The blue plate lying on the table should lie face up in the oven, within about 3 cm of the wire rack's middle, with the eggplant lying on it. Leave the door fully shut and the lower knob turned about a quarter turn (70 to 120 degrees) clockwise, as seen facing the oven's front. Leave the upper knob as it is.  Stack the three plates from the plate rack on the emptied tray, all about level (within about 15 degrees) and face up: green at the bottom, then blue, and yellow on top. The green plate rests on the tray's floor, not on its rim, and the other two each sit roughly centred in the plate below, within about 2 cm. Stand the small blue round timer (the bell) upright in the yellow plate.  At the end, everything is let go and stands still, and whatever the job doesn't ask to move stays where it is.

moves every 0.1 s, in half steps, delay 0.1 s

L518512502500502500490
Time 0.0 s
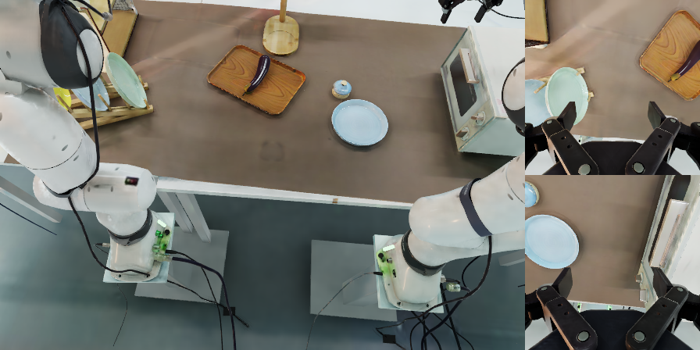C563 R631646435501599485600499505087e617587326 L427643455504599491600497506088e412587343

L534524502502504500490
L571550506502508500490
L600572509504512502500
L626590509504514502500
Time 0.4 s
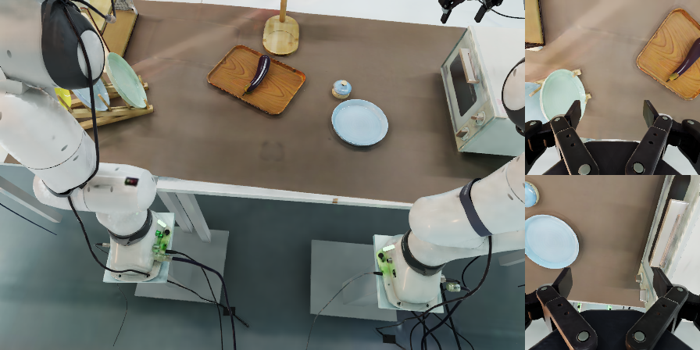C563 R631646435501599485600499505087e617587326 L431647456504600491600497503078e413587344

L638600510506514501500
L640602510506514501500
L636602510506514503500
L632600513506514503500
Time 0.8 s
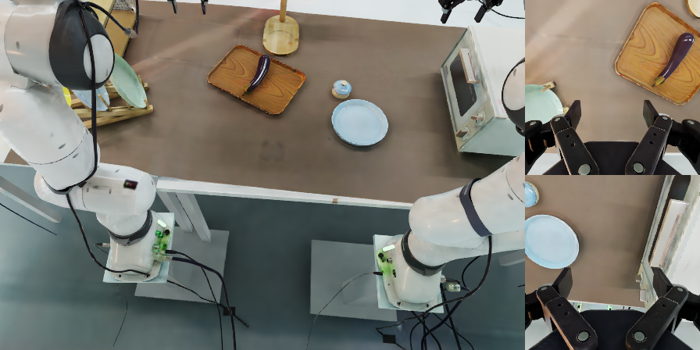C563 R631646435501599485600499505087e617587326 L453661457503600493600496494078e417588347

L631600515507514505500
L631600517509514505500
L633600519509514505500
L633600519509514505500
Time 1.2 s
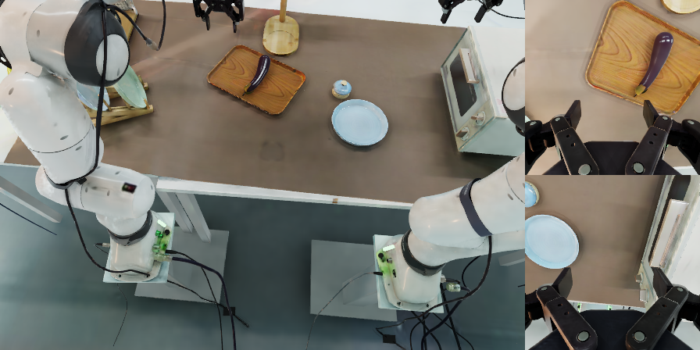C563 R631646435501599485600499505087e617587326 L474676458502600495599497486078e422591354

L635598520508514503500
L628600523506514503500
L618604529506512503500
L584598528506508501500
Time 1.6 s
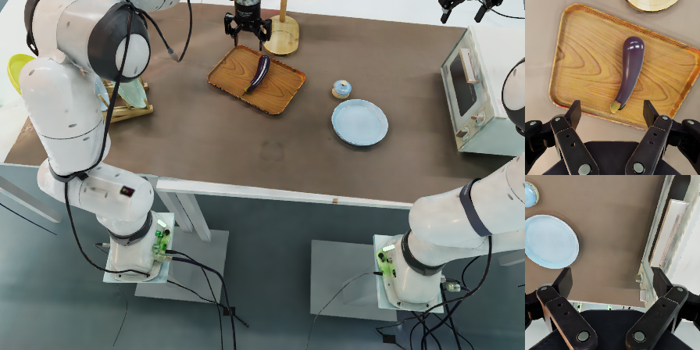C563 R631646435501599485600499505087e617587326 L493692458501600497597499477078e428596362

L555592526504504502500
L527560521
L510526519
L504500516
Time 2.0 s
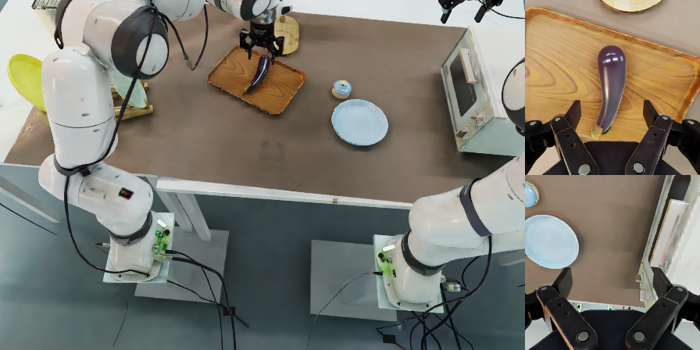C563 R631646435501599485600499505087e617587326 L502707460501600497596499474078e433602369

L502488514506498501500
L501488512506498501500
L501492510
L501494506
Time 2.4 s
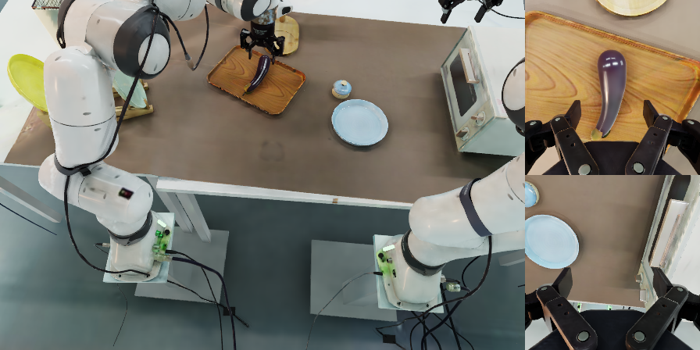C563 R631646435501599485600499505087e617587326 L502707461501600498597499474078e434603370

L502496502
hold
hold
hold
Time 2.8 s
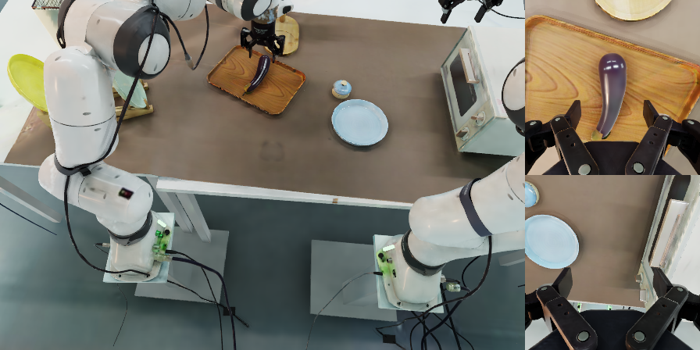C563 R631646435501599485600499505087e617587326 L502706462500600500597500474078e434603370

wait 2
L498514498
L498530498
L498554498
L498574498
L498580500
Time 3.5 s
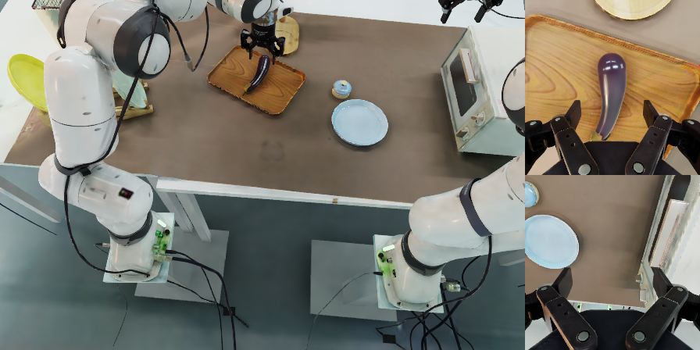C563 R631646435501599485600499505087e617587326 L503708461500600500597500474078e434604370

L498576502
L498560502
L496546504
L496530504
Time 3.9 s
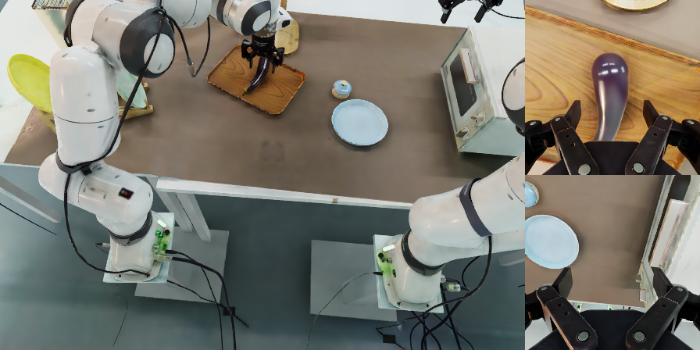C563 R631646435501599485600499505087e617587326 L503718461500600500597500474078e435606373

L495518505
L495514505
L495512505
L494512503
L494512503
L496512502
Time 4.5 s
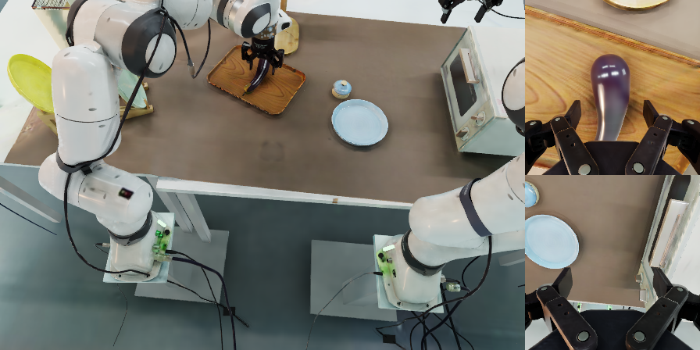C563 R631646435501599485600499505087e617587326 L503720461500600500597500474078e435607374

L498510502
L502506500
hold
hold
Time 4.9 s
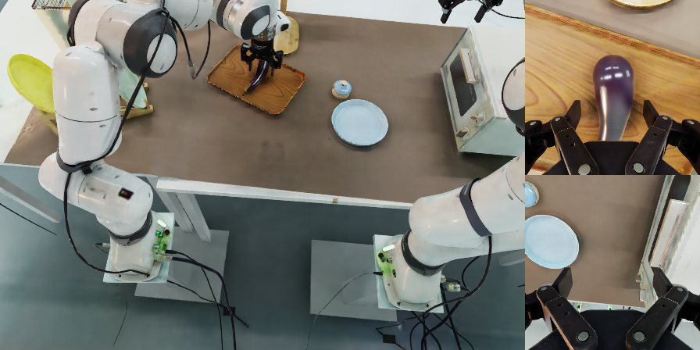C563 R631646435501599485600499505087e617587326 L502721461500600500597500474078e435607374

hold
hold
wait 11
R500500500500500500460 L498500500498500500460
R500500500500500500460 L498498500498500500460
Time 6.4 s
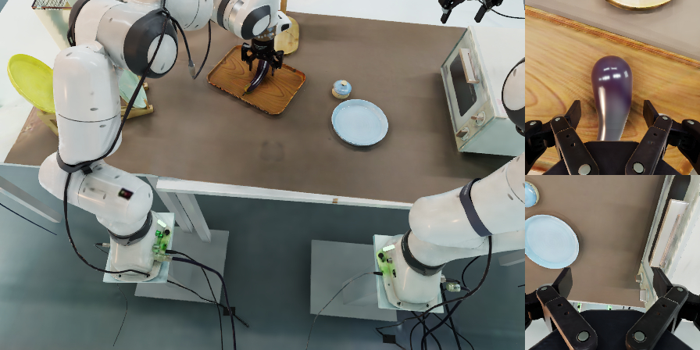C563 R631646435501599485600499505087e617587326 L502721461500600500597500474078e436607374

R518512498504502496460 L498498500498500500460
R536524498507506491460 L498500498498500500460
R574550493512512482460 L498500498498500500460
R603572486517516474460 L498502496498500500461
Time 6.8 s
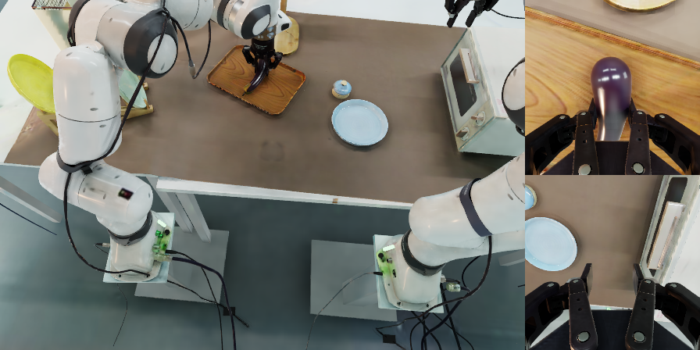C563 R634648436503599487600497504041e618587326 L503721462500600500597500474038e436607374

R622588474521518469464 L498502498498500500462
R627594463523520469479 L500502498500500500462
R602594458518514478493 L500478498500500500462
R576590459513508486500 L500454498
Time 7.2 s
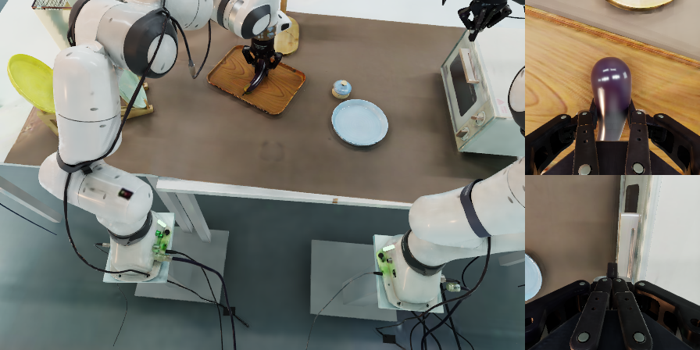C563 R651661437516598494598483495000e619586323 L502721462500600500597500474037e436607374

R540574465507504493500 L519422488500494500490
R519560474505502495500 L539394473500490500490
R508544481504502496500 L584406442500478498490
R504534485504502496500 L623432415500470498490
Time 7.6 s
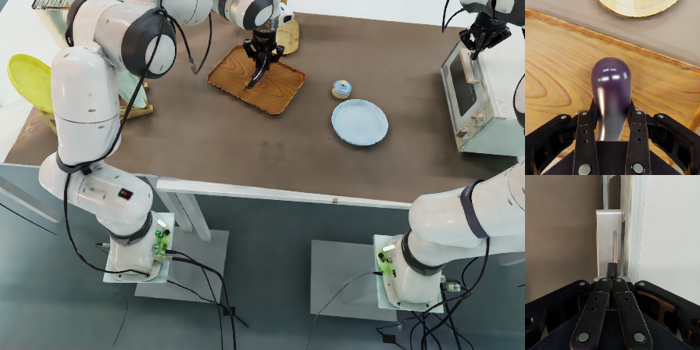C563 R658674434519598496598481492000e619586321 L504712461499600500597501478037e436606372

R507528487504502496500 L651464398500462498490
R507528489504500496500 L661486393500460498490
R509518491 L661496397500458498490
R509518491 L660502407500458498490
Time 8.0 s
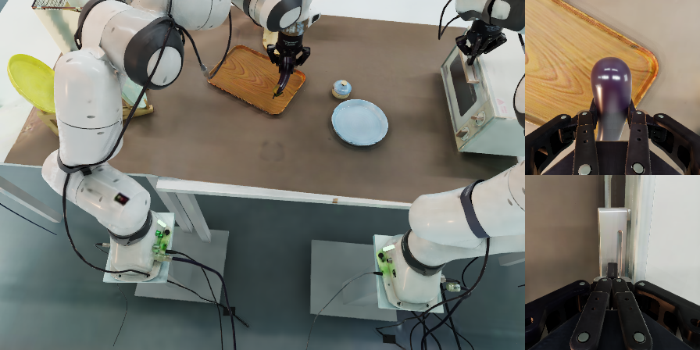C563 R658677433519598497598481492000e619586321 L525705446499600500600501496037e442605367

R509518491 L659504415500456498490
R509518491 L662506421500456498490
R507518491 L662506423500458498490
R507518491 L664506424500458500490
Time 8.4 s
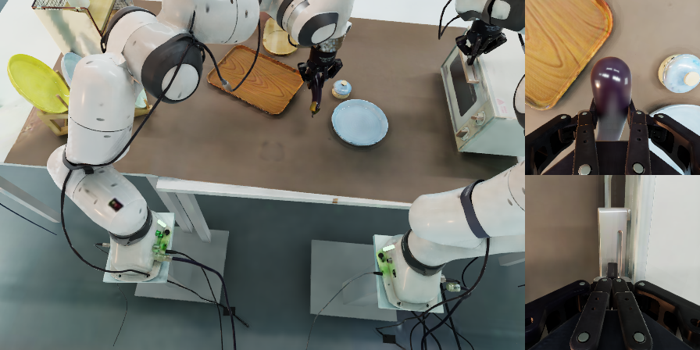C563 R658677433519598497598481492000e619586321 L548704430500600499598500519037e452609364

R507518491 L662508425502458500490
R509518491 L665508426502458502490
R509518491 L638534444504466502490
R507518491 L612558463504472500490
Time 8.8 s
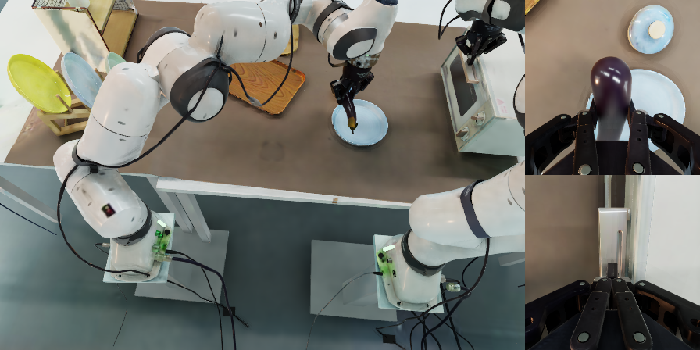C563 R658677433519598497598481492000e619586321 L571704415499600498592501540037e465620362

R509518491 L571582490504482500490
R507518491 L539592508504490500490
R507518491 L520572516
R507518491 L514550516
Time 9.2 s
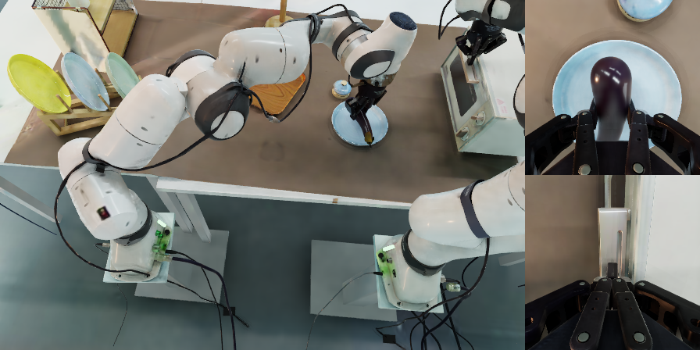C563 R658677433519598497598481492000e619586321 L580715410498600498588503548037e473631361

R509518491 L514522513505500495490
R509518491 L515506508505500495490
R507518491 L513502507504500496490
R507518491 L513502507
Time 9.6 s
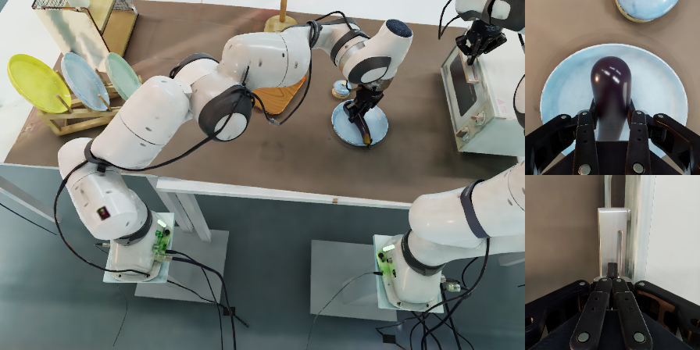C563 R658677433519598497598481492000e619586321 L581719411498600498588503548037e474634362

R509518491 L513502507
R509518491 L513502507
R507518491 L511502505
R507518491 L508504503
R507518491 L506504501
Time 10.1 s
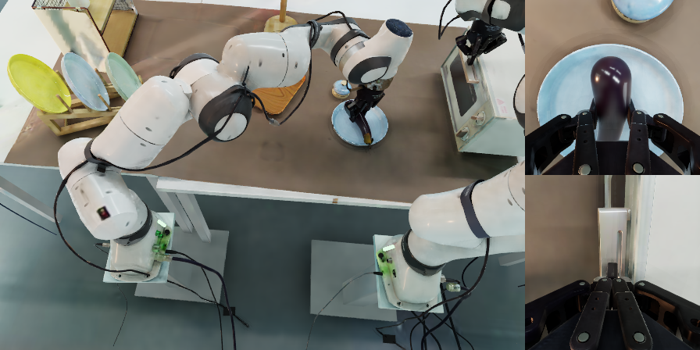C563 R658677433519598497598481492000e619586321 L582719412499600499588501548037e474634362

R509518491 L504502500
R509518491 L504502500
R507518491
R507518491
R507518491
R509518491
R509518491
R507518491 L500500500500500500525
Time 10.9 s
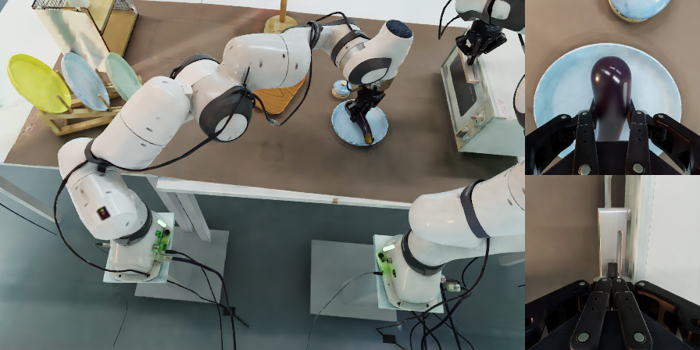C563 R658677433519598497598481492000e619586321 L582719412500600500588500548037e475634362

R507518491 L500500500500500500525
R507518491 L500500500500500500525
R507518491 L500498500500500500521
R507518491 L498476498500500500507
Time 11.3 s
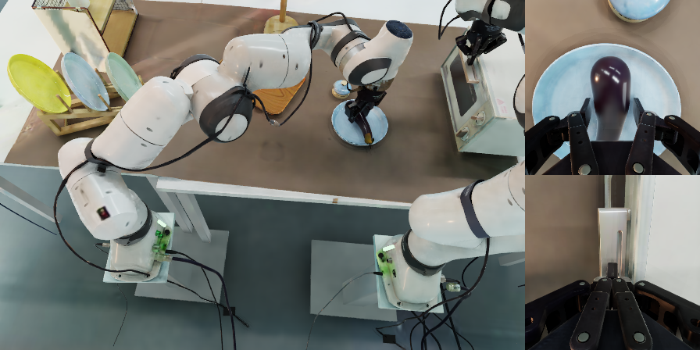C563 R658677433519598497598481492000e619586321 L582720412500600500587500549058e475634362

R507518491 L498454498
R507518491 L496418498
R507518491 L491390495
R499522492503500492500 L469368492499500506500
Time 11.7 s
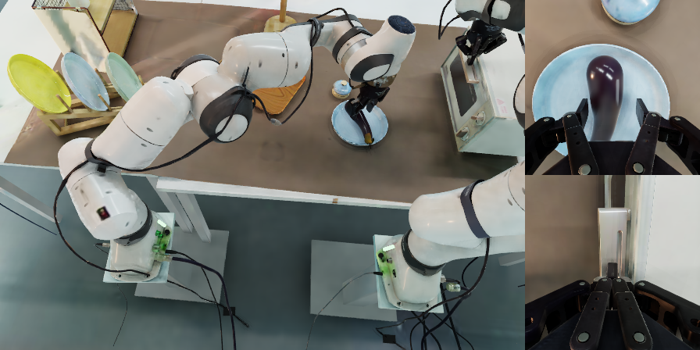C563 R658677433519598497598481492000e619586321 L584715413502600501587498549062e475634362

R491526493502500486500 L450358490497502508500
R473530493501500478500 L398380492496502517500
R455534495501500472500 L352406493495500523500
R435540496500500466500 L312434498493500527500
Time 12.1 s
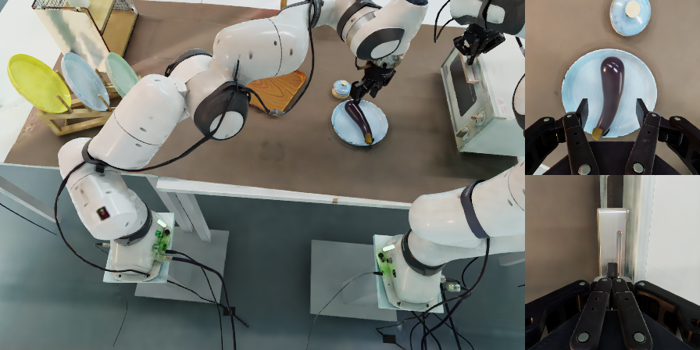C563 R657677434526596496596474492000e618586321 L579697414499600501587500550062e472628360

R423548497500500462500 L284452499493502529500
R421554497497500460500 L270460493494504531500
R427556496497500460500 L263462487494504531500
R435556496495500460500 L262462481494504531500
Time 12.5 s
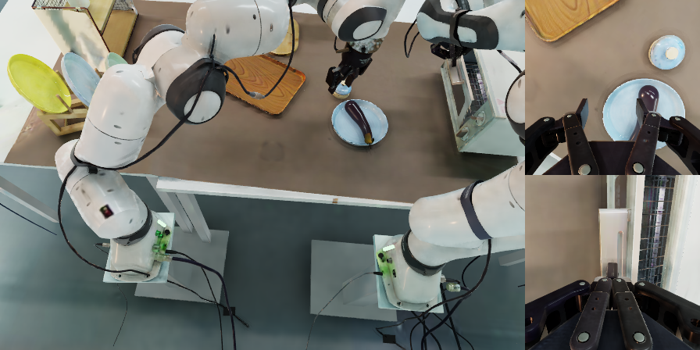C563 R646681435544590497589456492000e616586322 L557689417487599500585511552062e461613359

R443556497493502459500 L264462479494504531500
R449556498493502457500 L266462479493504529500
R452558500495502456500 L270462479493504529500
R456560505495502456500 L272462480493504527500
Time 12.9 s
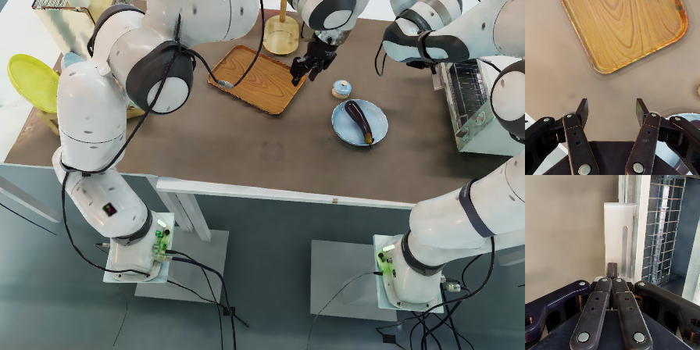C563 R635689434561579495578438494000e612588329 L528684419473596498582524553062e448600354

R461562511497502456500 L274462480493502527500
R470564516497502456500 L276464478491502525500
R472568519497502454500 L278464478491502525500
R478570519497502454500 L280464477491502525500
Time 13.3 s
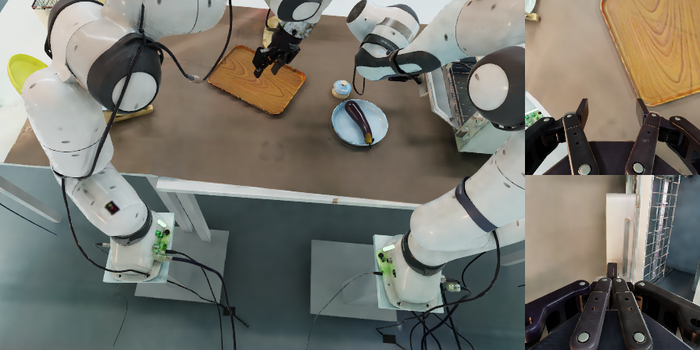C563 R628698433577564493564423495000e607593340 L500679420460592497577535554062e437593347

R482574520497502454500 L282464475491502525500
R476554521500502464500 L283466473491502523500
R469534524501502472500 L285466473491504523500
R439498513501498488500 L285466471491502523500
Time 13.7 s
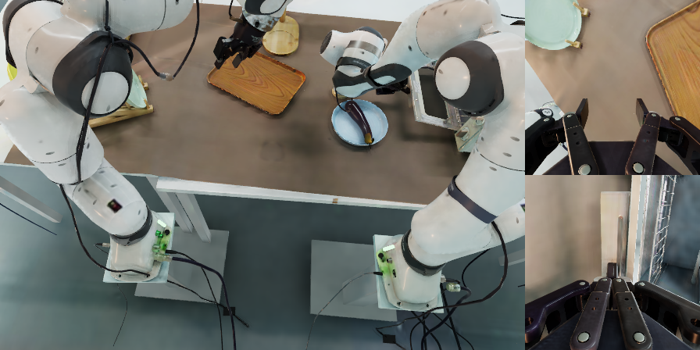C563 R625710433588547491547412497000e601601353 L471673422448585495571546554062e427588341

R412472502502492502500 L287466468491502523500
R382460470501484522500 L291468468488502521500
R360458436498478536500 L293468468488502521500
R352458408495474547500 L295470468488502521500
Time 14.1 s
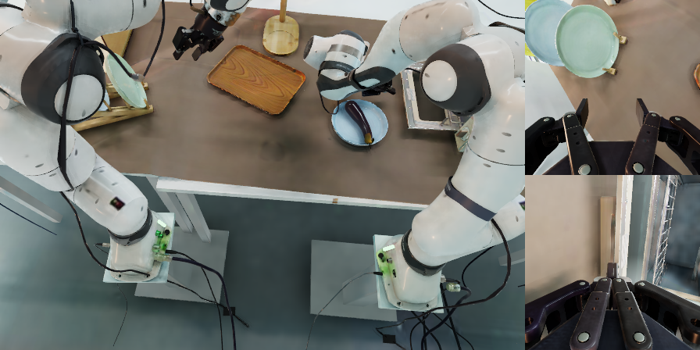C563 R611710433587549495549413500000e597603354 L443668424437578494563555555062e418585335

R357456394494470551500 L295472466488502521500
R364456385492468553500 L306492462490502517500
R367460383492468553500 L316510457490502515500
R370464384494466553500 L348548453491502509500
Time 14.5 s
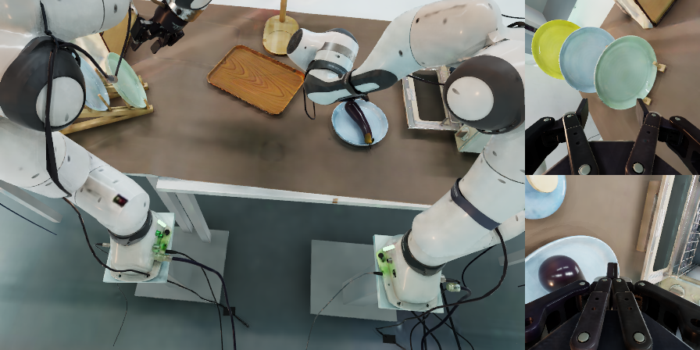C563 R585707421572570504569428510000e598594339 L415663425428569492555563555062e412584329

R370466388494466553500 L374578452490504503500
R383478397496470549500 L406582453492506499500
R399486407497472543500 L424574454492506497500
R444516434498480530500 L443554456493504495500
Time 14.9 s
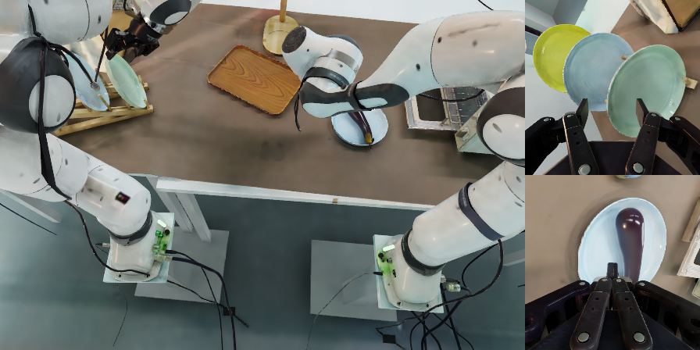C563 R563703406549586511583450524000e601587323 L398671424425566490552567554062e409584326

R481542458498486520500 L453538459495504495500
R505540475497492512500 L463524462497502494500
R512528484497496508500 L474514465497502494500
R511510493499498506500 L480508466497502494500
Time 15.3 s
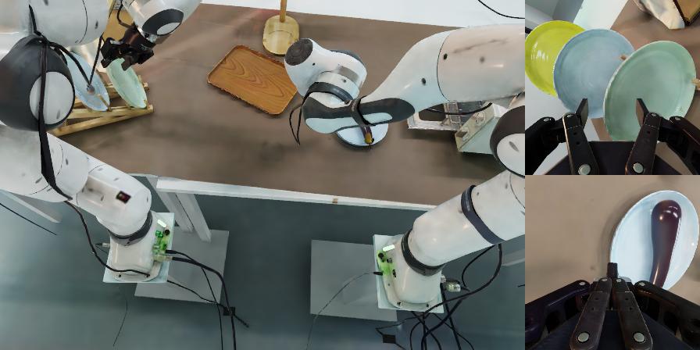C563 R557708400540591514585458530000e602586317 L393677423425565490552567553062e408584326

R508500497 L482506466
R508496497 L482506466
R508496497 L482506466
R510496497 L484506470
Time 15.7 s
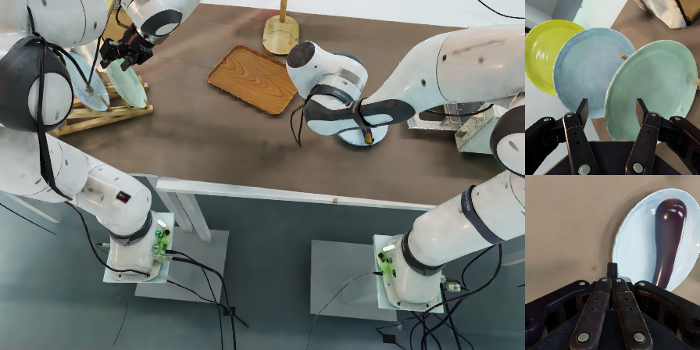C563 R557709400539591513586459530000e602586317 L393677422425566490552567553062e408584325

R510494497 L489504475
R507492495 L494500485
R504494496 L497500494
R500496496
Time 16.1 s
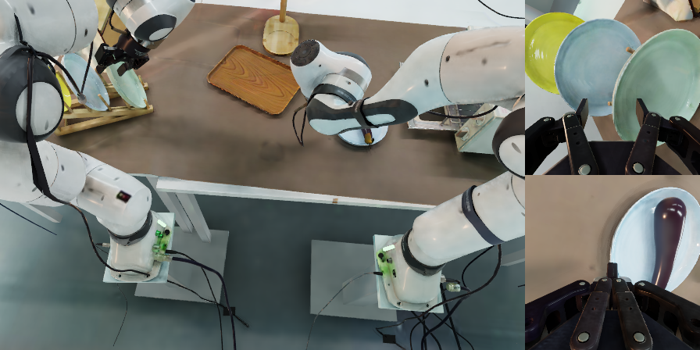C563 R559709400538592513586460531000e603586316 L391678418427567490554566552062e406584321

L503502506
L503502506
R496502500 L503502506
R496502500 L503502506
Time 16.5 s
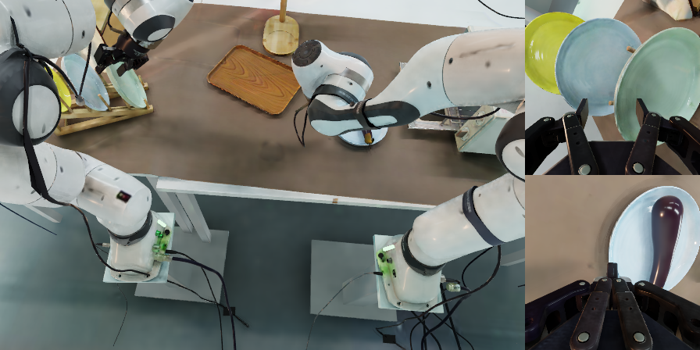C563 R559708399538592514586460530000e603586314 L391678418427568491555566551062e405584320

R496502500 L503502506
R496502500 L503502506
R496502500 L503502506
R496502500 L503502506
R496502500 L503500506
R496502500 L503500506
R496502500
R496502500
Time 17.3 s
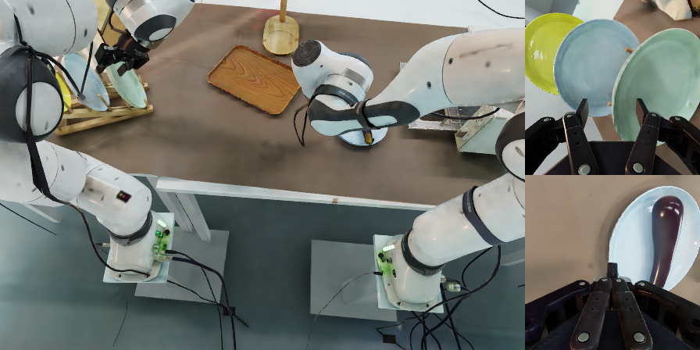C563 R559708399538592514586460531000e603586314 L391678419427567490554567551062e406584321

hold
L500498496
L499498494
L499498494
R498502502498500500530 L499498494500500500460
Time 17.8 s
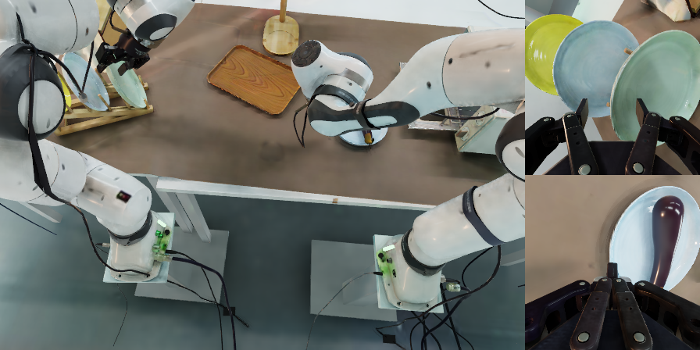C563 R559708399538592514586460531000e603586314 L391678419426567490554567551062e406584322

R498504502498500500530 L499498494500500500460
R498502502498500500529 L499498494500500500460
R498502502500500500516 L499498494500500500460
R505518505 L499498494500500500470
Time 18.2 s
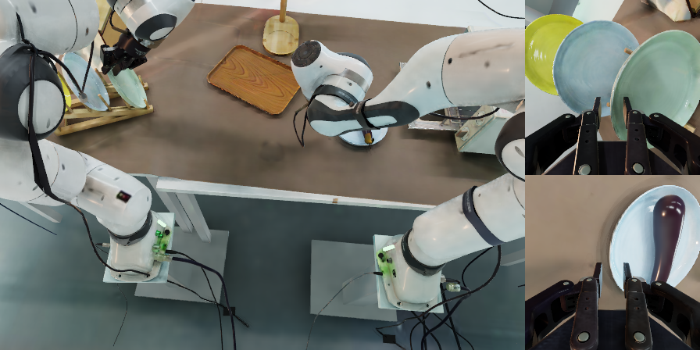C563 R559708399538592513586460531027e603586315 L391678419426567490554567551026e406584322

R513536509 L500498496500500500478
R521552512 L500498496500500500491
R532566514 L500498496
R536560516 L500498496
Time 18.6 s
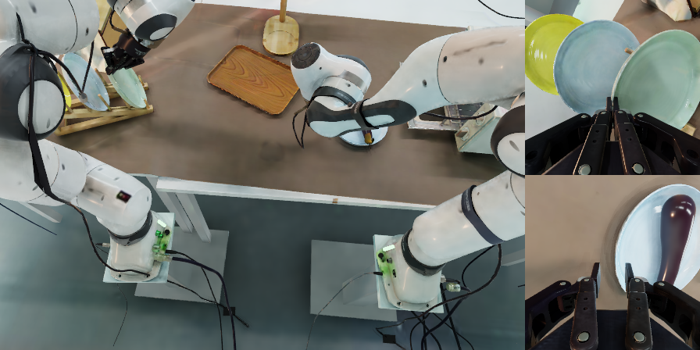C563 R558712399537592512587461532029e602586317 L391678419426567490554567551003e406584322

R536550516 L500498496
R528530513506500497500 L498480496
R521514510508500497500 L495460495
R519504510508500497500 L491424493
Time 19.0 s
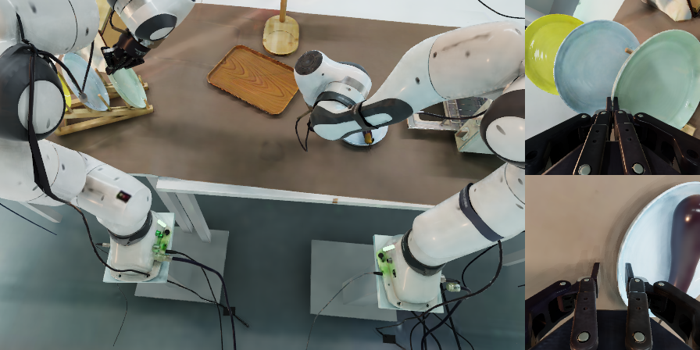C563 R561720400537593510587462533029e601587322 L391677419426567490554567551003e406584321

R517500510510500497500 L489394495
R517500510510500497500 L502390504503504492497
R517500510510502497500 L520400512504506485497
R517500504506502499500 L564442527504512469497
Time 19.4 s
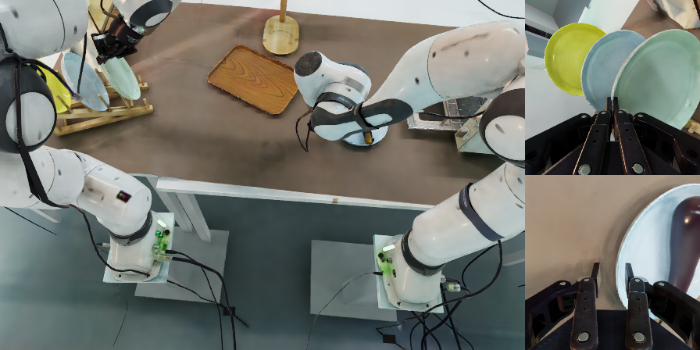C563 R561720401537592511586461533029e601587323 L390665418426567490554567551003e404584317

R514500502 L601480541503516455497
R510498501 L636510559503522443497
R506496499 L658526574505526437497
R504494498 L665538581506526433497
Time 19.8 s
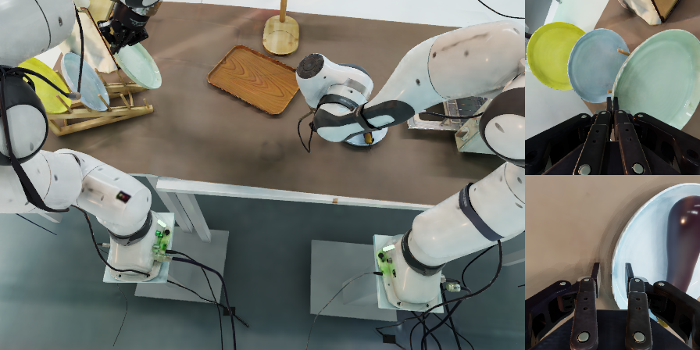C563 R563721401537592512586461531029e602587323 L404661422443582496571552548003e402585314

R502492498 L663548584506526433497
R502492498 L657564586504524435497
R502492498 L653578587503522437497
R502494498 L649596585503522441497
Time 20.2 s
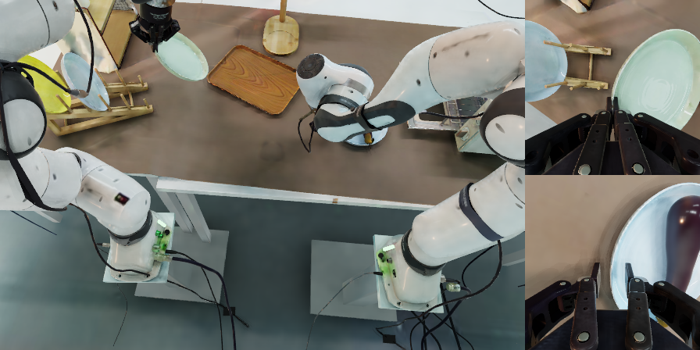C563 R563720401537592513586460531029e602587322 L429667431475597505590521538003e402585317

R500496498 L642610582503520443497
L640618576504520445497
L635620573506518445497
L631618573506518447497
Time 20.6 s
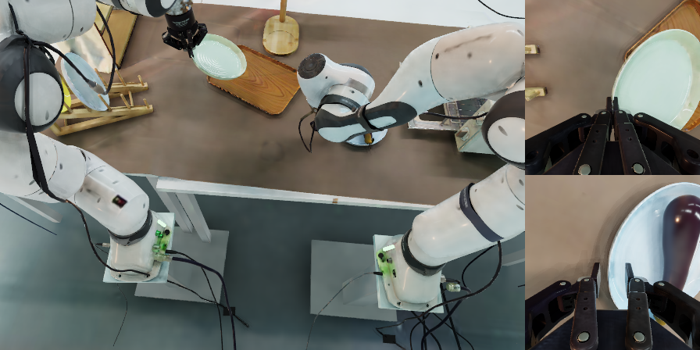C563 R563720401537592513586460531029e602587321 L451681440508599507596491528003e406584327

L628616576508518447497
L609618570507514457497
L590620568508512465497
L555614556506506481497
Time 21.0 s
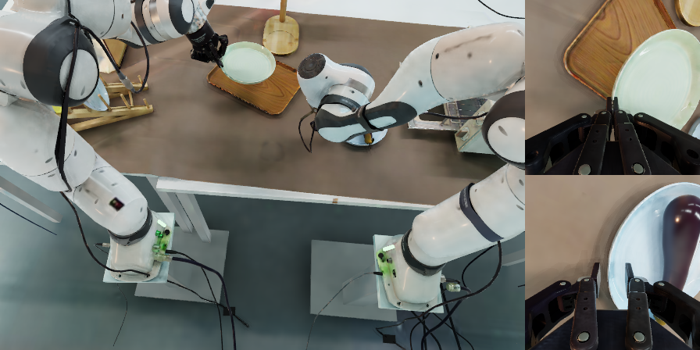C563 R564720401537592514586460531029e602587321 L471698446537593506591462518003e415586339

L530608551505502491497
L511588543
L506570536506498501497
L502552532506498501497
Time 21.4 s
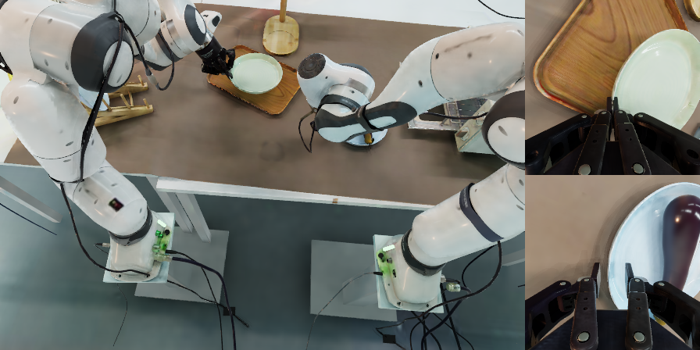C563 R563720401537592514586460531029e602587321 L476713448543590505589456516003e423590350

L501542530506498501497
L499528528506498501497
L497520529506498501497
L497514529
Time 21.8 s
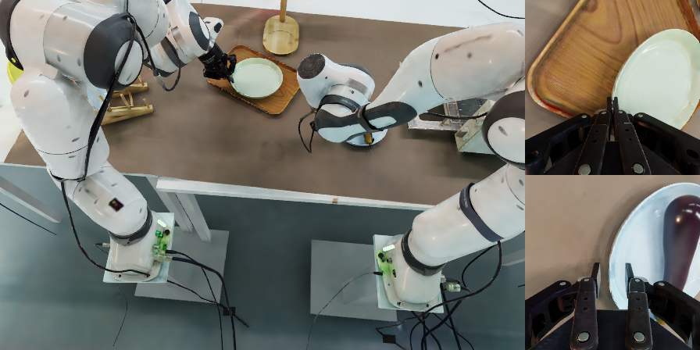C563 R563720401537592514586460531029e602587321 L476718449543590505589456515003e426591352

L497512529
L497512529
L497512527
L497514523
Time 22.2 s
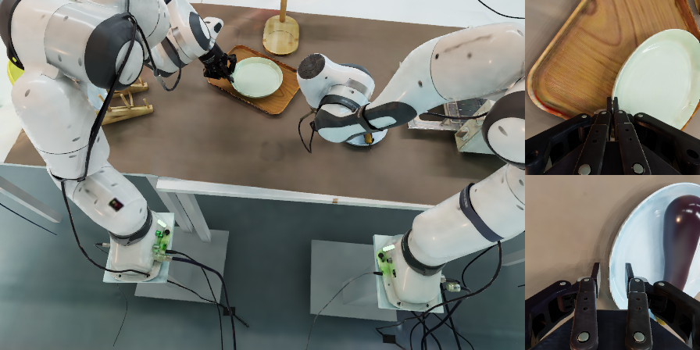C563 R563720401537592514586460531029e602587321 L476718450543590506589456515003e426591353

L498512516
L499508510
L501502506
hold
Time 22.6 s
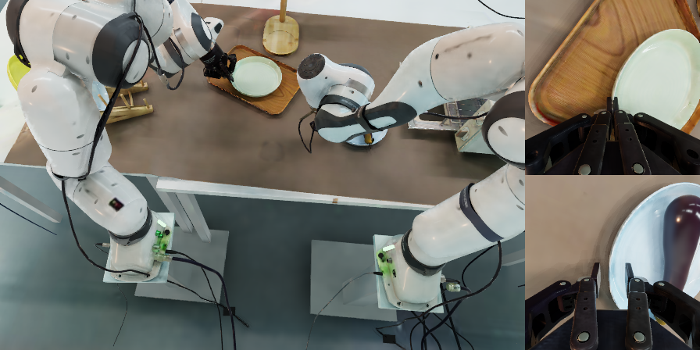C563 R563720401538592514586460531029e602587321 L476720452543590507589457515003e428592355

L500496498
L500496496
L500498496
L500498496
L500498496
L500498496
L500498496
L500498496
L500498496
L500498496
L500498496
L500498496
L500498496
L498498496
R500500502500500500470 L498496496498500500530
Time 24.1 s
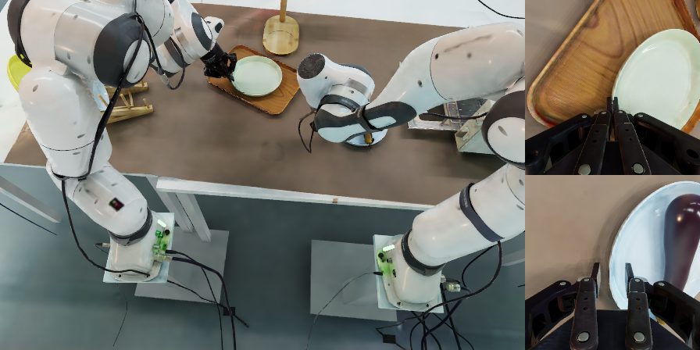C563 R563720401537592513586460531029e602587322 L476720453543590508589457515003e428593355

R500500502500500500470 L498496496498500500530
R500500500500500500472 L498496496498500500530
R500500500500500500488 L500496496498500500518
L491482493498500500506
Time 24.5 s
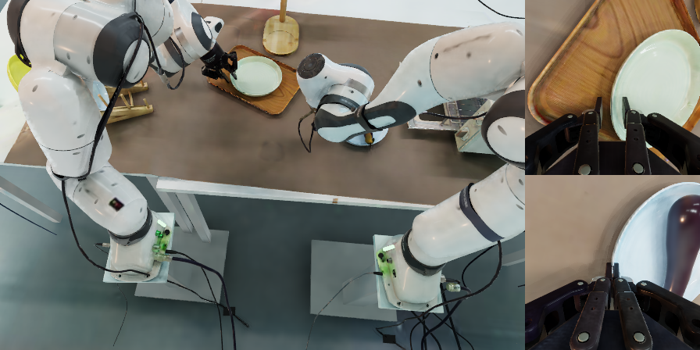C563 R563720401537592513586460531003e602587322 L476719453543590508589457515030e427592355

L483466492
L466432488
L450404484498498504500
R500476502 L418390469496492519500
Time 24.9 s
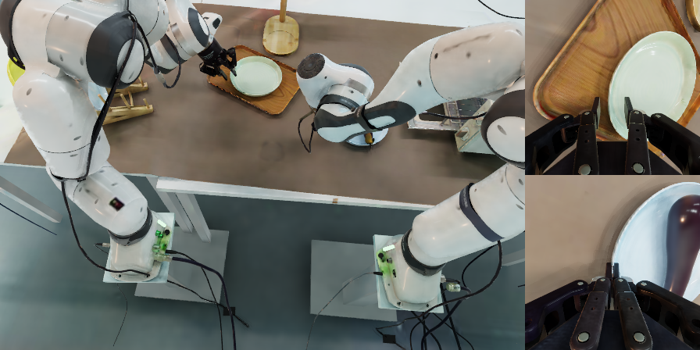C563 R563720401537592513586460531003e602587322 L475714453543590508589456514033e425591352

R500454502 L394388452496488531500
R514412513502504500497 L372398436495482543500
R527376525504508498497 L360408426496478551500
R563376559506522497497 L352414423495476557500
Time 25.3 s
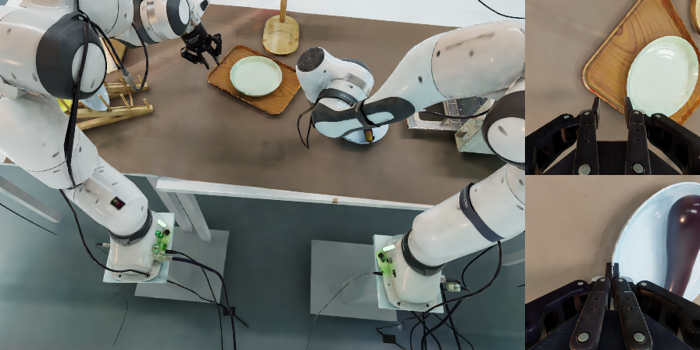C563 R563716402537592510587461531003e602587321 L459698448527596508594472519033e414586339

R593390590506534499497 L348418423495476561500
R618422611506544499497 L348418425497476563500
R629448624502548502497 L347418431497474565500
R635468619500546500497 L345418433500474566500
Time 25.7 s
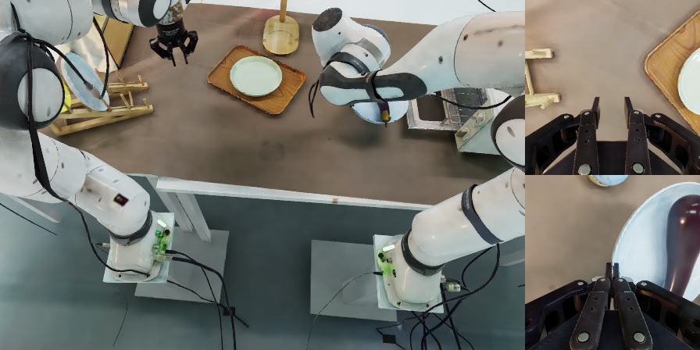C563 R575700414540592506590460515003e605586319 L436685436496600505595503530033e404584324

R634482613500542500497 L343418436500474568500
R635492591500532500497 L344416438500474568500
R642496574500524500497 L346414439500476568500
R648496547500514498497 L346410441500476568500
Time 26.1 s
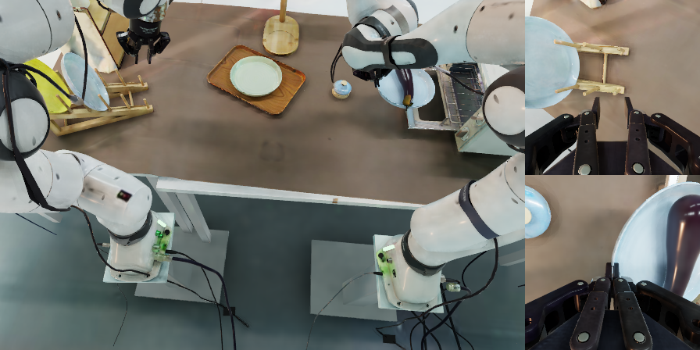C563 R596697430539592498592461496003e608588327 L412673425462592499585535540033e402585314

R653494531502508498497 L346408443502476568500
R649494519 L349428447501478562500
R647494513506500497497 L351448449503480558500
R633496505505498495497 L369502461503488542500
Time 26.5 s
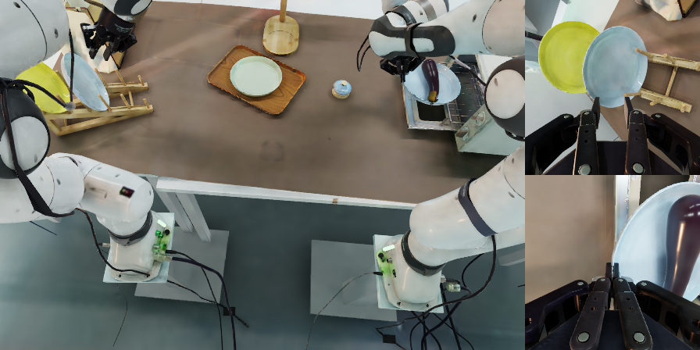C563 R618697434538592493592462491003e612588330 L389660415434575491563561547033e403586308

R622496496507496493497 L386544473503492528500
R608498489507496493497 L414560484504498514500
R597496487507494493497 L431562496507502507500
R581502485507494495497 L450546504508504503500
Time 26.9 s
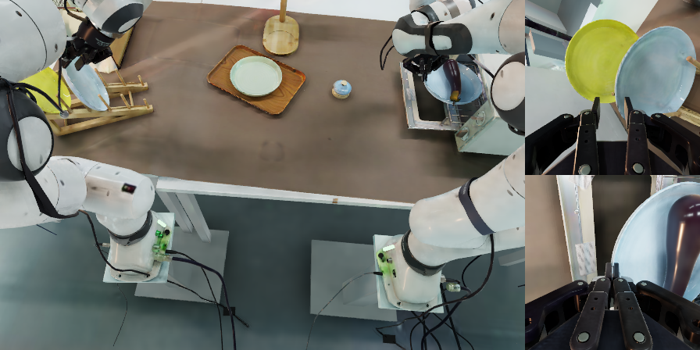C563 R635698436537592493592462491003e615588331 L372665409425565486551570549033e404586306

R569506484507494495497 L461532509508504503500
R547510485505496493497 L475514511508504503500
R529514487505496493497 L485504514508504503500
R517508490505496493497 L492498515508504503500
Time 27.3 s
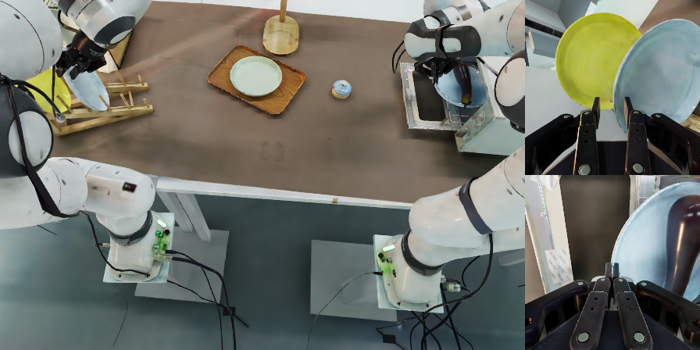C563 R644700435537593493592462491003e617588331 L367670408425565485551571549033e404586306

R513504492505496493497 L494498517508504503500
R513502492505496495497 L494498517508504503500
R513502492505496495497 L494498517508504503500
R513502492505496495497 L495498513506504501500
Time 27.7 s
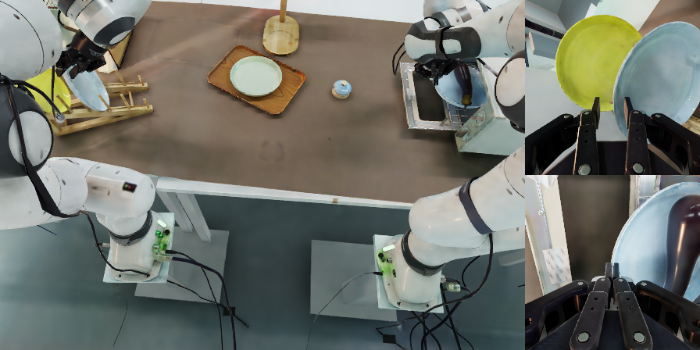C563 R644701434538592493592462491003e617588330 L366670409425564487551570549033e404586306

R513502492505496495497 L497500506
R511500493505498495497
R509498491506500497497
R507498493
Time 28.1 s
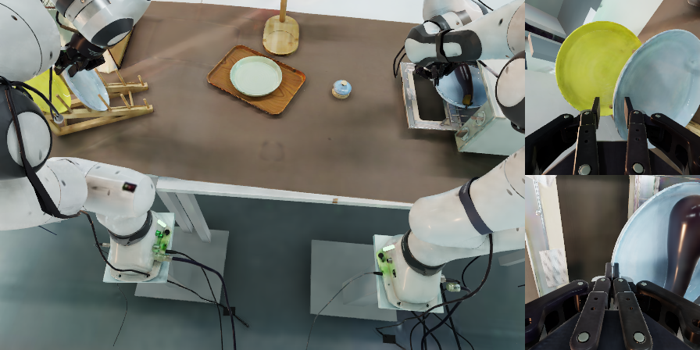C563 R645701434539592495592461493003e617588330 L366670410424564489551569550033e403586305

R503498494
R501498494
R498498496
R498498496
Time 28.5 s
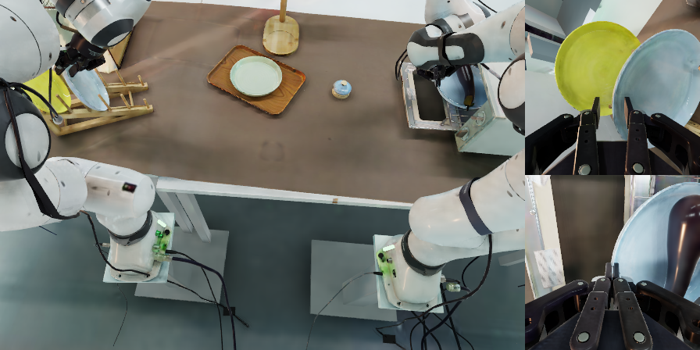C563 R646701434539592497592461492003e617588329 L366670410424564489552569550033e403586305

R498498498
hold
hold
R498498498498500498537 L500498500500498502467
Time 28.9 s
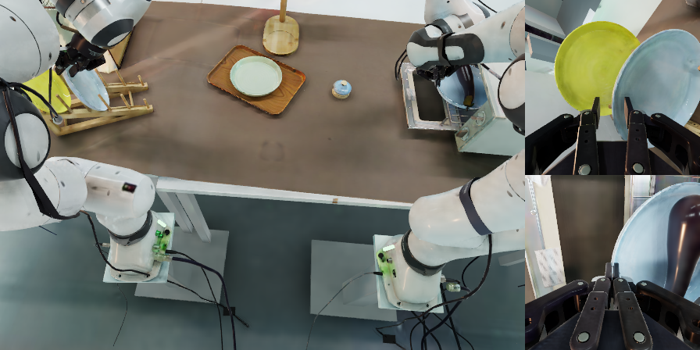C563 R646701434539592497591460492003e617588328 L366670410424564489552569550033e403586305

R498498498498500498537 L500498500500498502467
R498496498498500498536 L500498500500498500467
R498496502500500500524 L500498498500500500482
R491480505500500500512
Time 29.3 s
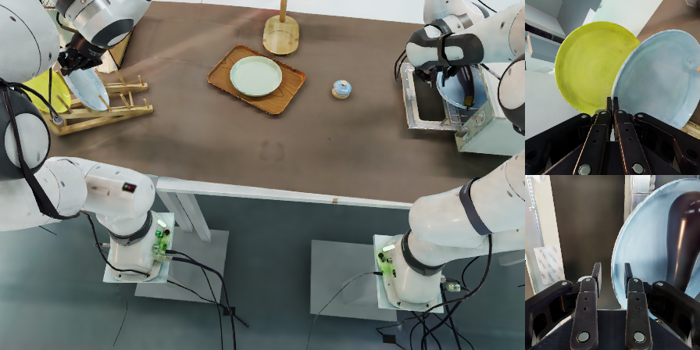C563 R646701433540592496591460492033e617588328 L366670410424564489552569551003e403586305

R485464506
R456454505500500498500
R432450504502500496500
R406476473499500478500 L498480498
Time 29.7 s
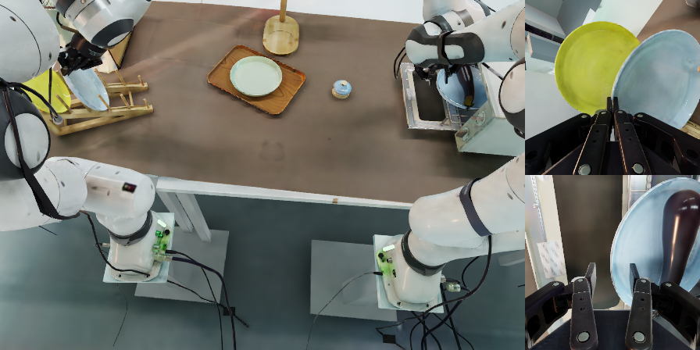C563 R643697432541591496591458492039e616587326 L366670410424564490552569551003e403586305

R390504440497500460500 L496460496
R383532409495498442500 L492428497
R378550387494498434500 L489400495
R403568395493498436500 L490376497
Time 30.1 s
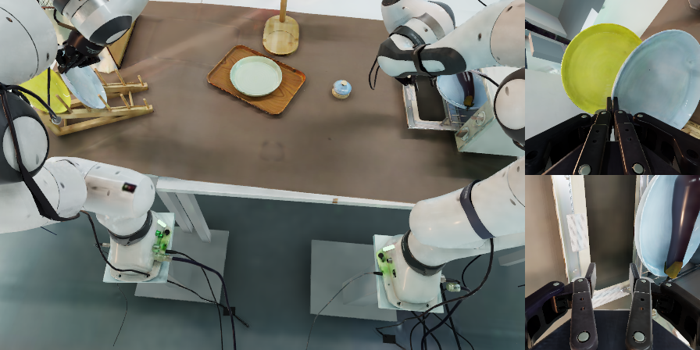C563 R628696423560580494579440492039e611587325 L365666410424564489550569552003e403587303

R430582414493498440500 L492366497
R479598454493498455500 L519390506499504490497
R515608486492500467500 L544418515500504484497
R539590504492502481500 L594462529502506470497
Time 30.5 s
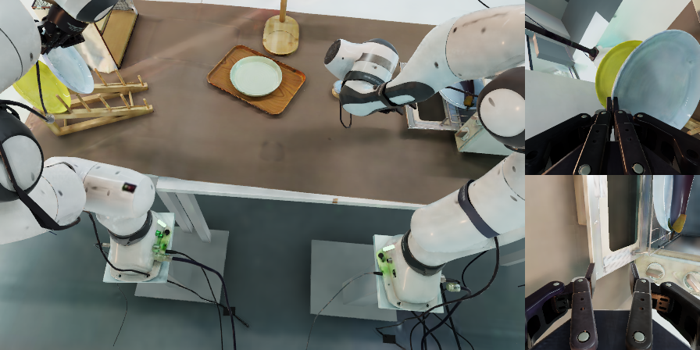C563 R618704408582558495557418493039e605589329 L364649409424565490551568553003e402588299

R549564508492502487500 L632494543503508459497
R548532511495502493500 L661510554506508451497
R543508509495502495500 L674516562508510447497
R531470506 L678524574510508445497
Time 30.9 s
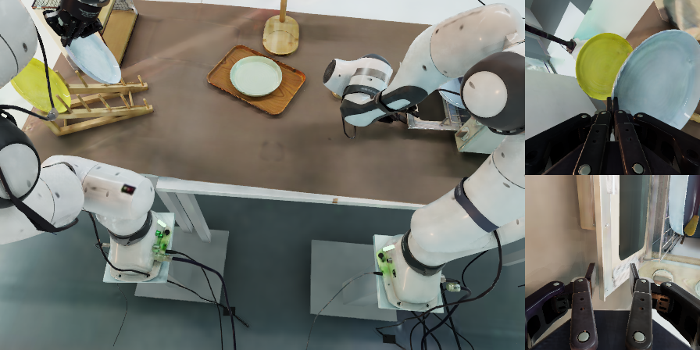C563 R625712408586551493550414495039e604592338 L381647412438578496565554554003e401588298

R523440503496500496500 L678530580510506445497
R529406503495500493500 L676544580510504446497
R534382500495500489500 L674556580510504448497
R544376499495500489500 L670572579510504448497
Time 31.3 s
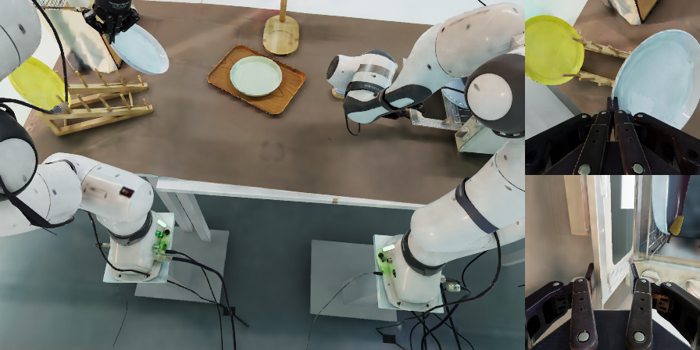C563 R628705408588548493547412493039e605591335 L406651420462592504579530553003e400587302

R550382498493498489500 L666584575510502448497
R558402497493498491500 L657600568508502451497
R562418495491498493500 L650610563509502453497
R570434494491498493500 L648614559509500453497
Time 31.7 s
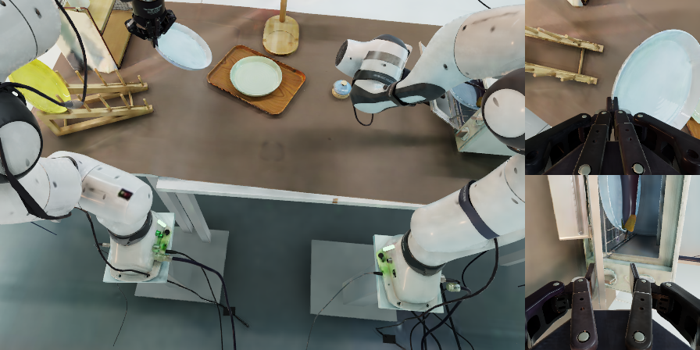C563 R635688408591541492540409493039e607587326 L430663429486598511586507551003e402586309

R574442493491496493500 L646614559509500453497
R577452491491496493500 L646614559509500453497
R579462491491496495500 L642614562509502453497
R543480487482492500500 L640614564511504454497
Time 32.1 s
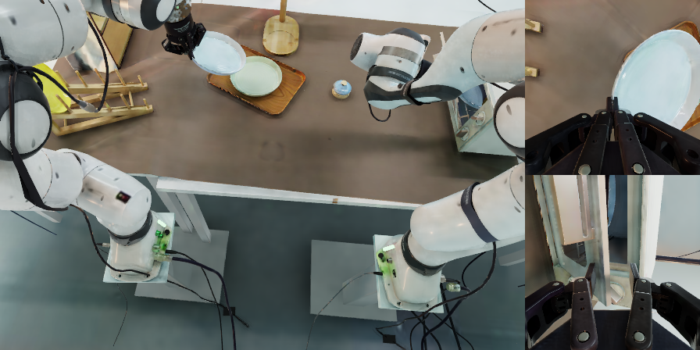C563 R646678407593535491535406493039e609586320 L452679435509598516586484549003e404585317

R505498487472488505500 L637614567511504454497
R462518488457480511500 L616614563510502463497
R438530487446476516500 L596616559508502469497
R443538478436470520500 L558614552508500481497
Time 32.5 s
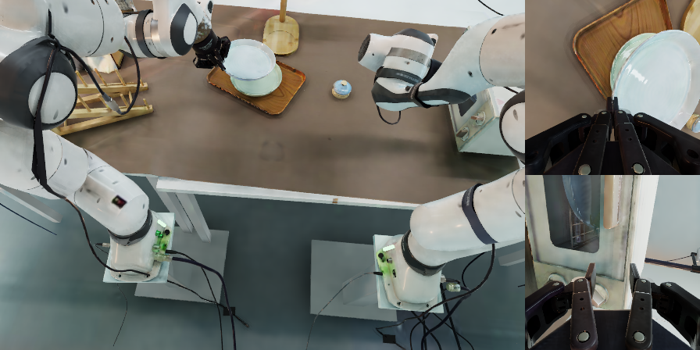C563 R649676405594533491534406506039e610585317 L473695440532593519581463546003e411584330

R456544471430470520500 L527610545507498491497
R476546467426468521500 L507588539506496497497
R485546461424468523500 L500568538
R487546459422466523500 L500548536
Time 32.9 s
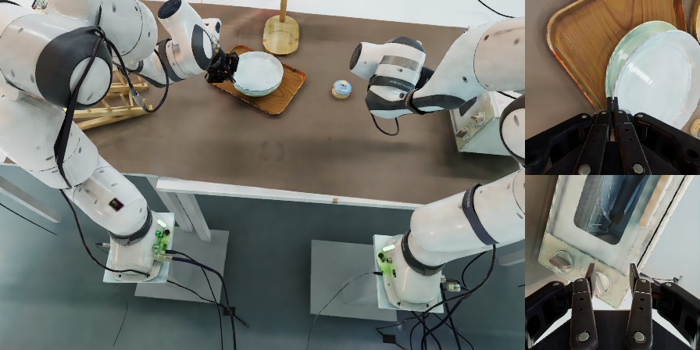C563 R644680403593535494535416541039e609585316 L478710441538591519579458545003e419586340

R487544459422466525500 L502538536
R487544459422466525500 L504526534
R487544459424466525500 L504518532
R485544459424466525500 L503514530
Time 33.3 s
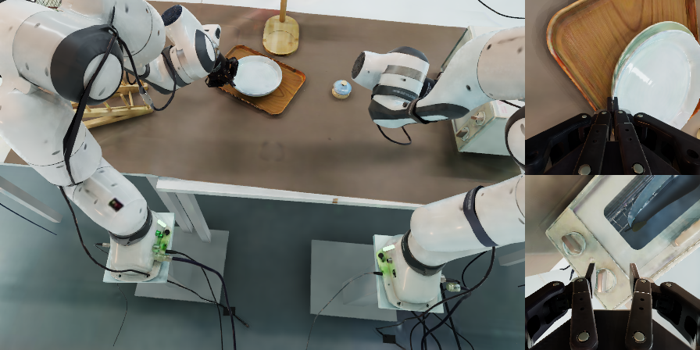C563 R644685398592539495530440574039e610585312 L478714442538590520579457545003e422587343

R485544459424466525500 L503514528
R485544459424466525500 L503514528
R485544459424468525500 L503514528
R508556465438474521500 L503512526
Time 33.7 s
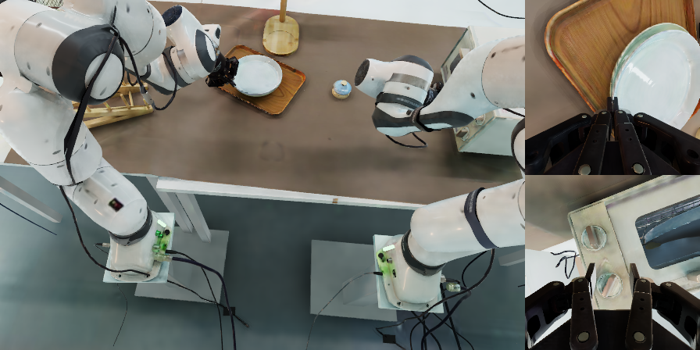C563 R644690393590543495519473594039e611584309 L478715443538590521578457545003e422588344

R529568468450480520500 L502510520
R546572477468488516500 L500506514
R555566488479490512500 L499500506
R550554496487494510500
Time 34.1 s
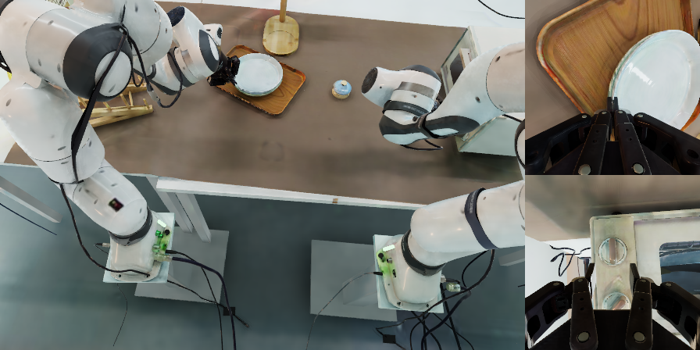C563 R649698388588547492511495599039e612584308 L479716446538590522578456545003e424589346

R540544501491496509500 L496502498
R523532505491496507500 L496502498
R509524511493496507500 L496502498
R501520512493496507500 L496502498
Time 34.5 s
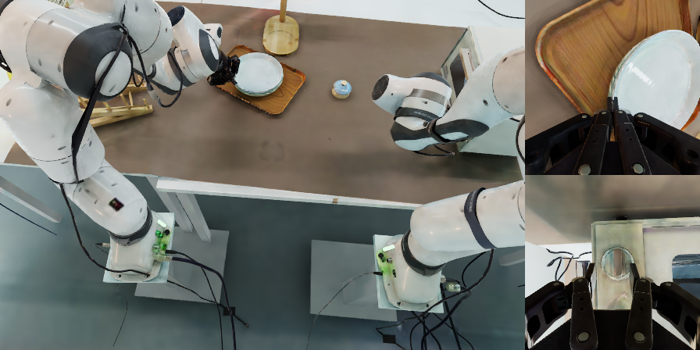C563 R655702387588548493510497599039e613584309 L479716446538590522578456545003e424589347

R499518512493496507500 L496502498
R499518512493498505500 L498500498
R501518512493498505500 L498500498
R501516510493498505500 L498500498
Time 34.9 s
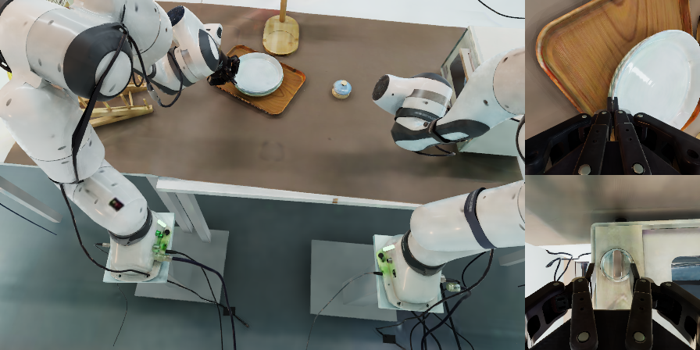C563 R655702387587548493510497599039e613584309 L479716446538590522578456545003e424589347

R501512510494498503500 L498500498
R499506510 L498500498
R497500510 L498500498
R497498508 L498500498
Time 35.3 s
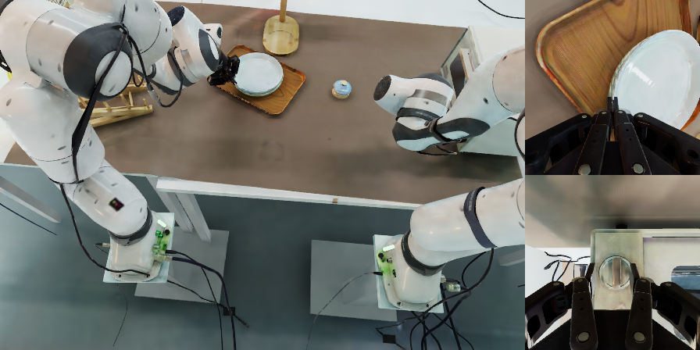C563 R656704387586550492509500600039e613584310 L479716446538590522578456545003e424589347

R496498504 L498500496
L498500496
hold
R498496498
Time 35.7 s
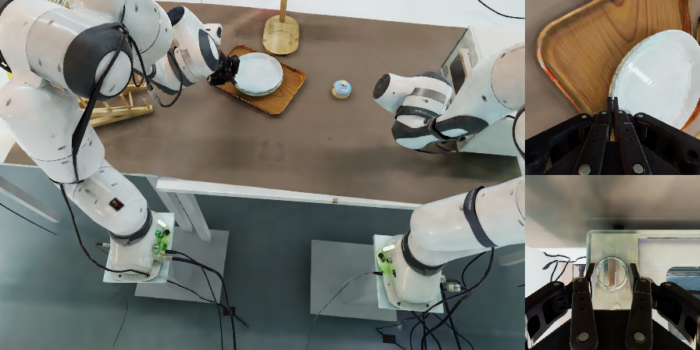C563 R655705388586550492509500600039e613584312 L479716446538590522578456545003e424589347

R498496498
R498496498
R498496496
R500496496
R500496496
R502498496
hold
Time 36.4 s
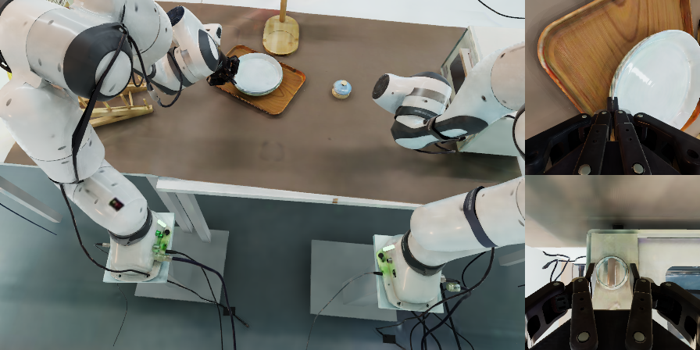C563 R655704388587549493508500600039e613584312 L478716446538590522578456545003e424589347

hold
hold
R500500498502502502460 L500498498500502500530
R500500498502502502460 L500498498500502500530
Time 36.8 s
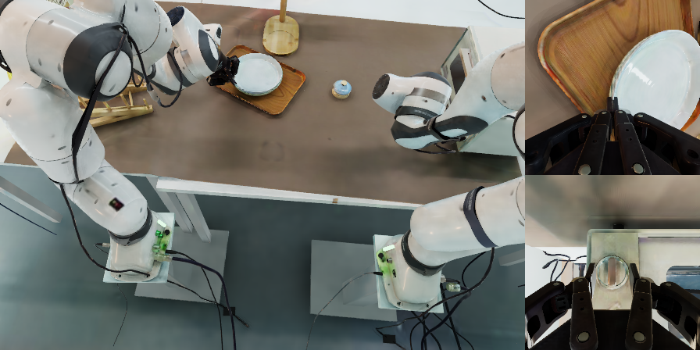C563 R655704388587549492508501600039e613584312 L478716446538590522578456545003e424589347

R498500498502502502462 L500498498500502500530
R498500498502500502477 L500498498498502500519
R498500500502500502490 L496482496500502500506
R498500500502500502490 L491464493
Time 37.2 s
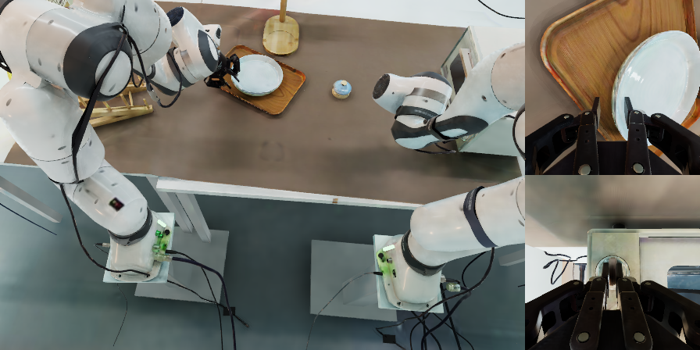C563 R655704388587549492509500600009e613584312 L478717446537590522578457545033e424589346

R498500500510504499490 L480430488
R498498500518510496490 L471400479
R498498500533518492490 L435382463497496506500
R498498500545522487490 L403374447494494515500
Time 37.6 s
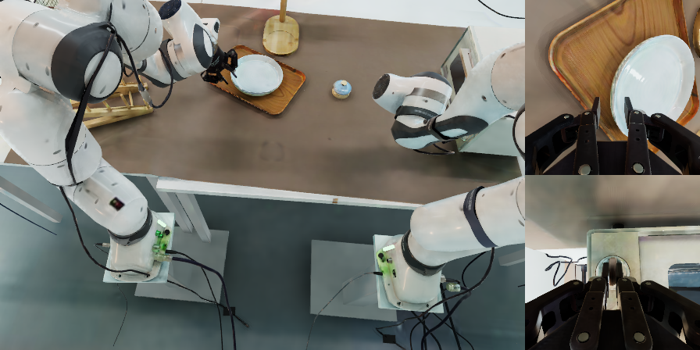C563 R655704388587549492512495599010e613584312 L475710446536591521580459544033e420587342

R498498500552528482490 L370384437493492523500
R498498500556530477490 L353396431493490529500
R500498500558530475490 L349410429494490533500
R500498500559530473490 L353418431492490535500
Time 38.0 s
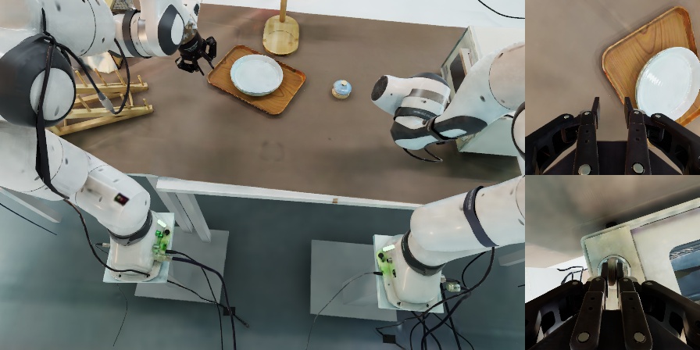C563 R655704388588548493524469592011e613585313 L455695439522596517584472547033e408584326

R500498500559530473490 L357422434492492537500
R500498500559530473490 L358422440492492539500
R500498500559530473490 L359422444494492539500
R500498500559528475490 L359418448494492539500
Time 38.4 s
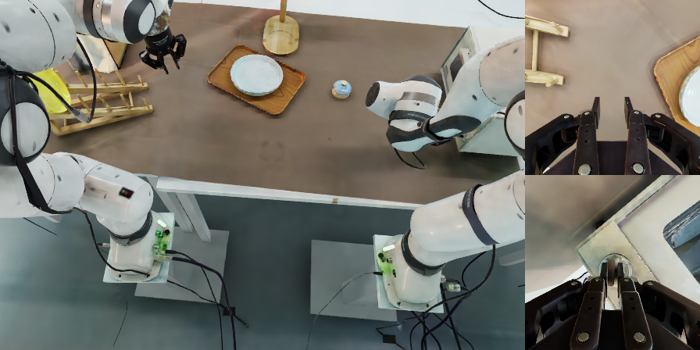C563 R655704388591541493533440573012e612585317 L431684429502599511586493550033e403585310

R500498500561526475490 L359416450494492539500
R498498500561526475490 L359414452497492541500
R498498500561524475490 L360414454497492541500
R498498500561524473490 L360414454495494541500
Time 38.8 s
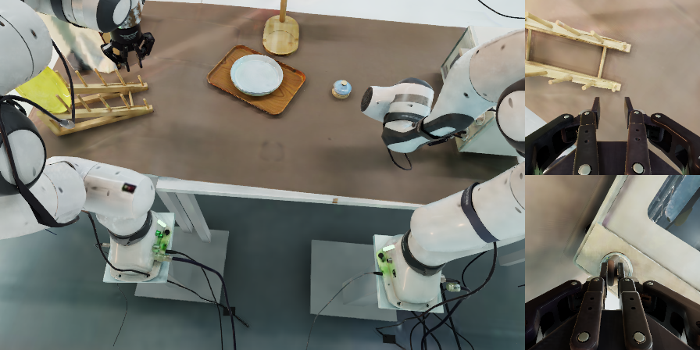C563 R655704388593535493535418545013e611586322 L407674421480598505583514553033e403588300

R498496502561522473490 L359414452494496539500
R498496502561520473490 L360414454492498539500
R498496502558518475490 L360416454492498539500
R498496502556516475490 L360416454492500539500
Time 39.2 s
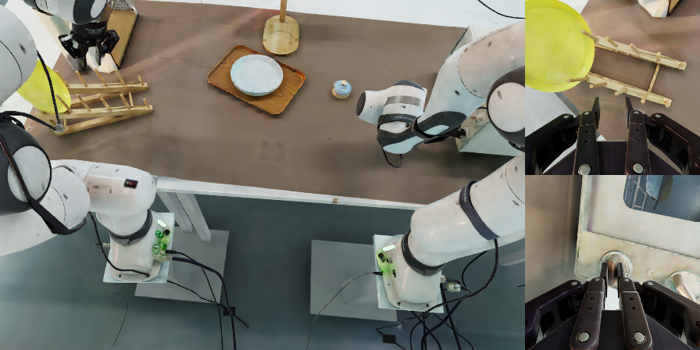C563 R655704388595529492529405512012e609587326 L383663412459591499576534556033e405590294

R498496502542512481490 L360418454492500539500
R498496502530510482490 L360418454492500539500
R498496502517506488490 L366448459494500533500
R498496502509504489490 L373478464495502529500
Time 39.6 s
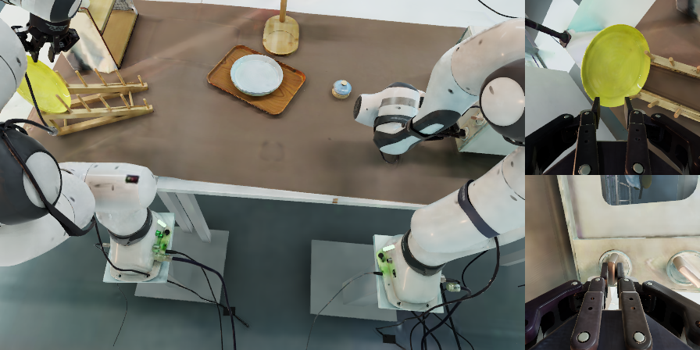C563 R655704388597524492523403489012e608588330 L360652405441580493565553555033e408591290

R498496502503502492490 L398528476496504517500
R498496502501502492490 L420568489499506508500
R498496502501502492490 L446574500502508502500
R498496502501502492490 L461564507502508500500
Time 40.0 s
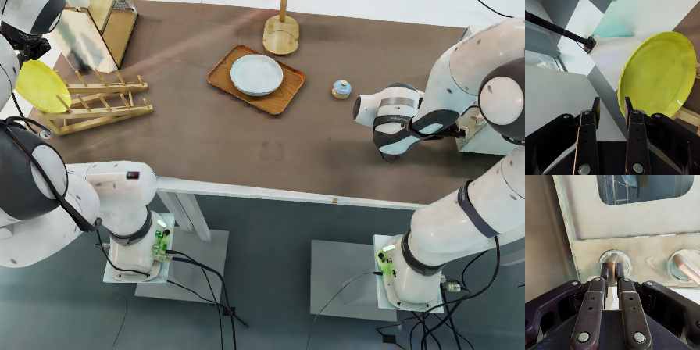C563 R655704388597524491522404486012e608589331 L343655399433574489558561555033e410591289

R498496502499500492490 L473544513504506500500
R498496502 L480530516504506502500
R498496502 L486518522504504502500
R500496502 L493510523504504502500
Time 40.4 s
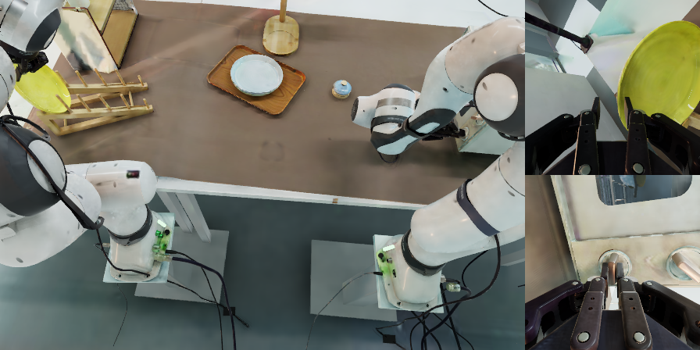C563 R655704388597520491519403486011e608590333 L338662397434574490559561553033e410592289

R500496502 L497506525
R500496502 L499504524504504502500
R500496502 L499504524
R500496502 L499504524
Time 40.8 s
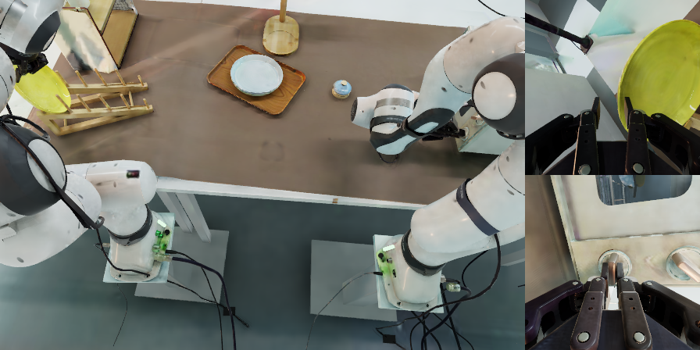C563 R655704388598520490518403486011e607590334 L338662397433574490559561553033e410591289

R500496502 L498504520
R500496502 L497504512
R500496502 L499502508
R500496502 L498498504
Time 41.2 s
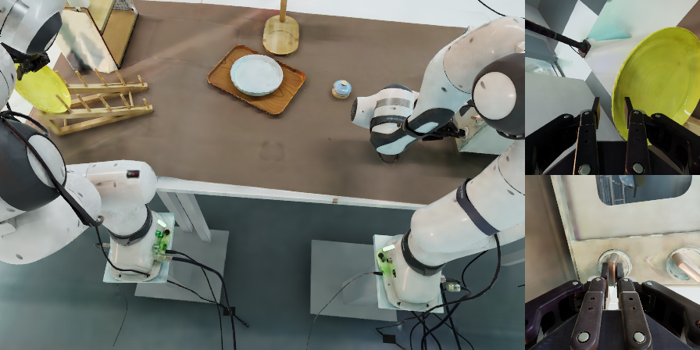C563 R655704388598520490518403486011e607590334 L338663400433574492560560553033e410591290

R500496502 L498496502
R500496502 L498494500
R500496502 L498494500
R500496502 L498496500
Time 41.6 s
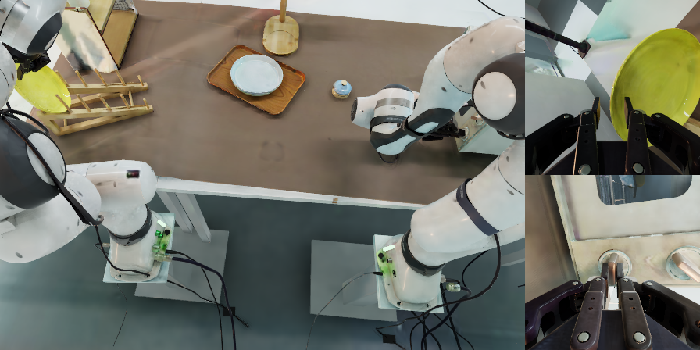C563 R655704388598520490518403486011e607590334 L337663400433574492560560553033e410591291

R500496502
R500496502
R500496502
R500496502
R498496502500498502529 L502500498500500500467
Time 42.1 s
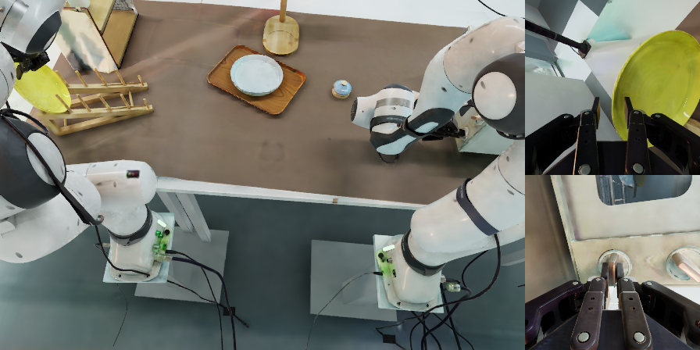C563 R655704388598520490518403486011e607590334 L337663400433574492560560553033e410591291

R498496502500498502529 L502498498500500500467
R498496502500498502529 L502498498500500500467
R500502502500500504519 L502498498500500500482
R486502500501500506507
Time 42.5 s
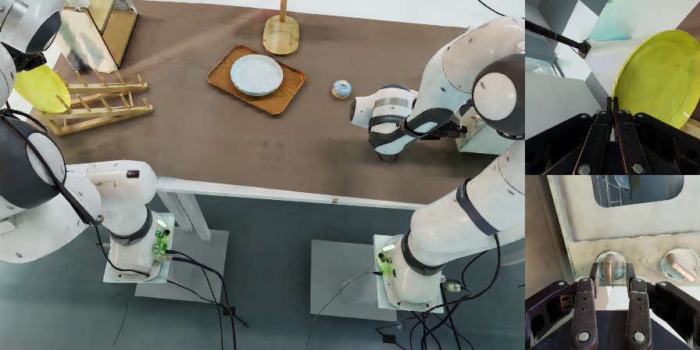C563 R655703388598518491517402486036e607590334 L337663400433574492560560553003e410591291

R470498501
R452480502496500517500
R439464499493498527500
R424436505487496548500 L500480498
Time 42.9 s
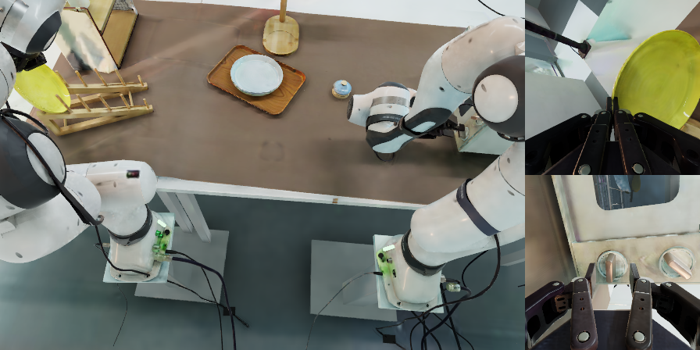C563 R651702389597521492519403486039e607589331 L337663400433574492560560554003e410591291

R415418510486492566500 L498460496
R394430539489490578500 L493428495
R375450565495488581500 L491400493
R361484589499488579500 L495380493
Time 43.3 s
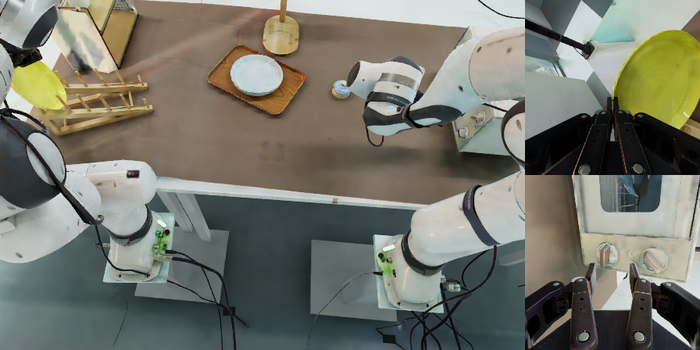C563 R638692393588547491546412493039e609585314 L335658400432573492558561554003e410591291

R353512606499490575500 L501370490
R352532616498492571500 L532396498501504488497
R351538624496494571500 L561424507502504482497
R350542628496496569500 L609466523505506473497
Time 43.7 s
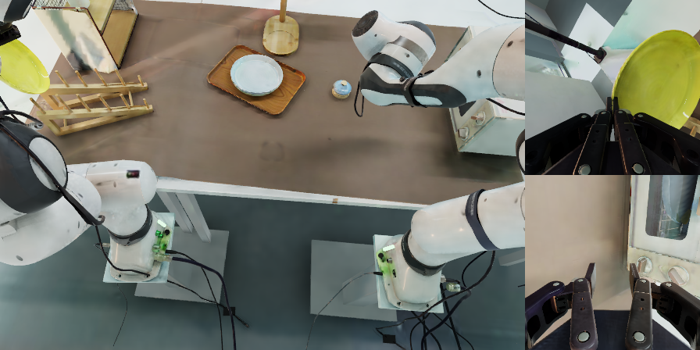C563 R617688407565576498576435495039e611584308 L334641400432573492558560555003e410591290

R350542632496496569500 L646492539506508467497
R349542636496496569500 L673508548508510463497
R349542636496494569500 L681514553508510461497
R357548634497494565500 L683514553509506459497
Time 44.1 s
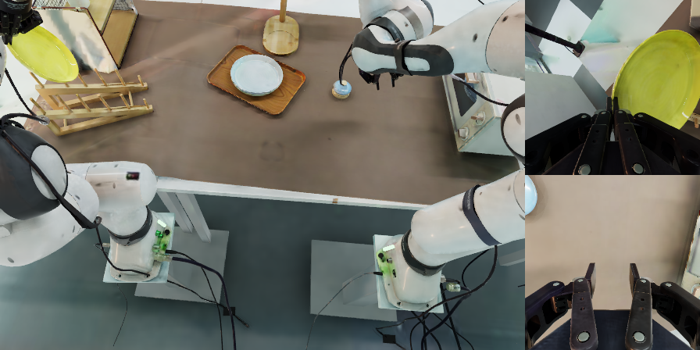C563 R594691424534594500594466497039e610586318 L353639406444583497568548555003e410591290

R362554631497494563500 L684516555509504459497
R401576602497496545500 L682520557509504459497
R436594576498498530500 L682524561507504459497
R469582548498500516500 L680538562507504459497
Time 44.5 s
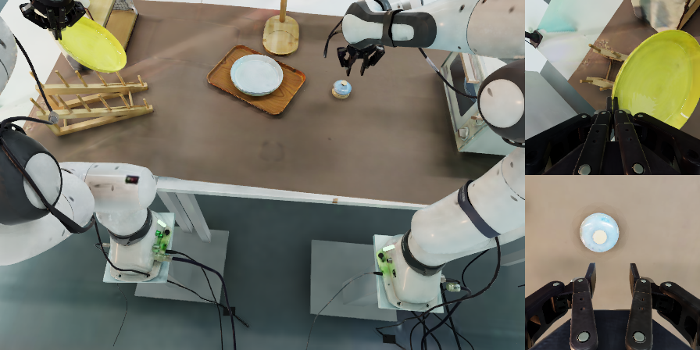C563 R575696439506600501600494500039e607589331 L379642413462592504578530554003e408591291

R487558530497502510500 L679548566507504459497
R496532519499502506500 L673566566507504459497
R500516516499500506500 L668578563508504461497
R500512514 L664592557508502463497
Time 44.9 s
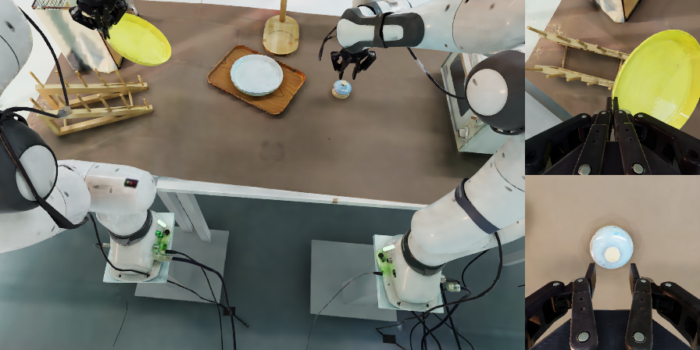C563 R572703442503600500600497500039e606591337 L404649422480598509584512553003e406589296

R499514512 L663602551508502463497
R501516512 L663604547508502463497
R501516510 L662604545508502463497
R499512508 L660604544508502463497
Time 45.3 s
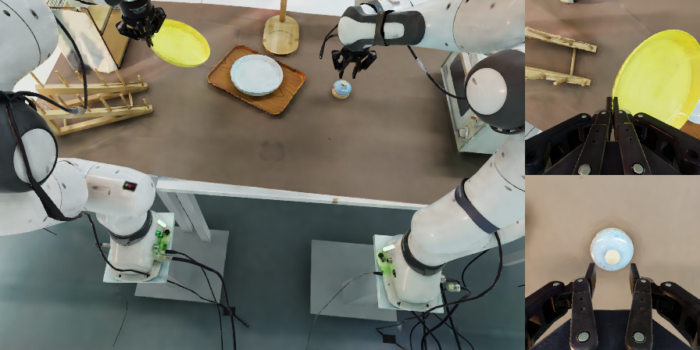C563 R573704443501600500600499500039e606592337 L427663430498599513586495551003e406586304

R496508504 L660602544506502463497
R496502502 L658602546506502463497
R496498498 L658602546506502463497
R498496498 L657602548508502463497
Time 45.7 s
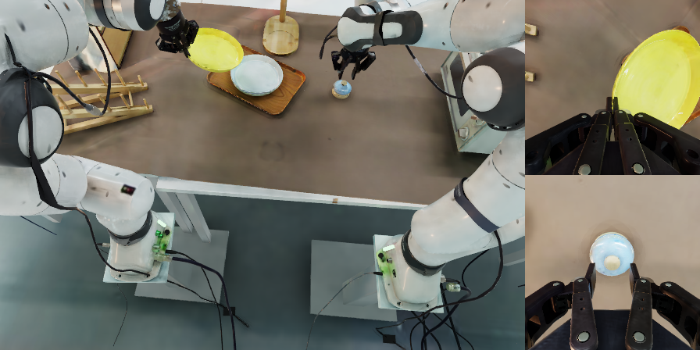C563 R573705444500600499600500500039e606592339 L449678437515597517584478549003e408585314

R498496496 L657604548508504465497
R498496496 L636606545506506469497
R499498494 L619608540505504475497
R499498494 L580604531504504483497
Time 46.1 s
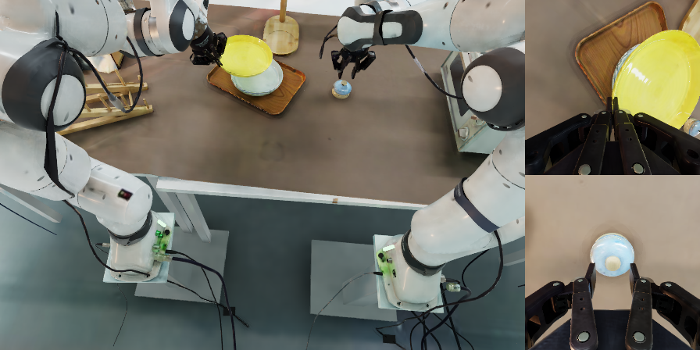C563 R572705444500600500600500500039e606592339 L471694443532593520580462547003e413584329

R500498496 L551598526503502490497
R502498496 L528578519503500494497
R502498496 L518560516
R502498496 L516542512
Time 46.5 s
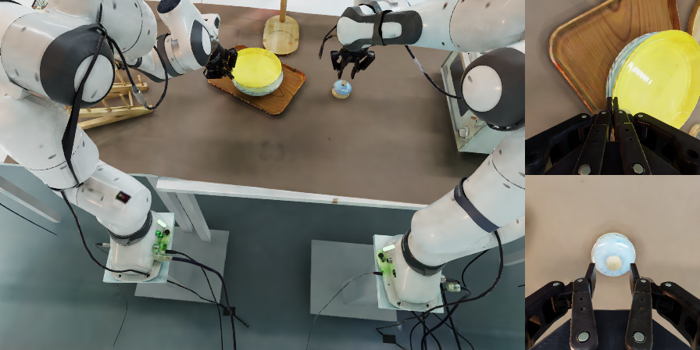C563 R572705444500600500600500500039e606592339 L477709445536591520579459546003e419587341

R502498496 L515530508
R502498496 L515518508
R502498496 L513512505
R502498496 L511510505
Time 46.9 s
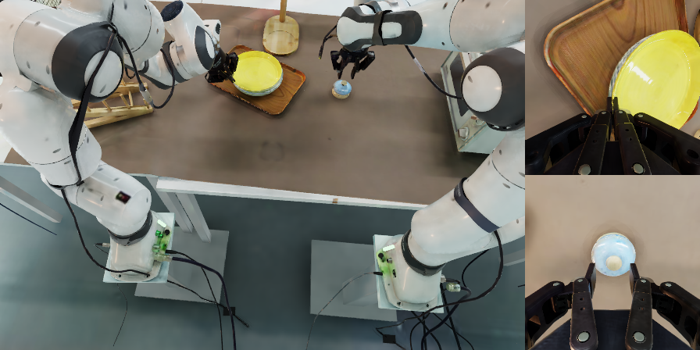C563 R572705444500600500600500500039e606592339 L478713446537591521578458545003e421588345

R502498496 L511510505
R502498496 L511510505
R502498496 L511510505
R504498496 L508510503
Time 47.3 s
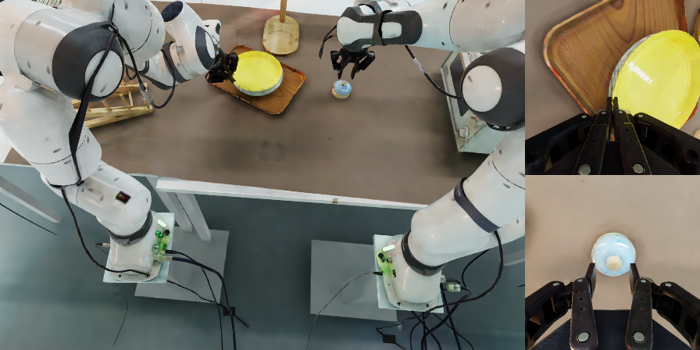C563 R572705444500600500600500500039e606592339 L478713446537590521578457545003e422588345

R504498496 L506508503
R502498496 L504504504
R502498496
R502500498
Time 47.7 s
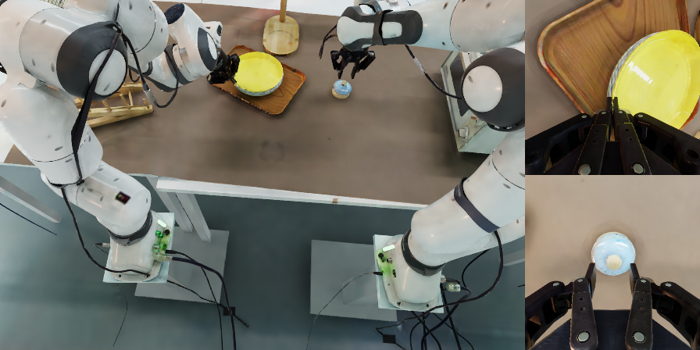C563 R572705444500600500600500500039e606592339 L479715446537590522578457545003e423588346

hold
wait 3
R500500500502502500540
R500500500502502500540
R500500500502502500540
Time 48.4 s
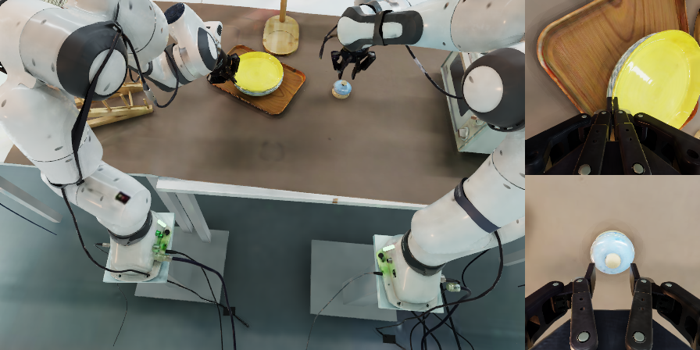C563 R572705443500600499600500500046e606592339 L479714446537590522578457545003e423588346

R498500502502502500535
R498518504502502500522
R498534504502500500510
R500558504
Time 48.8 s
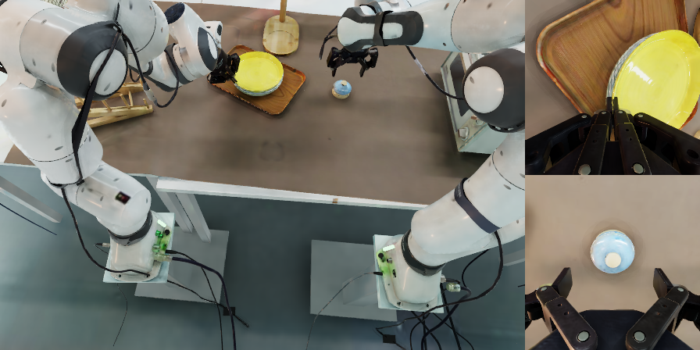C563 R572705443500600500600500500088e606592338 L479714446538590522578457545003e423588346

R500578504
R499582508
R497582512
R498568516
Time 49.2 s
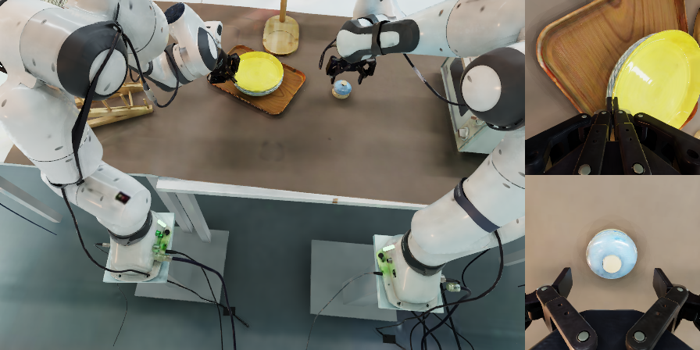C563 R573713441500600500600500500088e606593340 L479714446538590522578457545003e423588346

R498554518
R498536518
R498524518
R498518516
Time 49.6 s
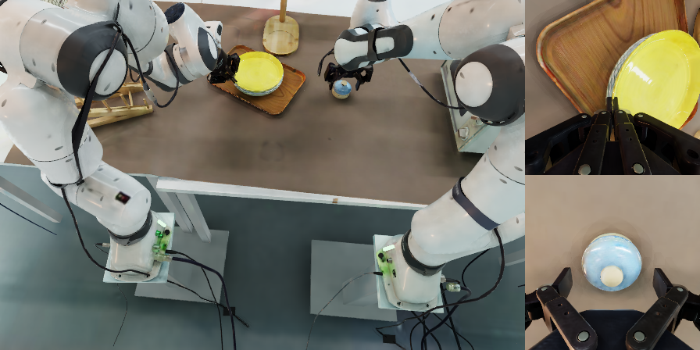C563 R573719441499600500600501500088e605594343 L479714446538590522578457545003e423588346

R498516516
R498516516
R498516516
R500514516
R500512516
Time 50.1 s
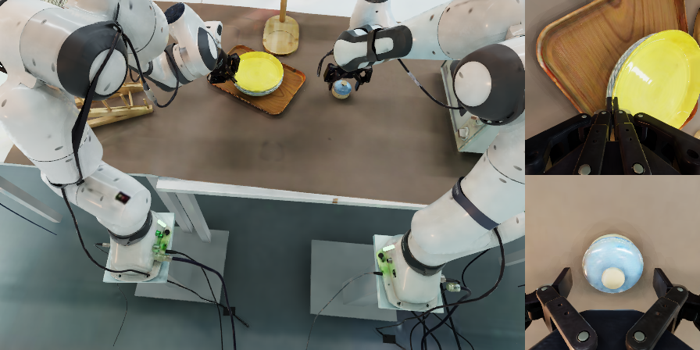C563 R572720441499600500600501499088e605595343 L479714446538590522578457545003e423588346

R500506514
R499500512
R499498508
R500496502
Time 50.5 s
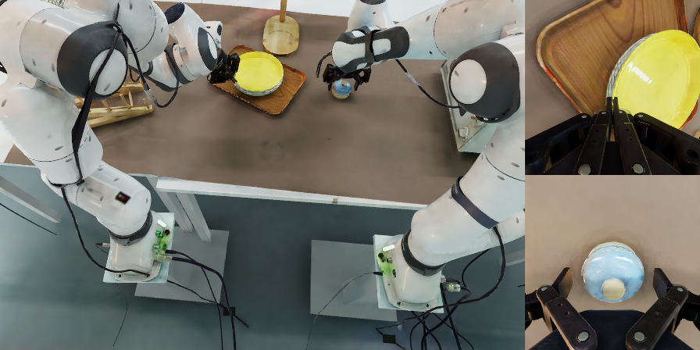C563 R572722443500600500600500500088e605596345 L479714446538590522578457545003e423588346

R502496498
R501498494
R501498494
R501498494
R501498494
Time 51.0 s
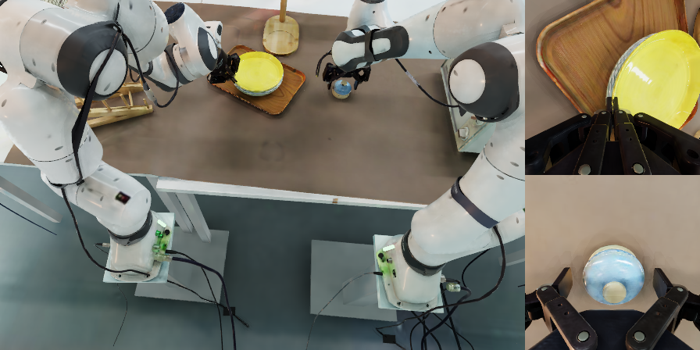C563 R572721444500600501600500500088e604596346 L479714446538590522578457545003e423588346

R502498496
R502498496
R502496498
R500496498
R500496498
R500496498
R500496498
R500496498
R500496498500500500460 L500498498500502500530
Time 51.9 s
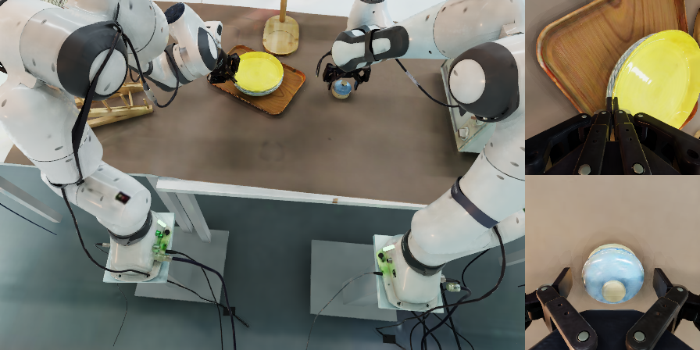C563 R572722444501600500600499500088e604596346 L479714446538590522578457545003e423588346

R500496498500500500460 L498498498500502500530
R500496498500500500460 L498498498500500500530
R500496498500500500460 L498500496498500500519
R500498498500500500460 L491488493498500500506
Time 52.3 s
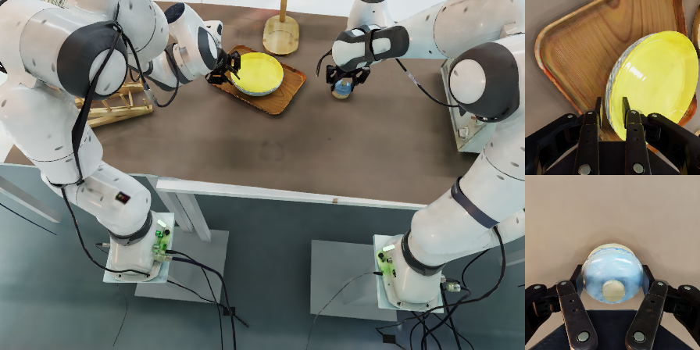C563 R572721444501600500600499500064e604596346 L479714447538590522578456545030e422588346

R500498498500500500460 L487474489
R500476498500500500460 L476446485
R500454498 L467420478
R490414501 L446388468
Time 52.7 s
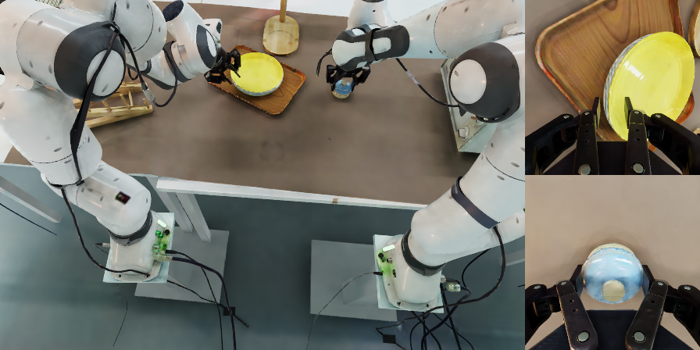C563 R573720443501600500600499500064e605595345 L479711447538590522578456544033e421588344

R478382505 L427368458
R433396512 L404360451
R389422519 L389360447
R348466526 L383366445
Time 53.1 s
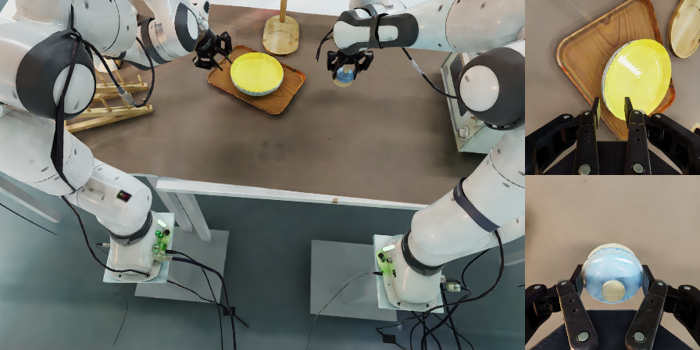C563 R569705444502600500600498500064e605593340 L471693445540589521578455543033e413585331

R325498535 L383372445498496504500
R316520548 L395390450498494504500
R316532560 L408408456498494504500
R316534566 L430436466499494506500
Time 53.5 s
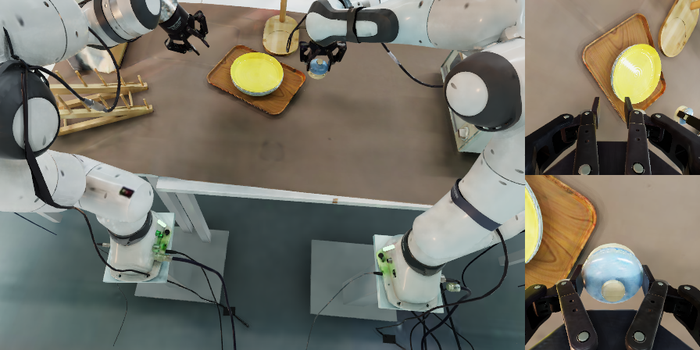C563 R544698445501600501600499500064e598596343 L456673440541589521578454543033e405585314

R317532568 L447458476497494506500
R315530568 L464482484497494506500
R312528566 L475494491497494506500
R338546559 L479502494497494508500
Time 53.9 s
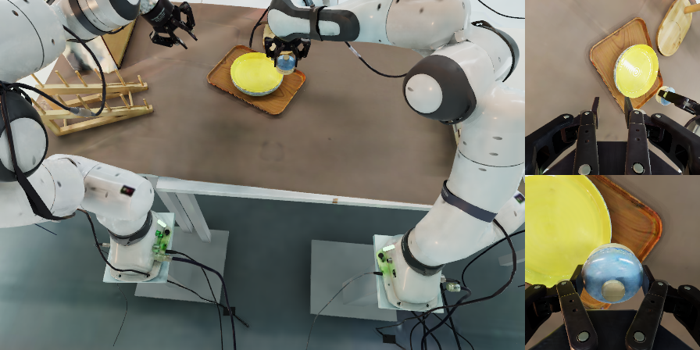C563 R518699450502600501600498500064e587608354 L451665436541588522578453542033e403586306

R364568556 L481502494497494508500
R413592546 L481502494497494506500
R452604540 L485500496496494504500
R479592531 L490498497
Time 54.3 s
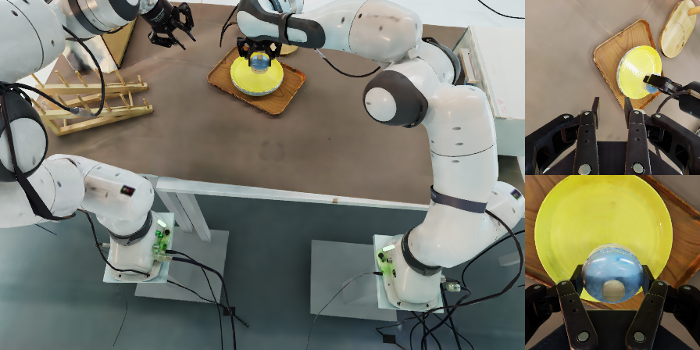C563 R500706454502600500600498500064e575624362 L449666436539590521578455544033e403586306

R491570525 L494496497
R490542521 L498496498
R492524517
R492518517
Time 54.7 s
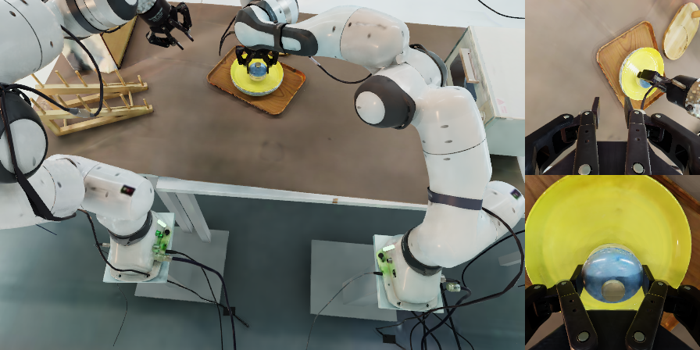C563 R499714455502600499600498500064e573629365 L448666436538590521578456546033e403586306

R492520515
R492522515
R492522515
R493522513
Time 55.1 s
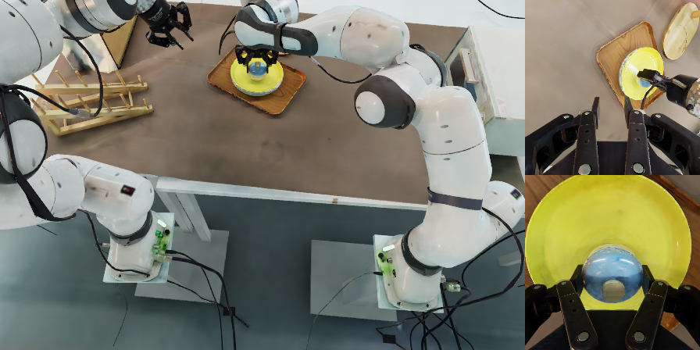C563 R498714456502600499600498500064e573630365 L448665436538590521578456545033e402586305

R495518511
R497512508
R496504504
hold
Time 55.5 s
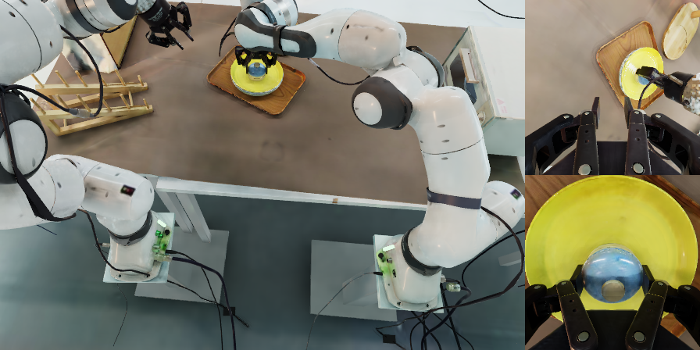C563 R498716457501600500600499499064e573631366 L448665436538590521578456545033e402586305

hold
hold
hold
R500500498500498500524
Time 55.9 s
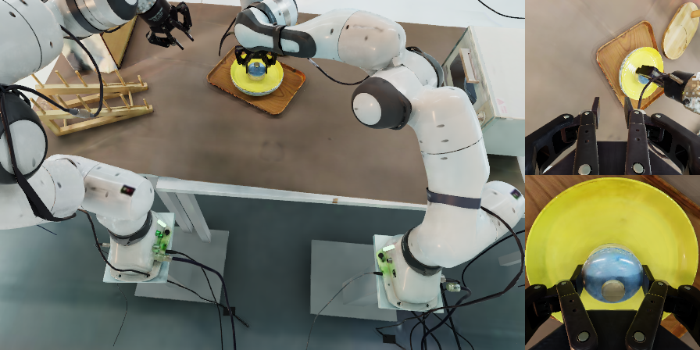C563 R498716458501600500600499499064e573632366 L448665436538590521578456545033e403586305

R500500498500500500524
R500500498500500500524
R500500498500500500518
R500478498500500500506
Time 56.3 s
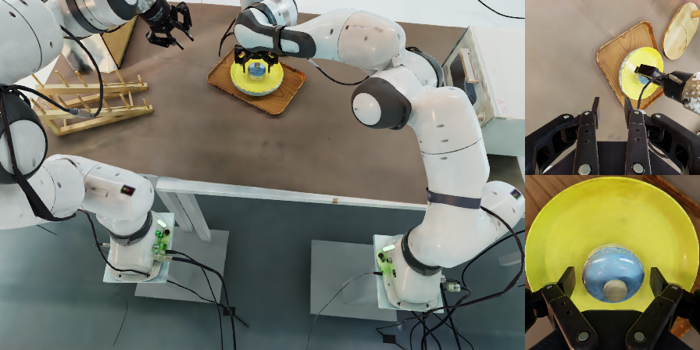C563 R498716457501600500600499500085e573632366 L448665436538590521578456545033e403586305

R502454500
R502418500
R505390495
R530370478
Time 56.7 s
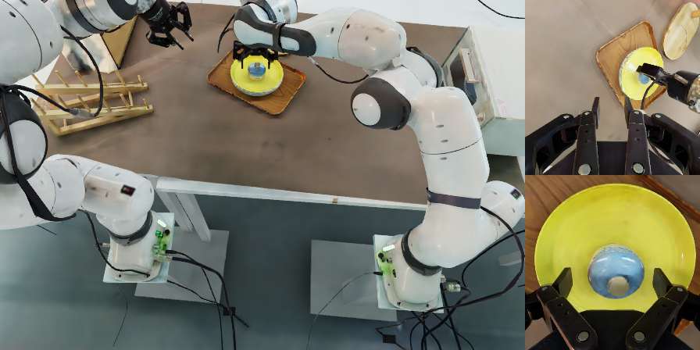C563 R497712459500600501600500500087e573631365 L448665436538590521578456545033e403586305

R552362466
R579378449
R601398436494500499500
R599432432492500499500
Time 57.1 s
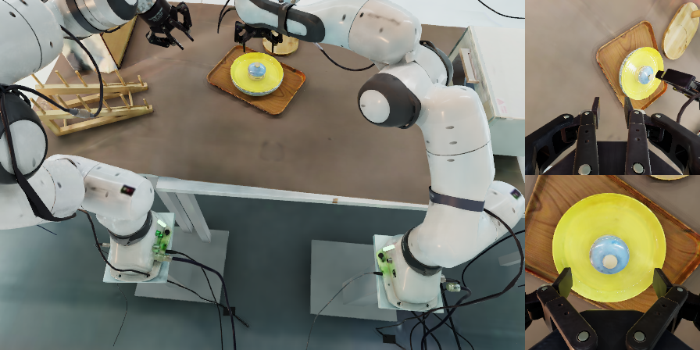C563 R500694459500600504600500500087e575625363 L448665436538590521578456545033e403586305

R585456432490502501500
R556480441492502503500
R532494450492502503500
R519500457492500503500
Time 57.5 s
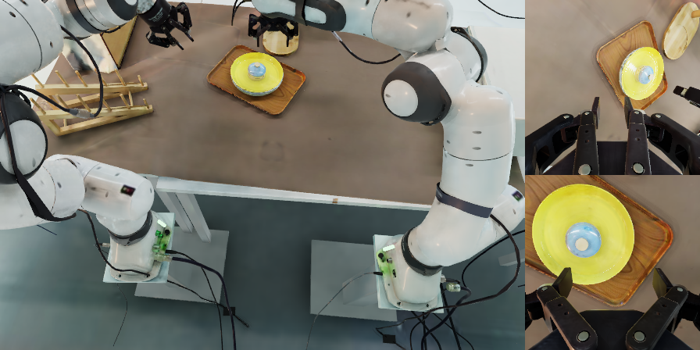C563 R511686455502600503600498500087e582613358 L448666436538590521578457545033e403586305

R512502464493500505500
R509498471495502505500
R509494471495502505500
R511494473495502505500
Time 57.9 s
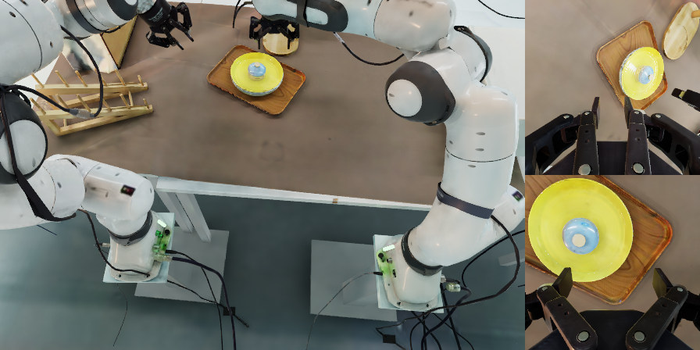C563 R511686453502600502600498500087e583612356 L448666436538590521578457545033e403586305

R513500474
R510510479
R506516485
R501516492
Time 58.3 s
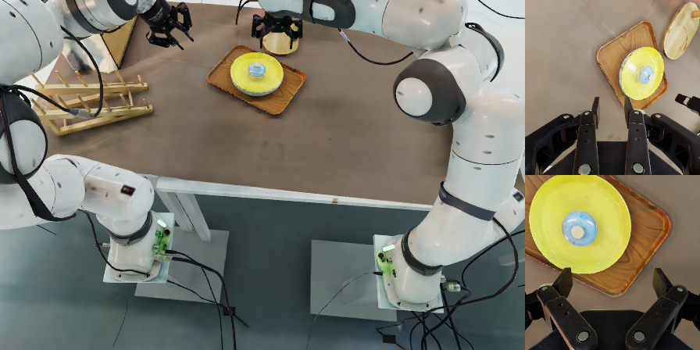C563 R513684450500600501600500499087e585609354 L448666436538590521578457545033e403586305

R498512500
R496504504
R497500506
R497498506
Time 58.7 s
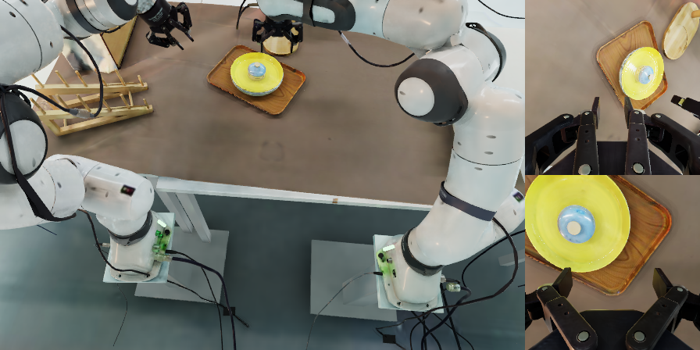C563 R513686449500600500600500499087e585608354 L448666436538590521578457545033e403586305

R497498506
R497498506
R497498506
R497498506
R496498504
R496500504
R496502502
R498504502
R498504502
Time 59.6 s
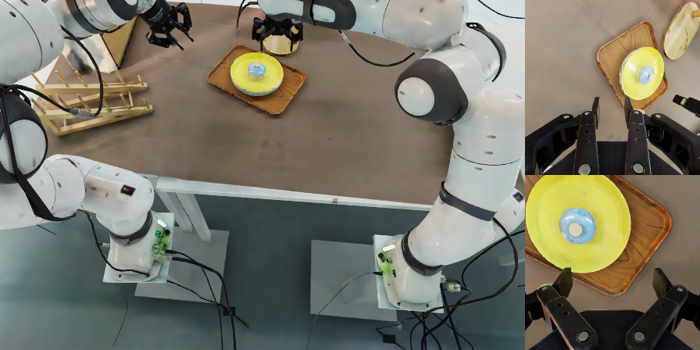C563 R513686450500600500600500499087e585608354 L448666436538590521578457545033e403586305

R498504502
hold
hold
hold
hold
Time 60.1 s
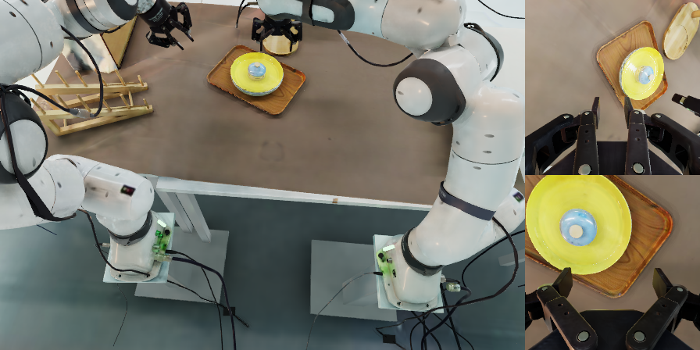C563 R513686450500600500600500499087e585609355 L448666436538590521578457545033e403586305

hold
hold
hold
hold
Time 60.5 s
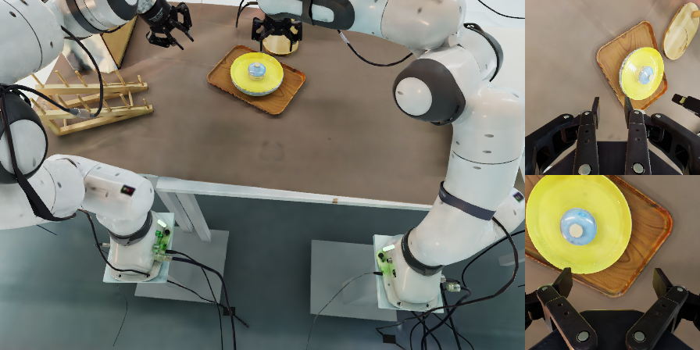C563 R512686450500600500600500499087e585609355 L448666436538590521578457545033e403586305

hold
hold
hold
hold
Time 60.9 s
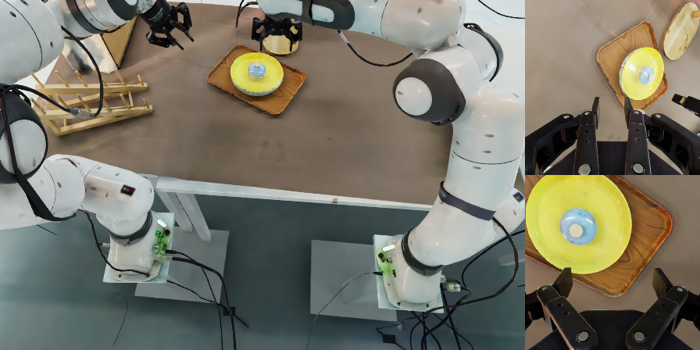C563 R512686450500600500600500499087e585609355 L448666436538590521578457545033e403586306

hold
hold
hold
hold
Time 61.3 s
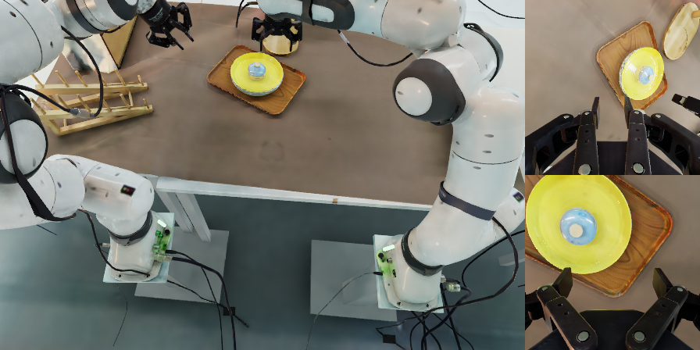C563 R512686450500600500600500499087e585609355 L448666436538590521578457545033e403586306

hold
hold
hold
hold
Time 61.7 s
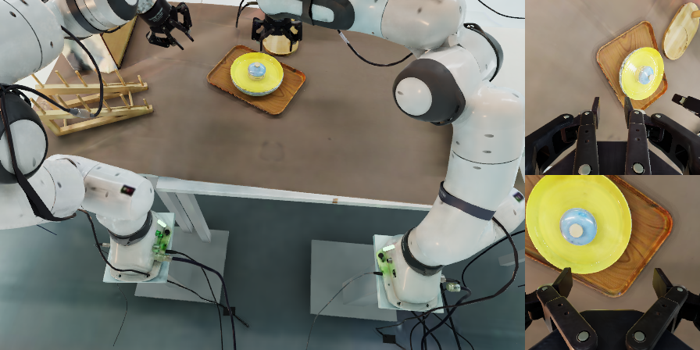C563 R512686450500600500600500499087e585609355 L448666436538590521578457545033e403586306

done
